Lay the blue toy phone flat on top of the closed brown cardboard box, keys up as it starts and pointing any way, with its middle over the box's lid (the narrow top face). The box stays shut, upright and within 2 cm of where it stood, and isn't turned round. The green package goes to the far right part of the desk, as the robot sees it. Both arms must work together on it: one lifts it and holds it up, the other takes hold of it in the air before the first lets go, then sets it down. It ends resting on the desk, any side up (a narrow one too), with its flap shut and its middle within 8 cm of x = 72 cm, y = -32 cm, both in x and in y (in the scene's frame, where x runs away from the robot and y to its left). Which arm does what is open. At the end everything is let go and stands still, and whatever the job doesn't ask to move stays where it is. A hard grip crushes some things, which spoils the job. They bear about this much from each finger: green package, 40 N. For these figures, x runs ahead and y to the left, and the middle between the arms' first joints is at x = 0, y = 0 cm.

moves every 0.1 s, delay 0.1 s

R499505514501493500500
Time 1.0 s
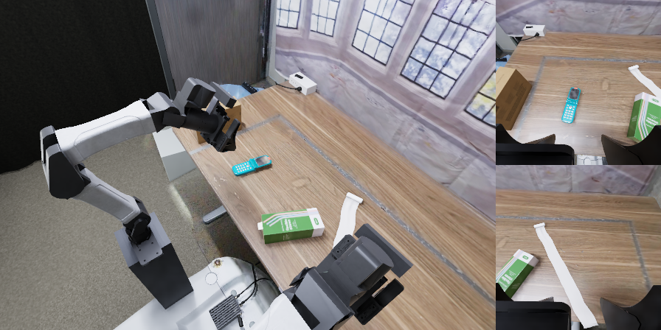C549 R555654301562566543558499419075 L480652403561565545560500420074

R497510529502486499500
R498511528501486499500
R495519535501482500500
R494527538500480501500
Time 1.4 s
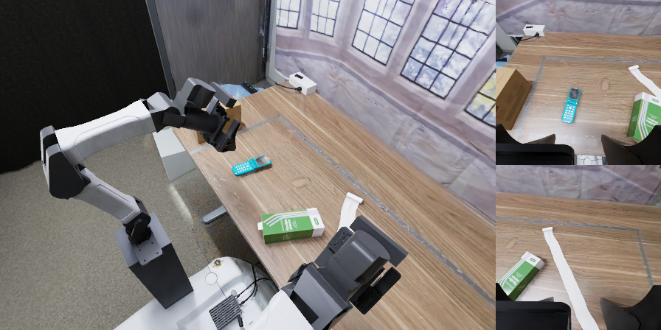C549 R554652307560562551565499424075 L480652403561565545560500420074

R494527531499483502500
R491529535499481502500
R490529537500479501500
R491526531500482501500
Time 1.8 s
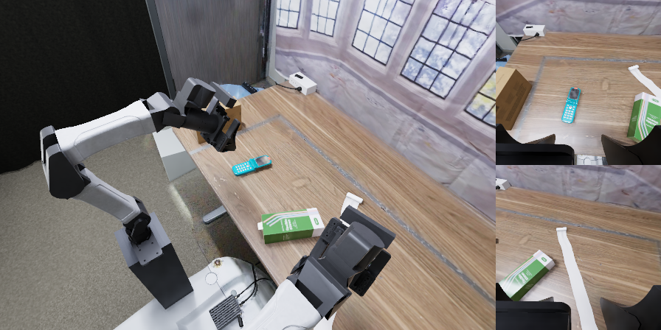C549 R553656316552561560576499435075 L480652403561565545560500420074

R489529533500480502500
R488530535500479501500
R488527530500482501500
R485531532500480501500
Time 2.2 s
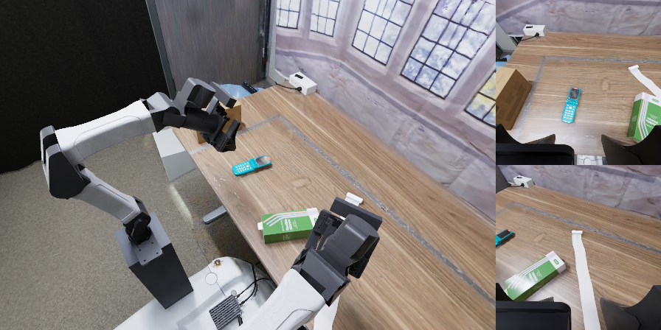C549 R551661326541559570586499450075 L480652403561565545560500420074

R483532534501479500500
R486528528501482500500
R483532530500481501500
R481532532501479500500
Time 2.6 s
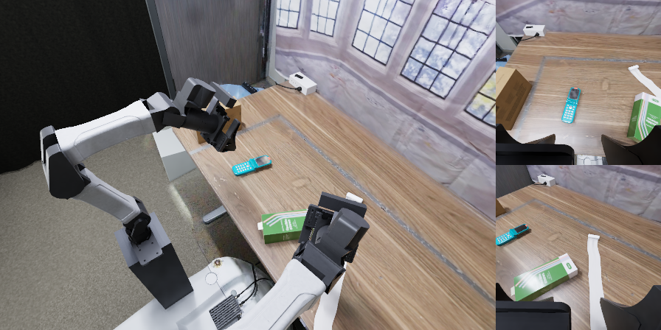C549 R547666335530557577594498465075 L480652403561565545560500420074

R483529527501482500500
R480533528501480500500
R478534528501479500500
R481531524501482500500
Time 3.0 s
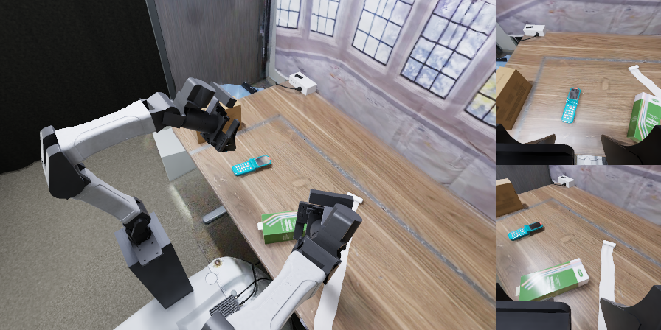C549 R544671344517554582598497481075 L480652403561565545560500420074

R478534523501482500500
R479532520501483500500
R480531520501484500500
R482529515500487501500
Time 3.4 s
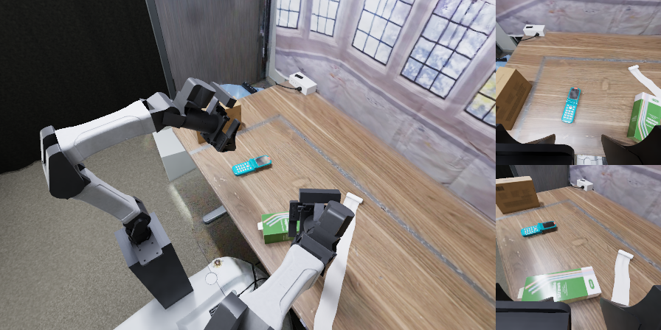C549 R539676352505551586600495497075 L480652403561565545560500420074

R484528510500489501500
R486527506499491501500
R487528505499492502500
R486529504498492502500
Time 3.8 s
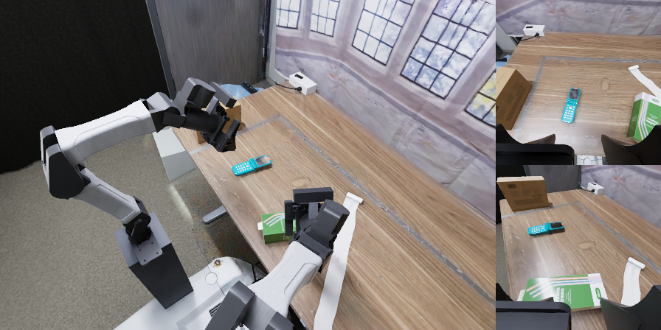C549 R537679356499549587600493505074 L480652403561565545560500420074

R486528503498493502500
R486528502497493502500
R487527502497494503500
R488527501497494503500
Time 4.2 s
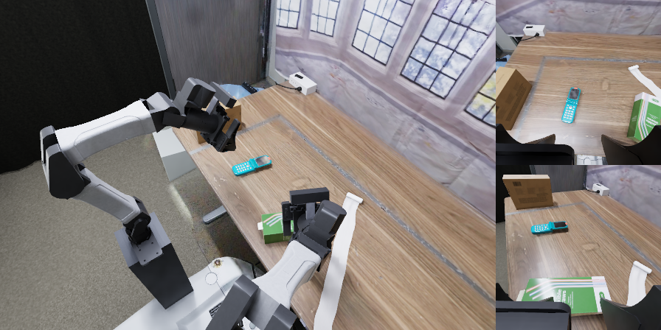C549 R535682358496548588599492509074 L480652403561565545560500420074

R489525499497495503500
R489522498497496503500
R489521497497496503500
R489520497497497503500
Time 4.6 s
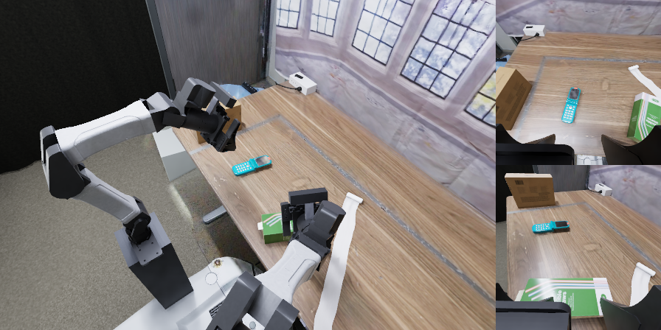C549 R535683358494548588599492511074 L480652403561565545560500420074

R489521496497497504500
R489521496496497504500
R491519496496497504500
R494512497497498502500
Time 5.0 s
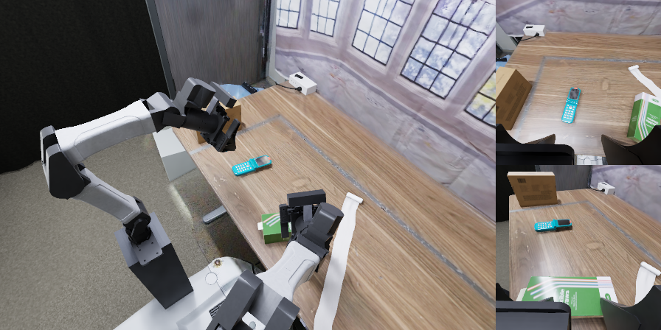C549 R533686358492549587599494513074 L480652403561565545560500420074

R497505498
R498501499
hold
hold
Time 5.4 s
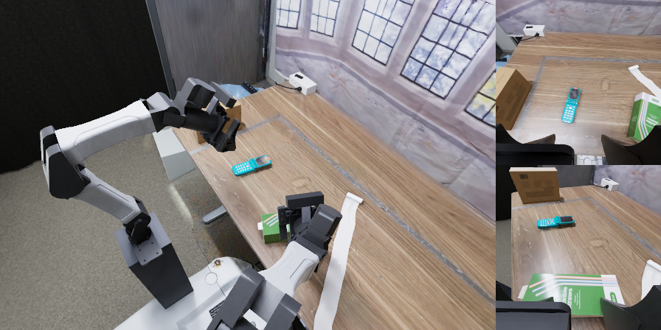C549 R532688358490550586599495514074 L480652403561565545560500420074

hold
hold
hold
hold
hold
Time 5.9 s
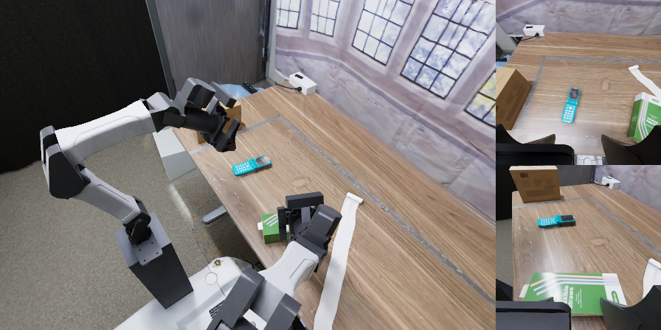C549 R532689357490550586599496514074 L480652403561565545560500420074

R501498501
R501498501
R500497502
R499495503501499500500
R500500503500499500500
R501505502499500501500
R501509503498500501500
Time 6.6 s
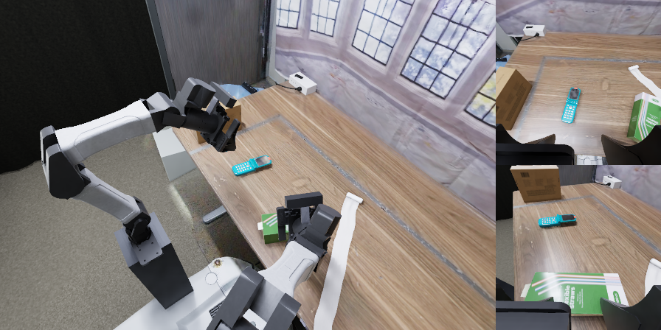C549 R531689357489551585599496515074 L480652403561565545560500420074

R501512503498500502500
R502513503498500502500
R503512503498500502500
R502511502497500502500
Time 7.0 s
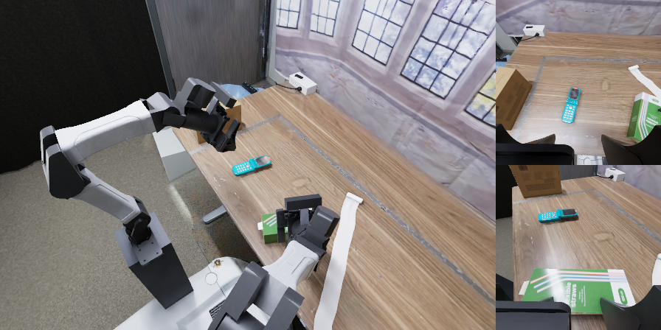C549 R531694357488553584599499515074 L480652403561565545560500420074

R501511500497501502500
R500515496495501503500
R498520494493502503500
R498520494493502503500
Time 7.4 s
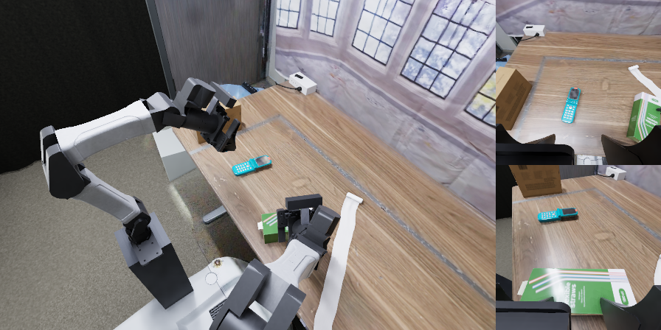C549 R531694358487554583599499516074 L480652403561565545560500420074

R498519493493502503500
R498519493493502503500
R498520493493502503500
R498520493493502503500
R498520493493502503500
R497522485492502504500
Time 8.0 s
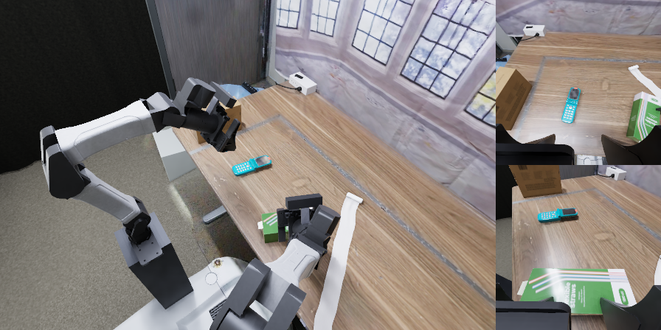C549 R531694358487553583599500516074 L480652403561565545560500420074

R496524477491502504500
R497525470491502504500
R498525463491503504500
R499522459493502503500
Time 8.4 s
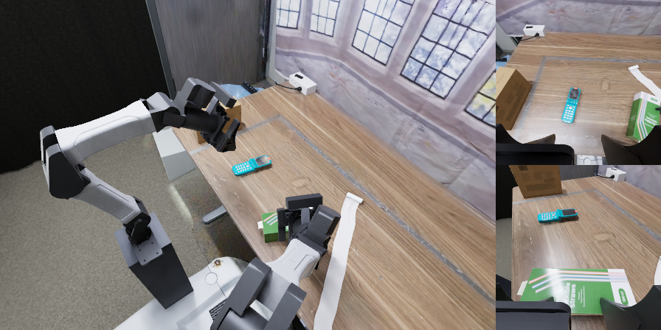C549 R531694358487552584599499516074 L480652403561565545560500420074

R501519456494501502500
R502524457493500502500
R502528459493500502500
R502531462492500502500
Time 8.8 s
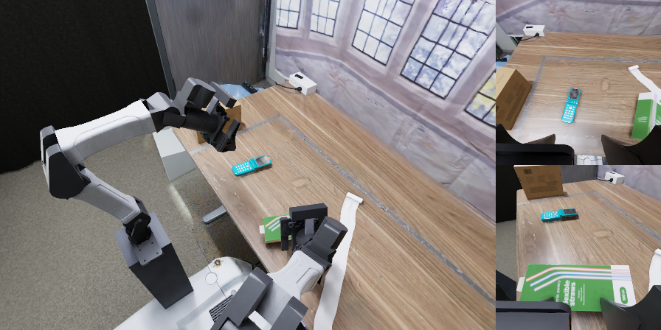C549 R533694351485550585599500517074 L480652403561565545560500420074

R501533461491502502500
R500527462492502501500 L510506490499504502500
R499517464494502499500 L521511481497508504500
R504497474501501495500 L529517474496510505500
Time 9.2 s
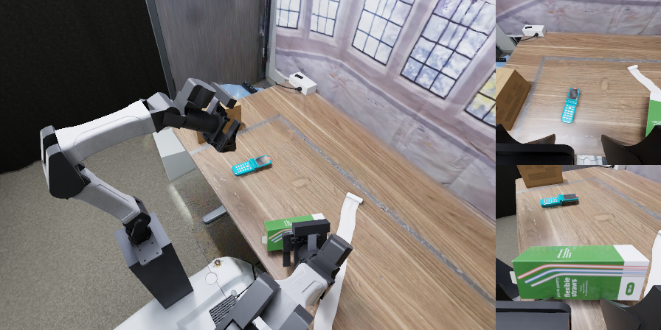C549 R533703341484556582599504516074 L482652402562566544558500419074

R511480482507500491500 L532521473495510507500
R514470484510500489500 L530523473495509507500
R513466487512499488500 L529521474496508506500
R504462487511503488500 L528520474497508506500
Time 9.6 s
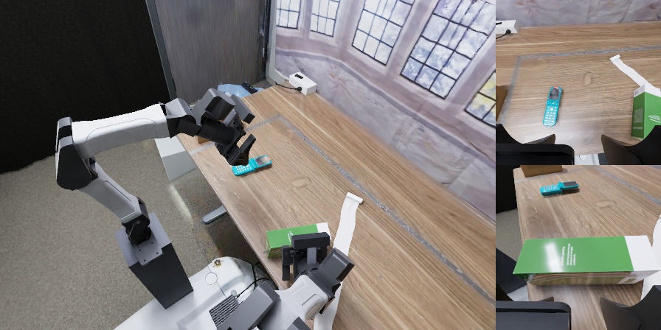C549 R533704333487557581599502514074 L492658392563571532546499411074

R495459487510507488500 L529519474497507506500
R493455488510511488500 L530519475498507505500
R497453492510515487500 L530519474498506505500
R498456495510517487500 L529520474498505505500
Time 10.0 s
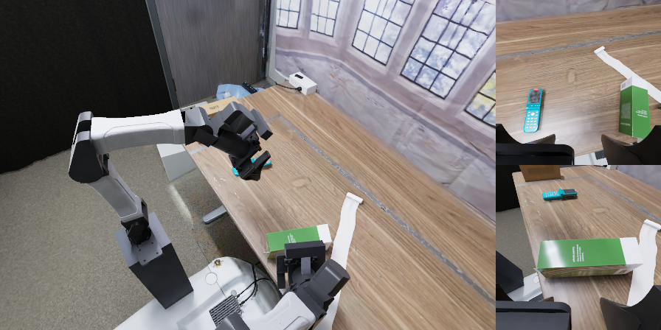C549 R530696326496555584600495508074 L502663382562575522536498407074

R497460495510518489500 L530519474498505504500
R497463495510519490500 L530520474499505504500
R498464496511519491500 L530521474499504503500
R499464497512519491500 L529521474499504503500
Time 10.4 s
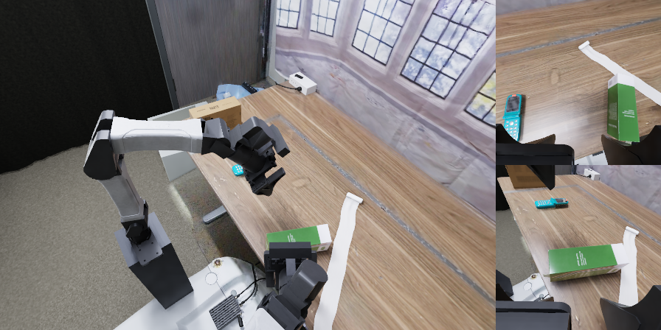C549 R525688324512551585599486495074 L511668373561578515528498404074

R499465498513520492500 L529521473499503503500
R499466498514520492500 L529521473499503502500
R499466498515520493500 L529521473499503502500
R501467496516520493500 L529522472
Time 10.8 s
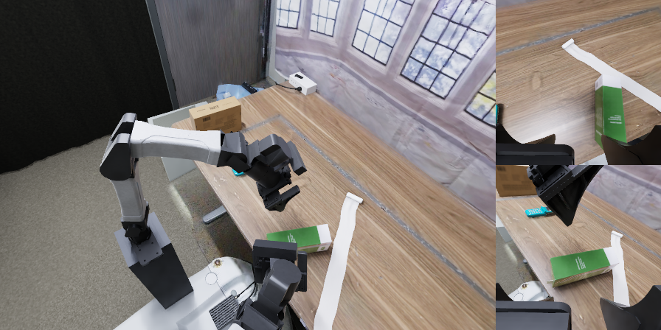C549 R521682323527545585596480480074 L520674363560580510521497402074

R503468495516520493500 L529523472499501502500
R503470495516520494500 L527522474500501501500
R505474496514516495500 L519518482
R507476496514515495500 L515516486500499501500
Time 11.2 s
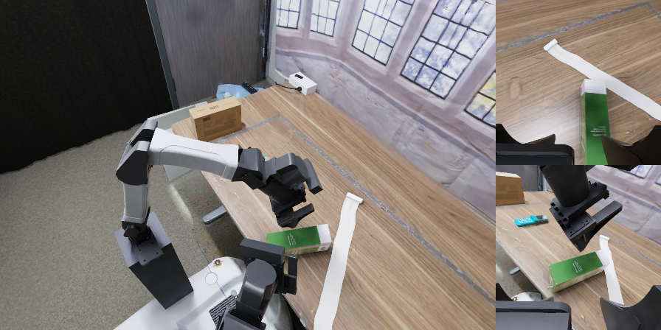C549 R518677322540537584591477466074 L528679353559580507517496401074

R508478495513513496500 L514514489
R505478496513511496500 L515514489500499501500
R505477497513510496500 L512515489
R504478498513508496500 L509516490
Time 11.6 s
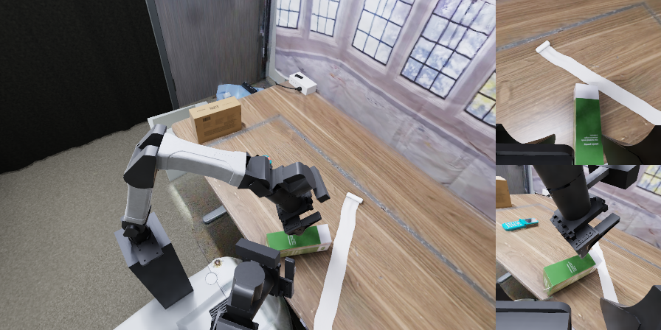C549 R519676320550533580586475457074 L532681349560580506516495401074

R504480498513507497500 L507515492
R503481498512506497500 L508514493
R503480499512506497500 L508513494501499501500
R502480500512505498500 L508513494
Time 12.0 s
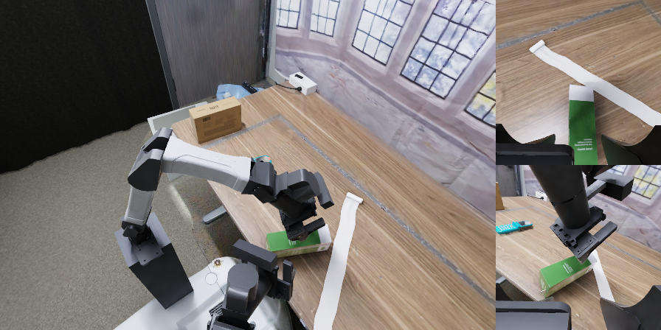C549 R519675319555529578583474451074 L534683347560580505515495401074

R502481500512505498500 L507513495
R503482500512504498500 L505512496
R502482501511503498500 L504511498
R503483501511502499500 L502510500
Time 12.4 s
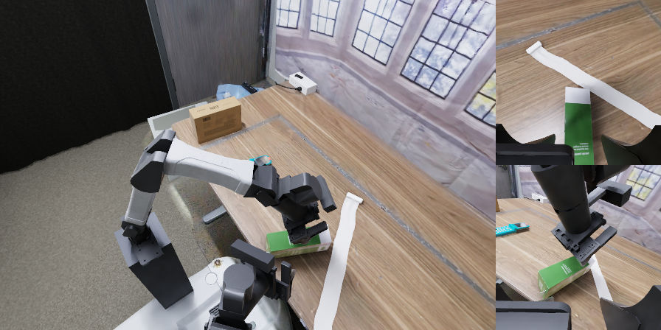C549 R519674319558527577581473449074 L536684345560580505515495401074

R502482502510501499500 L502510500
R501484503509501499500 L502511500
R501490503506500499500 L502511500
R501496501503500500500 L501510500
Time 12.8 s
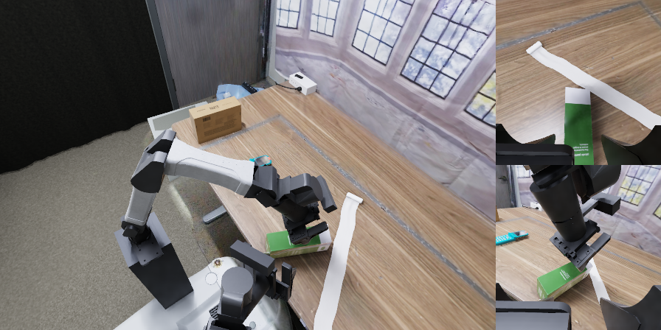C549 R519670319559521578581476446074 L536684345560580506516496401074

L500506500
hold
hold
hold
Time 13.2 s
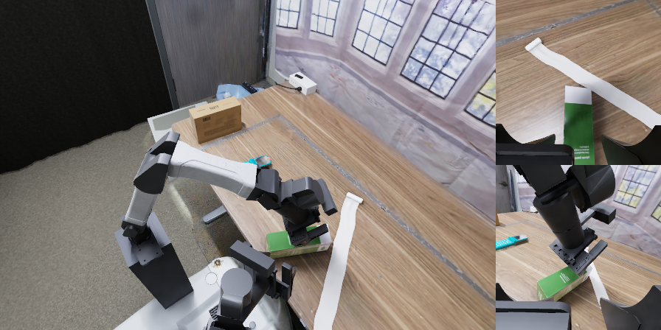C549 R519670320559519579580478445074 L536686345559581507516496401074

hold
L501506500500501502500
L501513500500500503500
L501520501500500505500
L499526501500500506500
L499526501500500506500
L500524501500500506500
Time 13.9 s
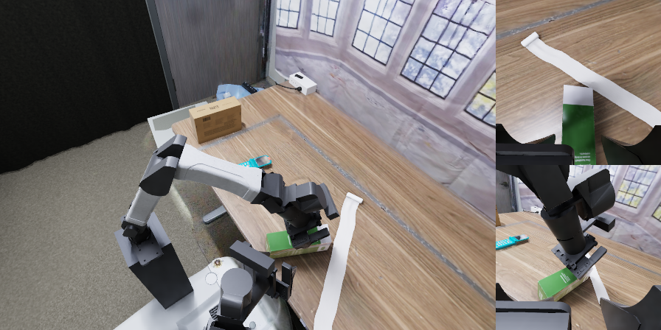C549 R519670320559519579581478445074 L537692345555583507517497401074

L501520502500499505500
L501518502500499504500
L499515502500499504500
L499513502500499504500
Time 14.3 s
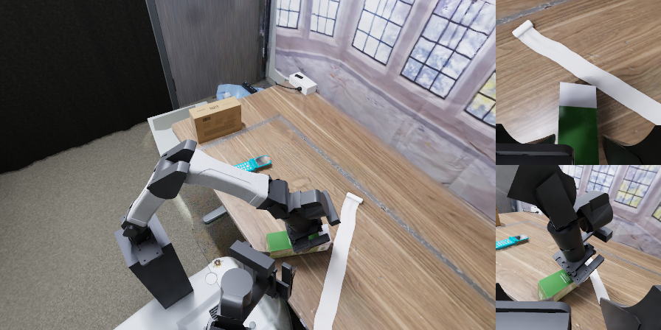C549 R519670320559519579581478445074 L537698345551585507517498401074

L499509502
L498505503
L496503503
L496503503
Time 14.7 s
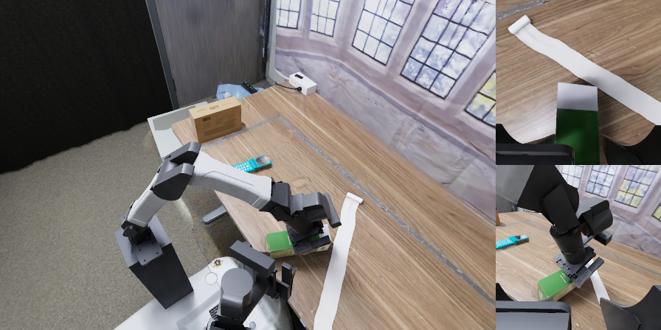C549 R519670320559519579581478445074 L538700345551586507517498402074

L496503503500500502493
L496503503500500502493
L496503502500500502487
L496503501500500502487
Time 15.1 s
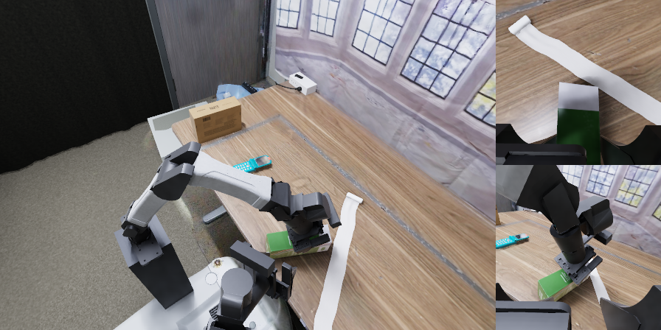C549 R519670319559520579581477446074 L538700345550586508517499402062

L496503500500500502487
L497503500500501502487
L497503500500501502487
L497503499499501502487
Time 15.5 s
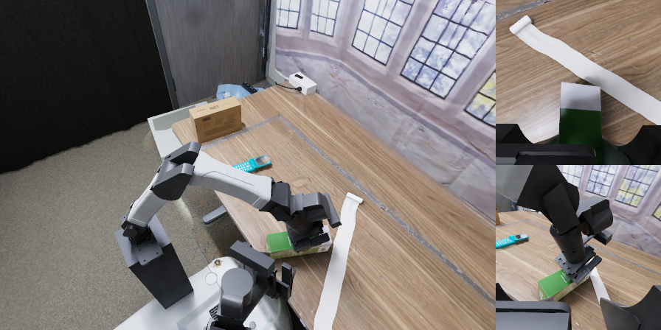C549 R519670319559520579581477446074 L538700345550586508518499402056

L497503499
L497503499
L497502499
L497502499
L498502499
L498502499
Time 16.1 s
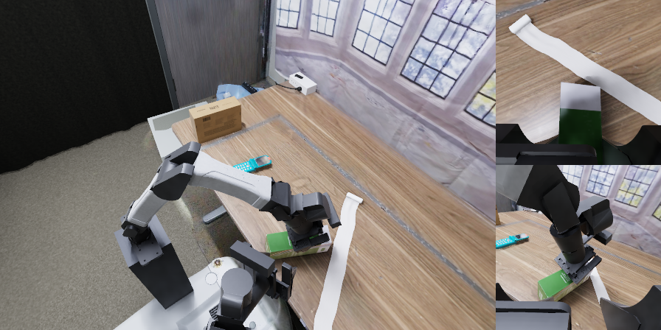C549 R519670319559520579581477446074 L538700345550586508518499402055

L498502499
L498502500
L501491502499498498490
L504480505498496496490
L511469513497491495490
L518459520495485494490
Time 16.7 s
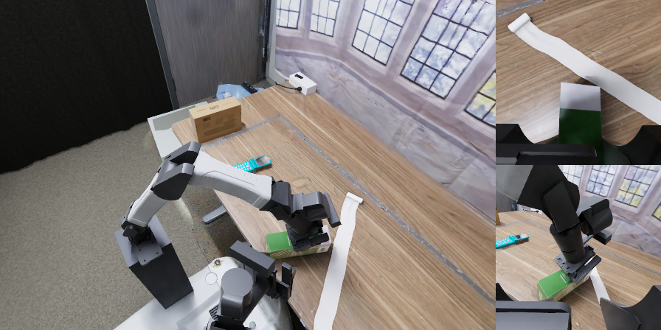C549 R519670319559520579581477446074 L537700345548587507518498402055

L522461518496486492490
R501503515502505500500 L526462521496483491490
R501506529505509501500 L523467522495482493490
R502504530506509501500 L520474518496484494490
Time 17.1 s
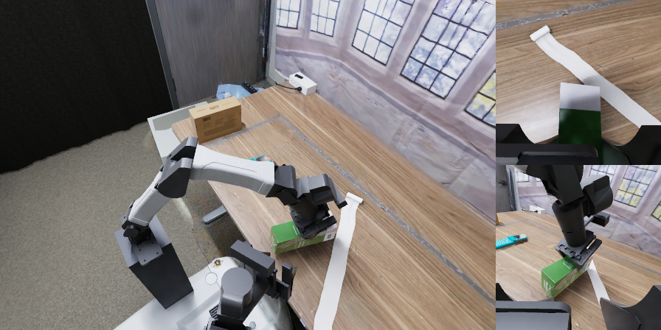C549 R519671321560520578580477444074 L542691350550586508530492405054

R503498534510511500500 L519473520496482493490
R506480535518513498500 L517473519497482494490
R505476539520513498500 L518473518497482493490
R504475530518510499500 L516476515499486493490
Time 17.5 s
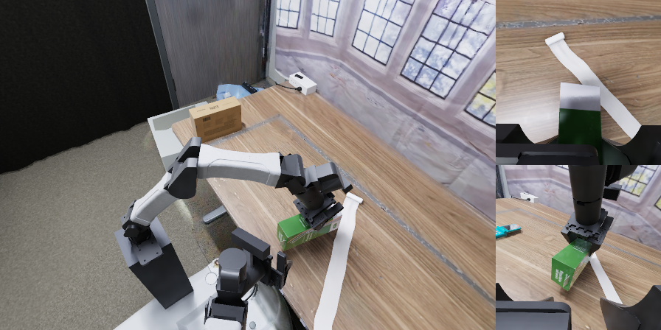C549 R519681329565524572575475440074 L546687354549587511543487411054

R505475525517510499500 L510482511500490494490
R504477524516508499500 L508486509502493495490
R502483524513507499500 L508487507502494494490
R501487521511506500500 L510486507503495493490
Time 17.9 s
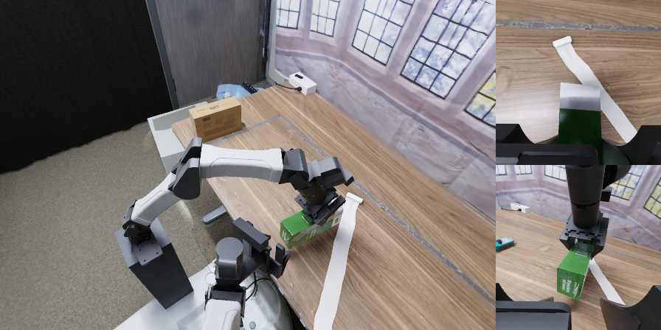C549 R520679335571517568570479432074 L546685356548587512549485414054

R501486519511505500500 L512484507503496492490
R501486519510505500500 L511484506503497492490
R500487518510504500500 L511485504502498493490
R499488518509504499500 L508486503501499494490
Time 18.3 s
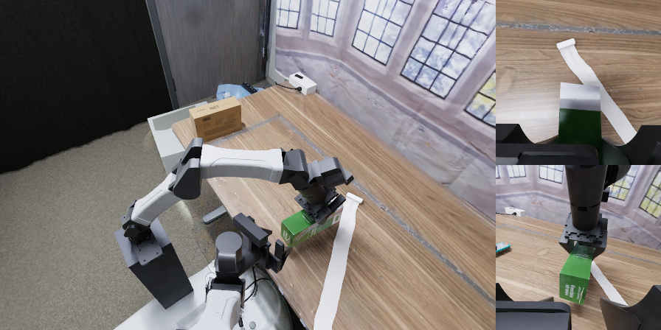C549 R521679338574515565567481428074 L547685357549586515552486416054

R499489516508503499500 L505488501500500496490
R499488513508502500500 L503489500500500497490
R499487511507502500500 L501490500
R499487510507501500500 L500492500
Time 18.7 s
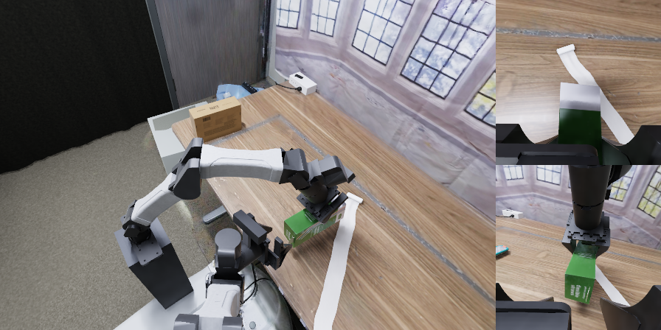C549 R521680340576513564565482426074 L549684357551584516552485416054

R499488510506501500500 L499494500
R498489509506501500500 L499495500
R498490509506501500500 L499496500
R498491508505501500500
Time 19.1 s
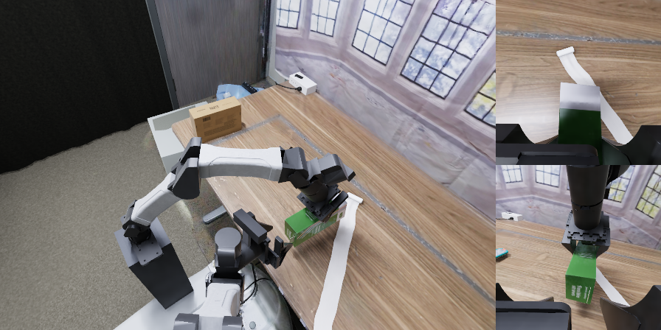C549 R521678341576512564565484425074 L549682357552584516552484416054

R499495505503500500500
R500498502
hold
hold
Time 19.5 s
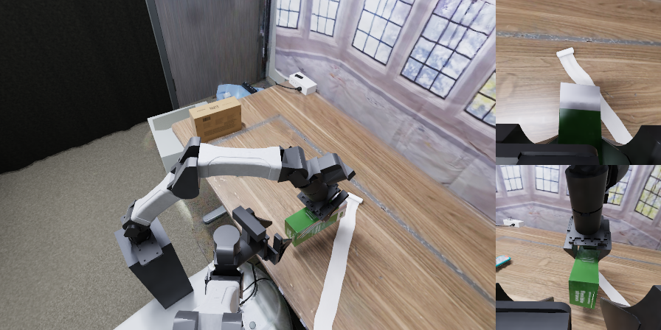C549 R521676343576509564564487425074 L549682357552584516552484416054

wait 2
R501503497502500500500
R503505495504501500500
R511507499503503500500
R519509502501505500500
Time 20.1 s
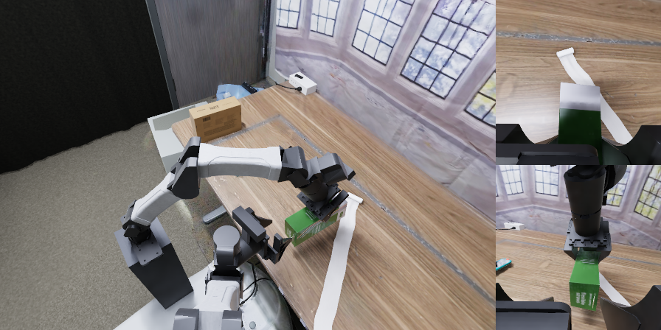C549 R521676344577507564564489424074 L549682358552584516552484416054

R524508507499506500500
R527502511501507500500
R525497514502506499500
R521497512502505499500
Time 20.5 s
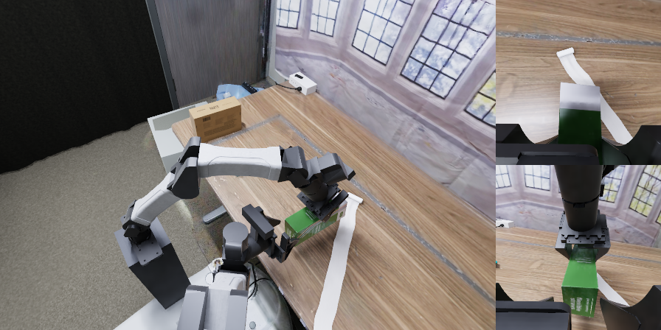C549 R528679346581508558559488420074 L549682358552584516552484416054

R518500508501504500500
R512500504
R511500503500502500500
R510500503499502500500
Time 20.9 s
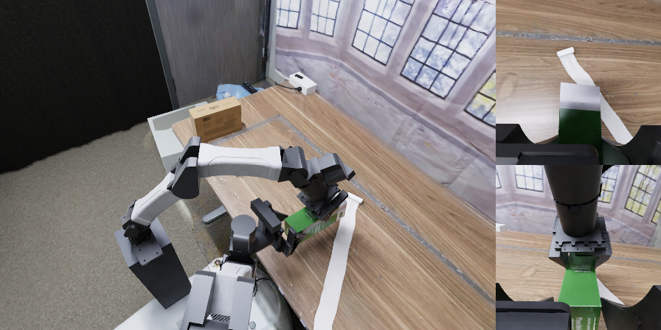C549 R533679349583507555555490417074 L549682358552584516552484416054

R510502504
R511502503499502500500
R511504503498502500500
R511504503498502500500
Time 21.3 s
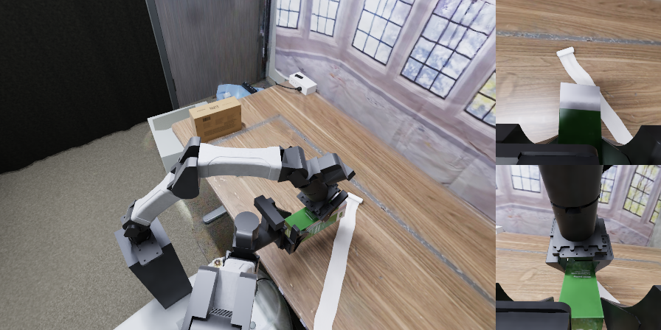C549 R535679350584506553554490416074 L549682357552584516552484416054

R508503502
R505502500
R503503498
R503503498
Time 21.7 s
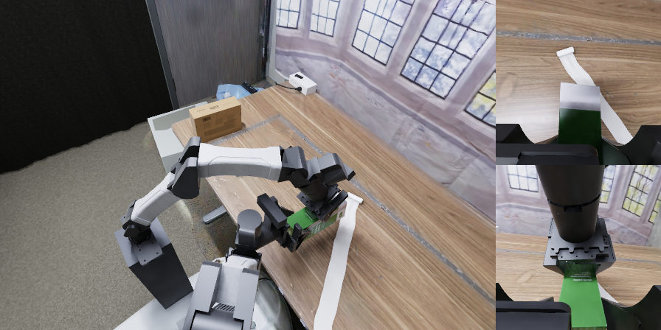C549 R537679352585506552553490416074 L549682357552584516552484416054

R503503498
R503503498498501500493
R503503498498501500493
R502502499498500500487
R501502500498500500487
R500501500499500500487
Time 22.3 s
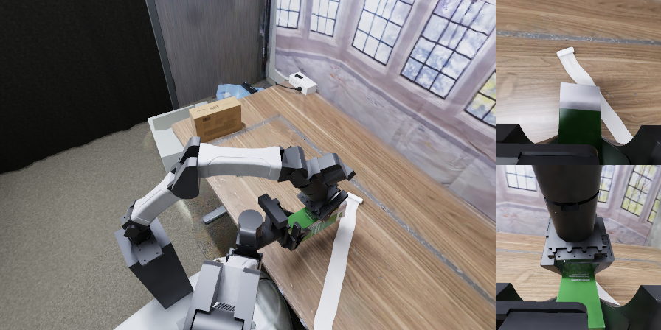C549 R537679351585507551552490415058 L549682358552584516552484416054

R500501500499500500487 L500500500500500500487
R500501500499500500487 L500501499500500500493
R500502500499500500487 L500501499500500500487
R500502500499500500487 L500501499500500500493
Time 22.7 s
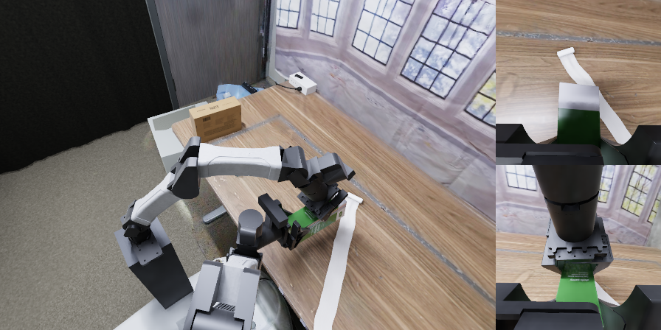C549 R537679351585507552552490415051 L549682358552584516552484416051

R500502499499500500493 L500501499500500500493
R500501499499500500493 L500501499500500500493
R500501499499500500493
hold
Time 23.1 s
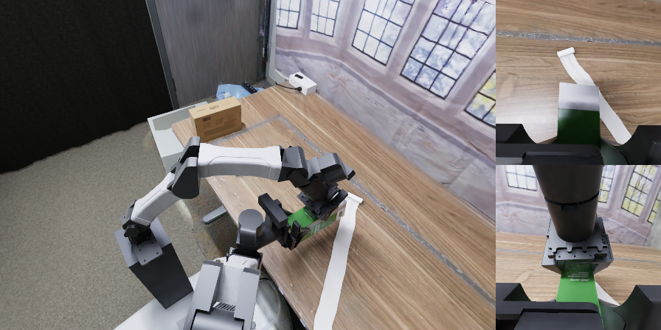C549 R537679351585507552552489415051 L549682358552584516552484416051

hold
hold
L500501500500500500524
L500501500500500500524
R500501499500500500487 L500501501500500500517
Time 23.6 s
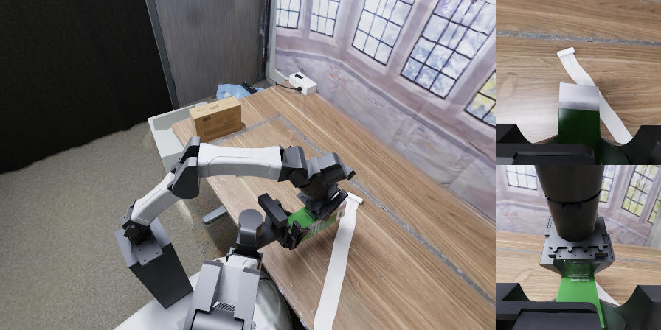C549 R537680351585508552552488416053 L549682358552584516552484416067

R500497501502500500487
R500495501503500500493
R500495501503500500493
R500495501503500500493
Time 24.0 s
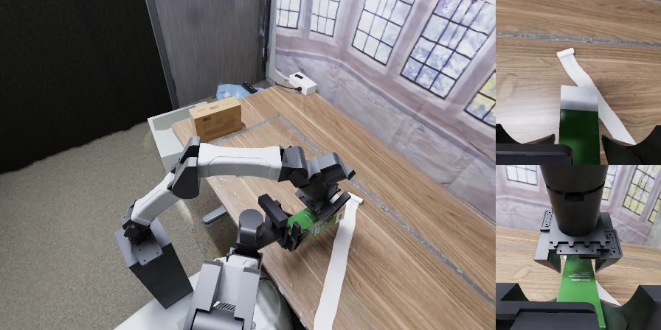C549 R537681351585509551552487416053 L549682358553583516552484416075

R500495501503500500490
R500495501503500500490
R500495501503500500490 L492488498500500499500
R500495501503500500490 L485476496500500497500
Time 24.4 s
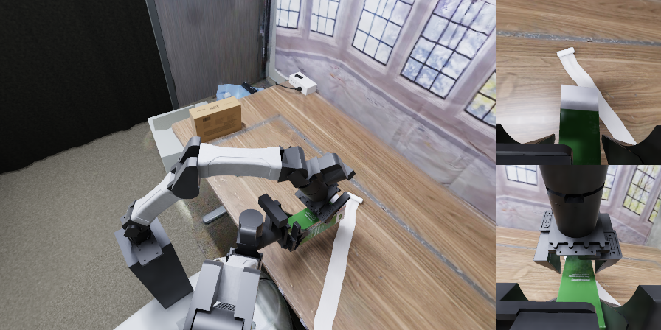C549 R537681351585509551552487416054 L549682358552584516552484416075

R500495501 L480466504500500495500
R500496501 L482458514500501491500
R507500488501502499490 L487464525501501490500
R515505474500505499490 L489475536502502490500
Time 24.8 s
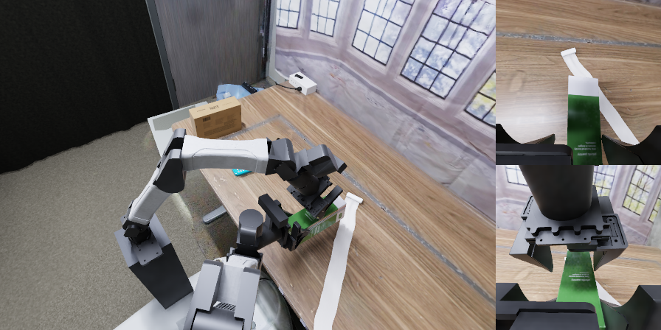C549 R538680351585508551552488415054 L542673358555582516551481416075

R520510463499507499490 L490486542502502492500
R515507470499506500490 L495495530502502495500
R514503473500505499490 L495497527503504494500
R515501472501505499490 L493496528503505492500
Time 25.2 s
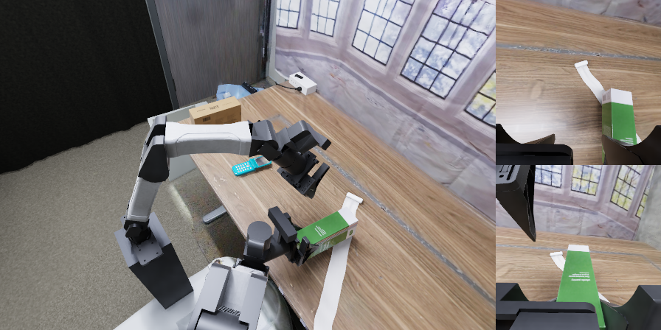C549 R544684341589509544545487412054 L537669372561577518551479417075

R519504465501506499490 L487496531503507492500
R516503472500505499490 L493491526503505492500
R517502475500505499490 L494493531505505491494
R520501477501504499490 L492499529506506490494
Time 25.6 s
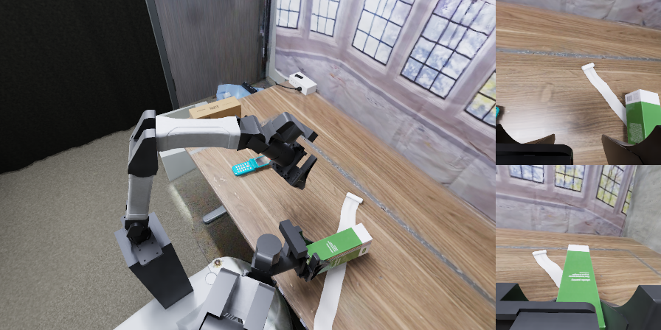C549 R551686330593509537537488408054 L532669381565574518548478415072

R524502472500504500490 L486507531506507491500
R518502478500503500490 L492504522505506493500
R521500485500502500490 L494504526506505492500
R526498492501501500490 L493505526507506491500
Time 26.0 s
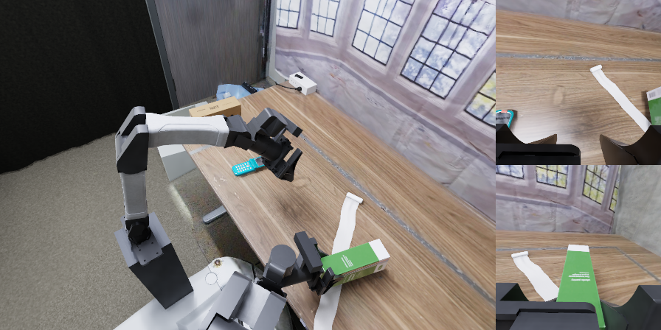C549 R559687322595509529530489405054 L526673390569570518544479413068

R534498494501500501490 L486510528508506491500
R527498497 L491506521506505493500
R528501506500498501490 L492506524507504493500
R529505513499496503490 L492506524509504492500
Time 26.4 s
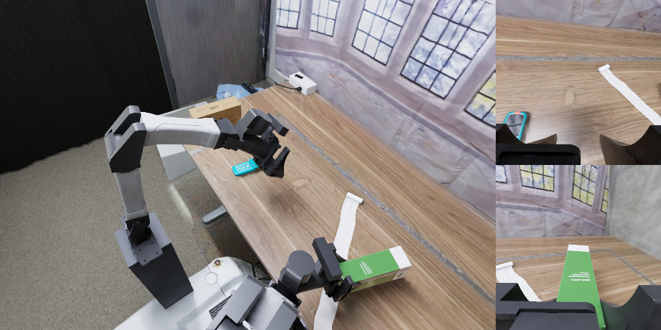C549 R569684317597507525526493404054 L520678397573566519541481411068

R537506516499495504490 L485512526509504492500
R529506511499497504490 L489508521507503494500
R528507512498496504490 L489507524508502494500
R528510516498494505490 L488506524510502493500
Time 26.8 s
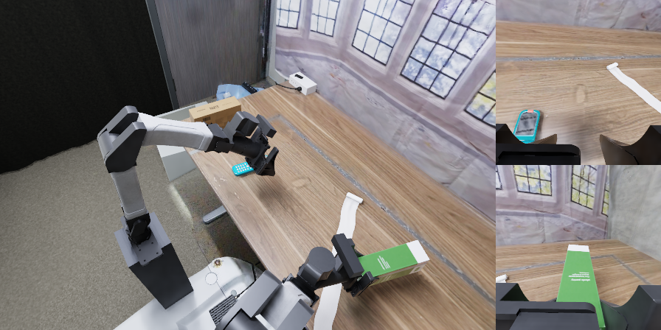C549 R580681320596505526526496404054 L514683404576562522539484409068

R535510520498493505490 L482511526511502493500
R526511515498494505490 L486509521508502495500
R527511514498494505490 L486507524509500495500
R528511517498493506490 L486505524510500494500
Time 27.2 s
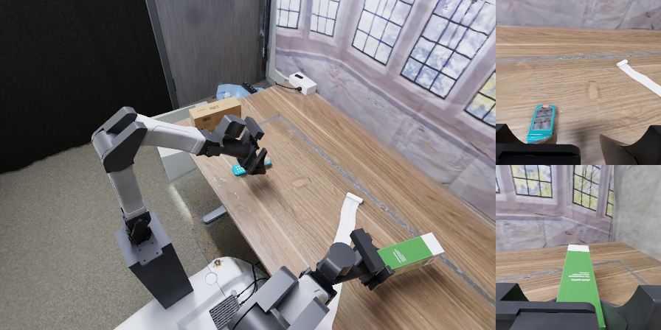C549 R591680324596505529529498404054 L507689410578557526539489408068

R536511521498492506490 L479510526511500494500
R527511516498494505490 L484507521509500496500
R526514515498493505490 L483505523510499496500
R528517516497492506490 L482502523512499495500
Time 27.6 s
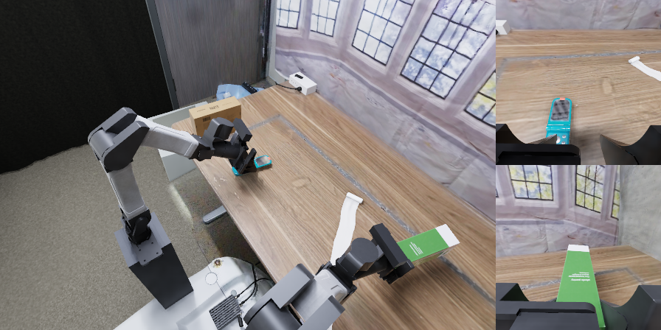C549 R602678328594504533533501406054 L499694417578553532541494409068

R536517520498491505490 L476506525512498495500
R527516514497493505490 L480505520510498497500
R526519512497492505490 L492498515507500497500
R528524513497491505490 L504493508506502497500
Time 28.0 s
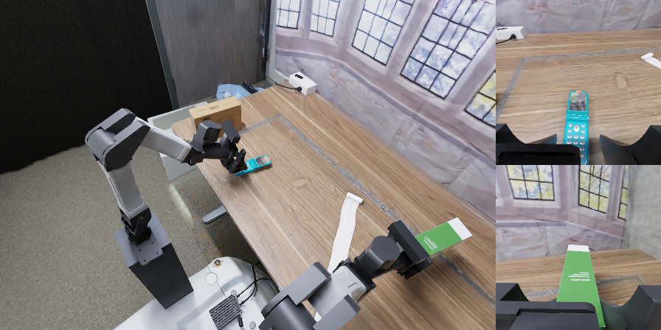C549 R613678332592504538538502407054 L491697423578549539544500410068

R536526516497490504490 L506494503504502498500
R535534511496490504490 L504497502
R528538507495491504490 L503499501
R520538507495491504490 L503500501
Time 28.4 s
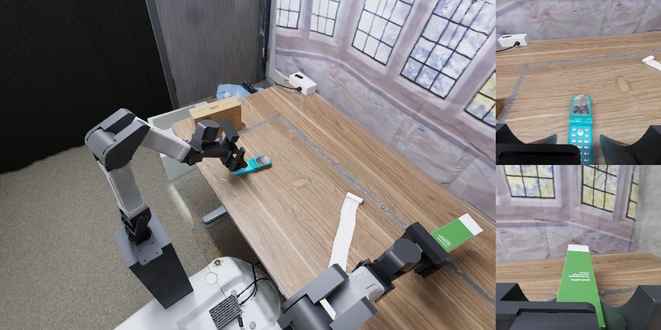C549 R625681335590504544544503410054 L491695424580546540543502410068

R511537508495493504490 L503500501
R505533508495494504490 L502500501
R502529508495495503490 L502500501
R501523506495496503490 L502500501
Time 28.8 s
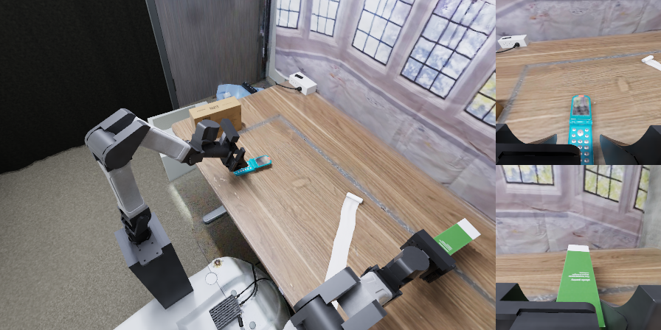C549 R629689335588507548548502412054 L492695424580545540543503410068

R501521505496497503490 L502500501
R501520503496498503490
R501521503496498503490 L501500502
R501524502496499503490
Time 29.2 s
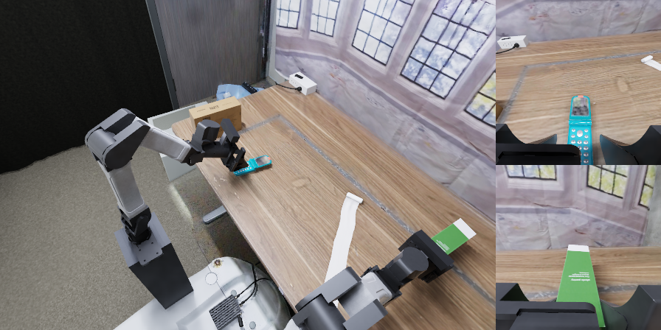C549 R629691336587507549549502413054 L492695424580545539543503410068

R501526502496499504490 L500502501
R501523501496499503490 L499503500
R501518502496499503490 L499502500
R501514502497499502490
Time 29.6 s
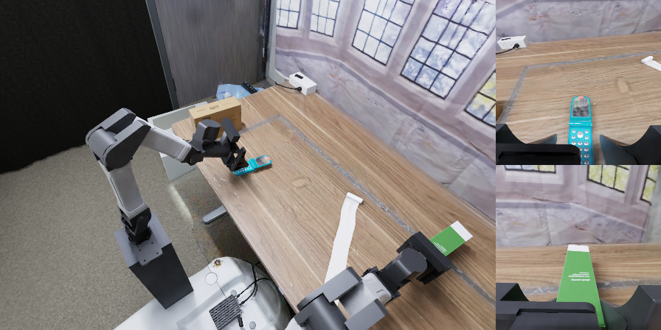C549 R629695336586509549549502413054 L492695424580545539543503410068

R501513501497499502490
R500514501497499502490
R500514501497499502490
R500513501497499502490
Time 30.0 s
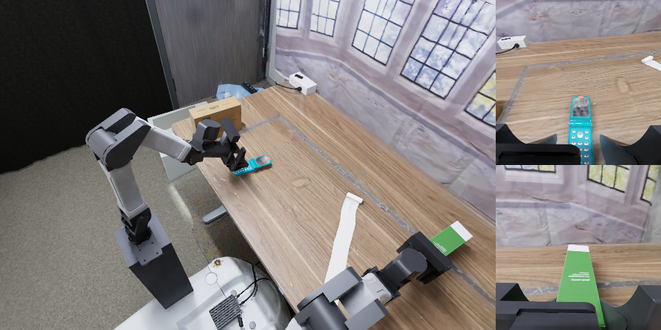C549 R629695336586509549549502413054 L492695424580545539543503410068

R499510501497499502490
R499506501
R499506500
R499506500
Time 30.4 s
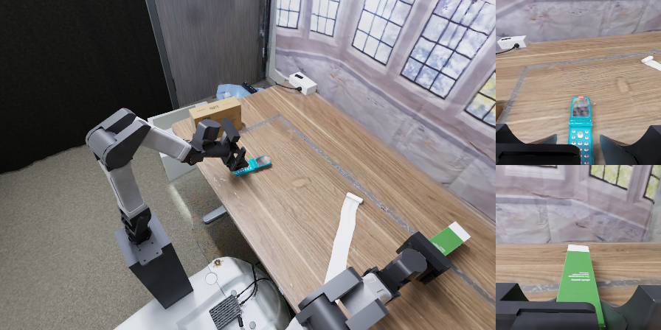C549 R629697337586511550550500414054 L492695424580545539543503410068

R499506500
R499505499
R499505499
R499505499
R499505499
R499505499
R499505499
R499505500500500501522 L503507501499501501500
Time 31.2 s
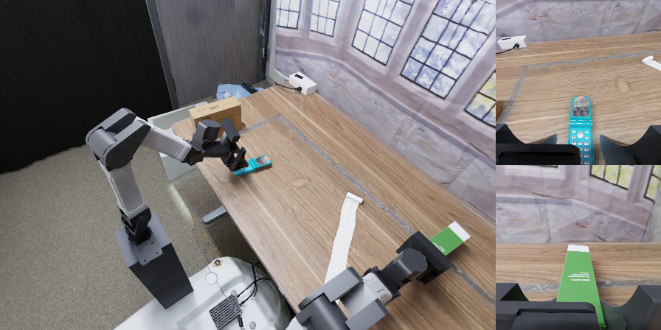C549 R629697337586511550550500414054 L492695425580545540543503410068

R499505500500500501522 L506513502498501502500
R498505500500500501517 L509517503497502503500
L511516504497502502500
R500493501 L513512503498503502500
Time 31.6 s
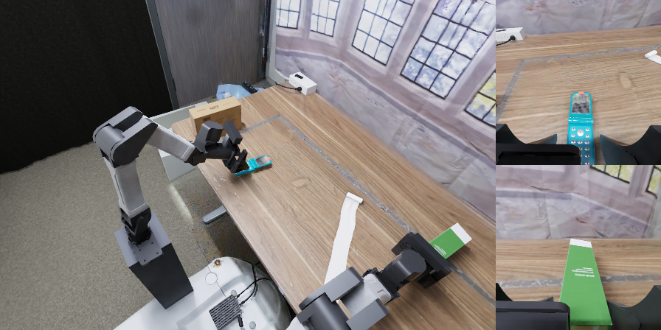C549 R629700336586514550550500414075 L493700425578549538543502410068

R500492501 L513512502498503502500
R489489495 L512510500498503501500
R478486488 L509509499498503501500
R469479483 L508508498499503501500
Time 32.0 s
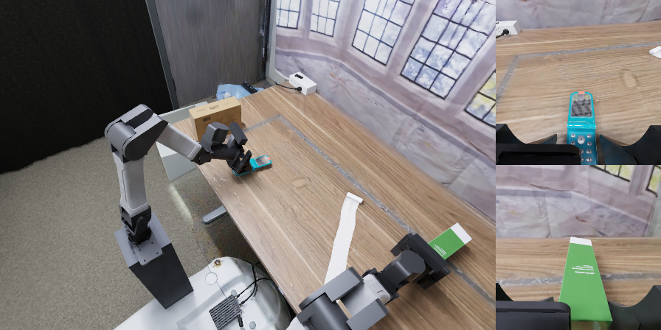C549 R627702335585516550550500414075 L496704427578552536542500409068

R469462483503500495500 L508507498499503501500
R475441485505500491500 L507504498499503501500
R477431486506500489500 L506501498
R484437489506500490500 L504499498
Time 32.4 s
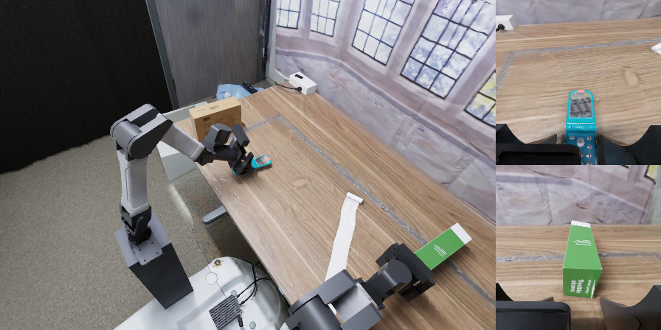C549 R615702328584522549550500414075 L497707427577553535541500409068

R492453494505500491500 L503500497
R499470497504500494500 L503501496
R499484498502500496500 L502501496500502500493
R499488498502500497500 L502501496500502500493
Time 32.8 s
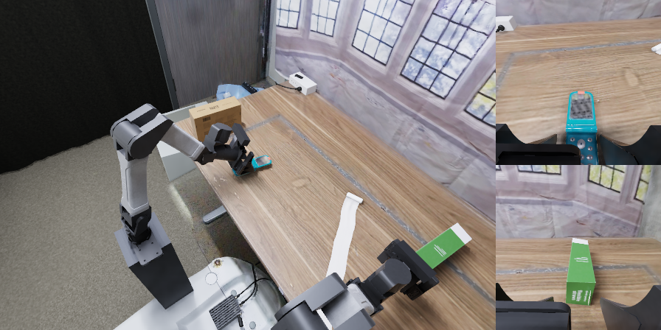C549 R613691327585515550550500414075 L497706427577553535541500409066

R499487498502500497500 L502501497499502500487
R500486498502500497500 L501501498499501500487
R500486498502500497500 L501500499500501500487
R501485499502500497500 L500500500500500500487
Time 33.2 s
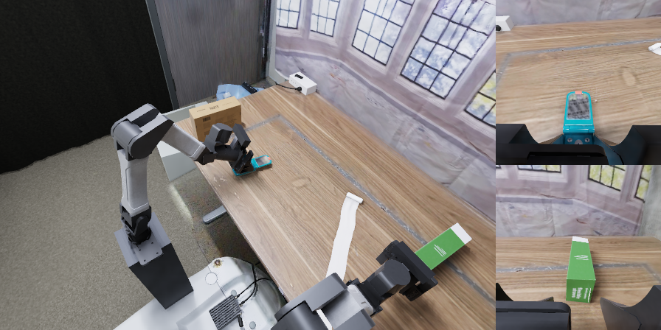C549 R612692326585515550550500414075 L498707427578553533539500408048

R501486500502500497500 L500500500500500500493
R501491501 L500500500500500500487
R500498501 L500500500500500500493
R500503500 L500500500500500500493
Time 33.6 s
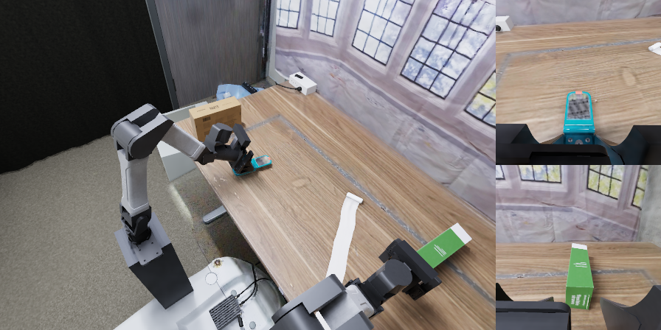C549 R612687326586511550550500414075 L498707427578553533539500408046

R499504500 L500500500500500500493
R500504500
R499504500
R500504500
R500504500
R500504500
R500504500 L499488502502500498490
R500504500 L498476503504500496490
R500504500 L494466513504499496490
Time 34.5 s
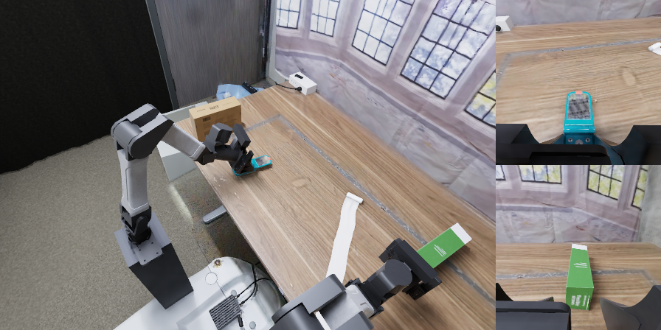C549 R612687326586511550550500414075 L498707427578553533539500408046

R500503500 L490456523505498495490
R500504500 L491456525506498495490
R500503500 L488455532506498495490
R500503500 L487458531505499496490
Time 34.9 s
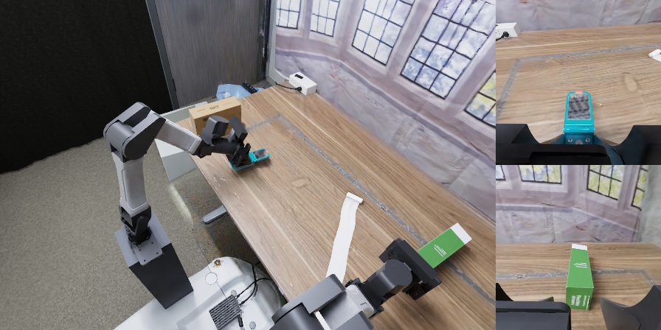C549 R612687326586511550550500414075 L496700431578552535540500408046

R500503500 L484458532504499497490
R500503500 L487465524504499498490
R500503500 L487462522504500498490
R500502500 L486460522503500498490
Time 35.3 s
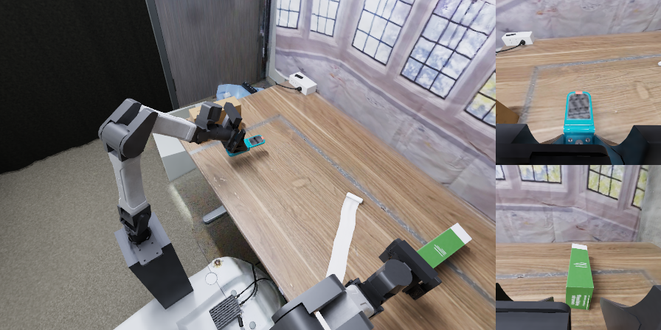C549 R612687326586511550550500414075 L491692441578550537543501410046

R500502500 L483455526503500498490
L486460522504500498490
L483460521504500499490
L482462518
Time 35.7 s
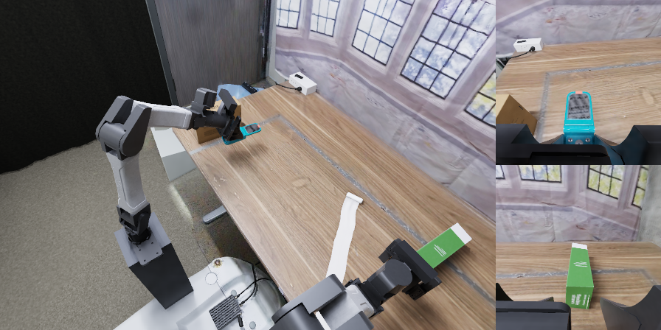C549 R612688326586512550550500414075 L487684449578550538543501410046

L479457521
L484463518503500498490
L480468519
L479474518501500501490
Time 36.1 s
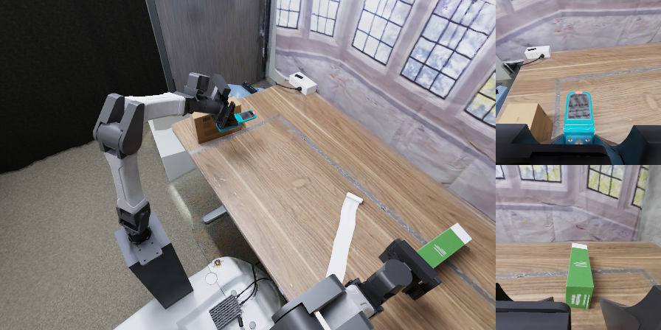C549 R612688326586512550550500414075 L482674456578548539544503410046

L476471523
L481476520
L477485521501499501490
L475493521
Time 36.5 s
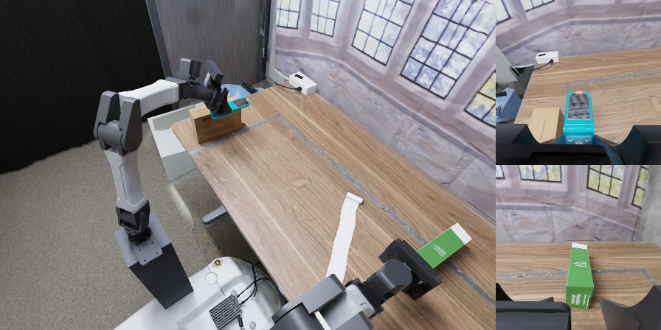C549 R612688326586512550550500414075 L476665463578548541544505411046

L472494528498499502490
L478494522
L478497520
L482501516
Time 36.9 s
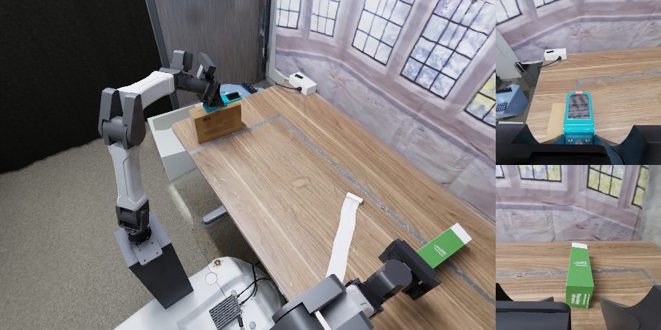C549 R612688326586512550550500414075 L468664471576550542546504411046

L484503518500500501490
L488502514
L489504510500499500490
L491504508500500500490
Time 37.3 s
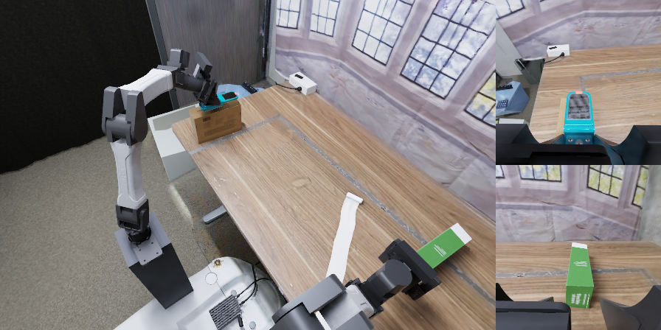C549 R612688326586512550550500414075 L464666475575552540546502411046

L493505507
L495503507
L495502505500500500490
L496502505
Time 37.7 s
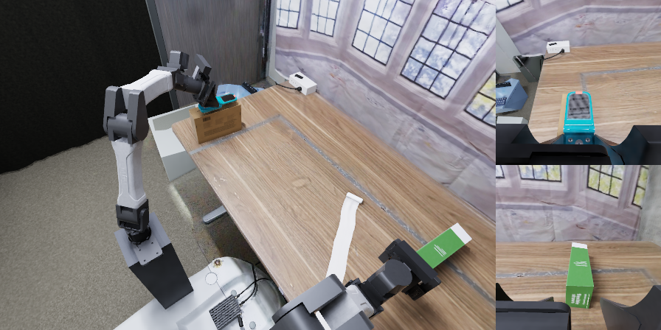C549 R612688326586512550550500414075 L463669476575553539546501411046

L496503505500499500490
L496504505
L496503504500499499490
L496501504
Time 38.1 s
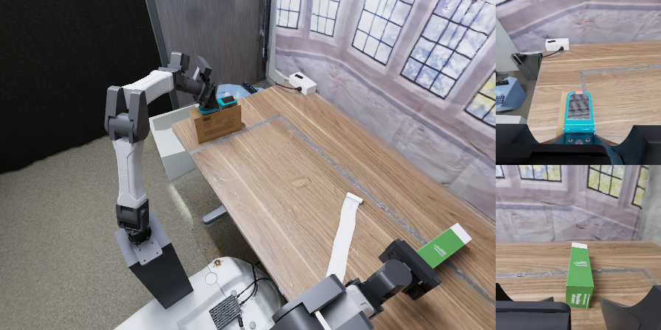C549 R612688326586512550550500414075 L463671476575554538545500411046

L496501504
L496501504
L496501504
L496500504
L496501504
L496500504
L497501504
L498501503
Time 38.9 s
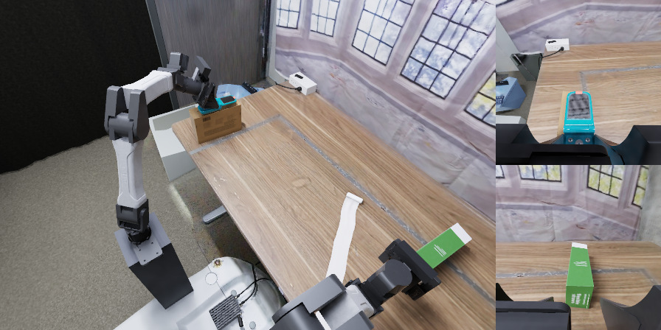C549 R612688326586512550550500414075 L463671477575553538546499411046

hold
hold
hold
hold
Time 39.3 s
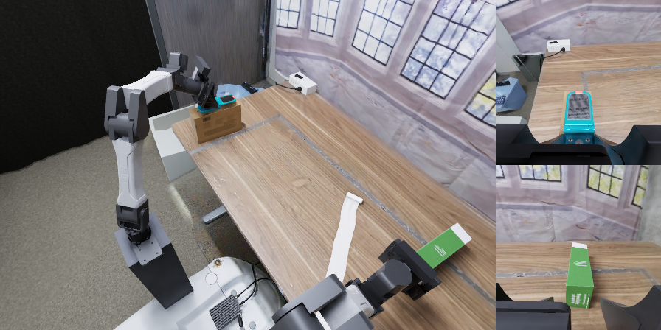C549 R612688326586512550550500414075 L462671477575553539546500411046

hold
L500498499500500501520
L500496499500500501520
L500493499500500501516
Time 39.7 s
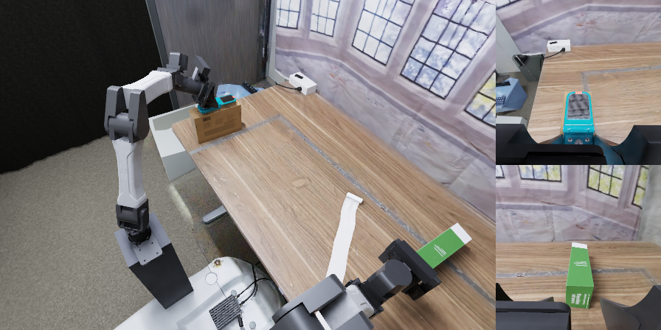C549 R612688326586512550550500414075 L462671477576553539546500411058

L500491499
L500483499502500500500
L500476499504500500500
L500469499506500499500
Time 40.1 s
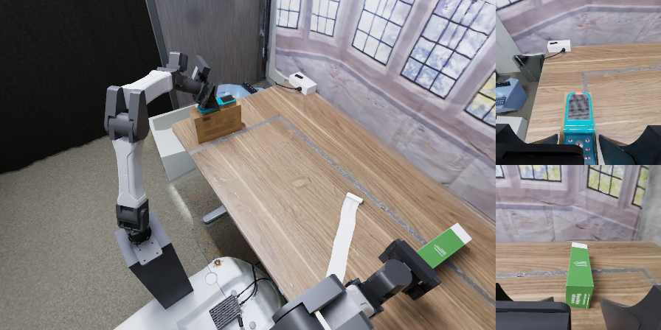C549 R612688326586512550550500414075 L462671478576553539546500411065

L500462499508500499500
L488455493508500499509
L477449487508500499509
L467445482507500499505
L464449477505501500500
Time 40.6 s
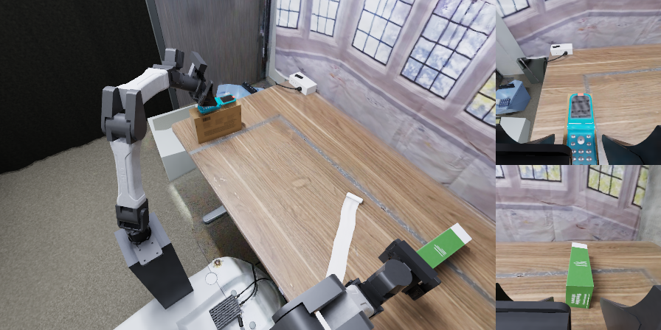C549 R612688326586512550550500414075 L459665477575551542547503412075

L477465479503502500500
L492478482501503500500
L501485486500503500500
L505487487500504500500
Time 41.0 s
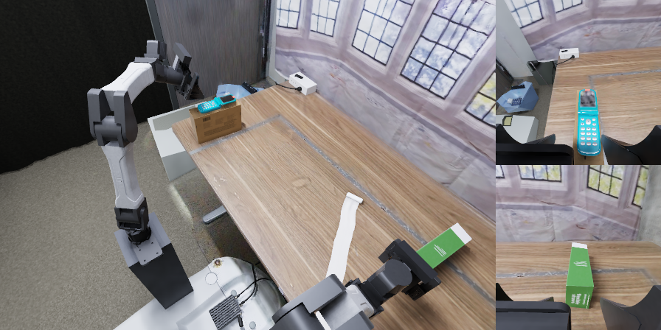C549 R612688326586512550550500414075 L449657475574549546550506413074

L505486488501503500500
L505485490502503500500
L504484492502503500500
L503485494503502500500
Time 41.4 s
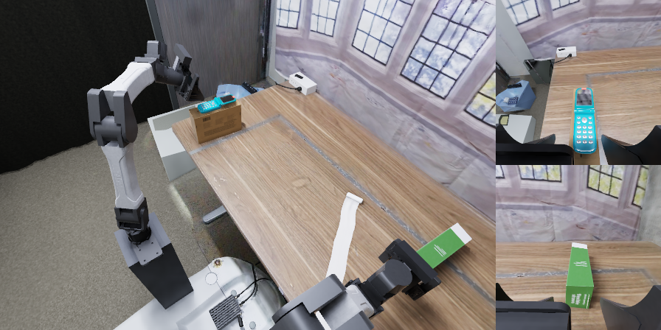C549 R612688326586512550550500414075 L450657473575550543548504412074

L502489498
L500496499
hold
L500504502
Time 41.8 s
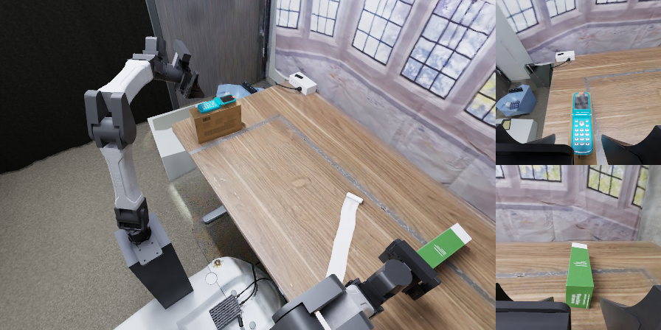C549 R612688326586512550550500414075 L451653472576549544547507412074

L500504501
L500504501
L500504502
L500504501
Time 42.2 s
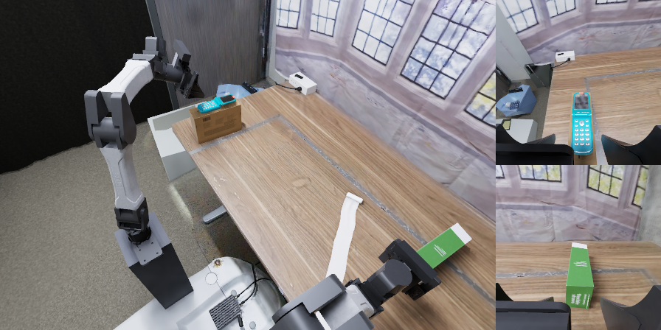C549 R612688326586512550550500414075 L451653472576549544547507412074

L500504501
L500504501
L499503501
L499503501
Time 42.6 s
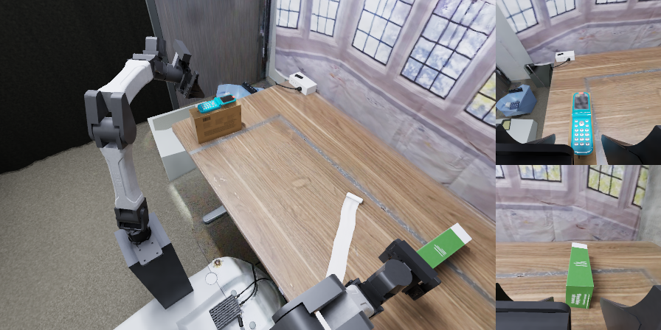C549 R612688326586512550550500414075 L451653472576549544546507412074

L499503501
L499503501
L499503502
L499503501
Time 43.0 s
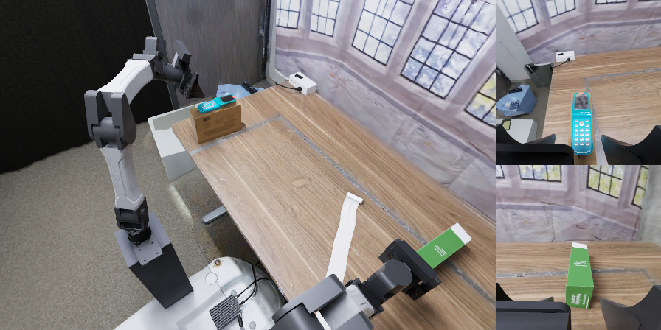C549 R612688326586512550550500414075 L451653472576549544546507412074

L499503501
L499503501
L499503501
L499503501
L499503501
done
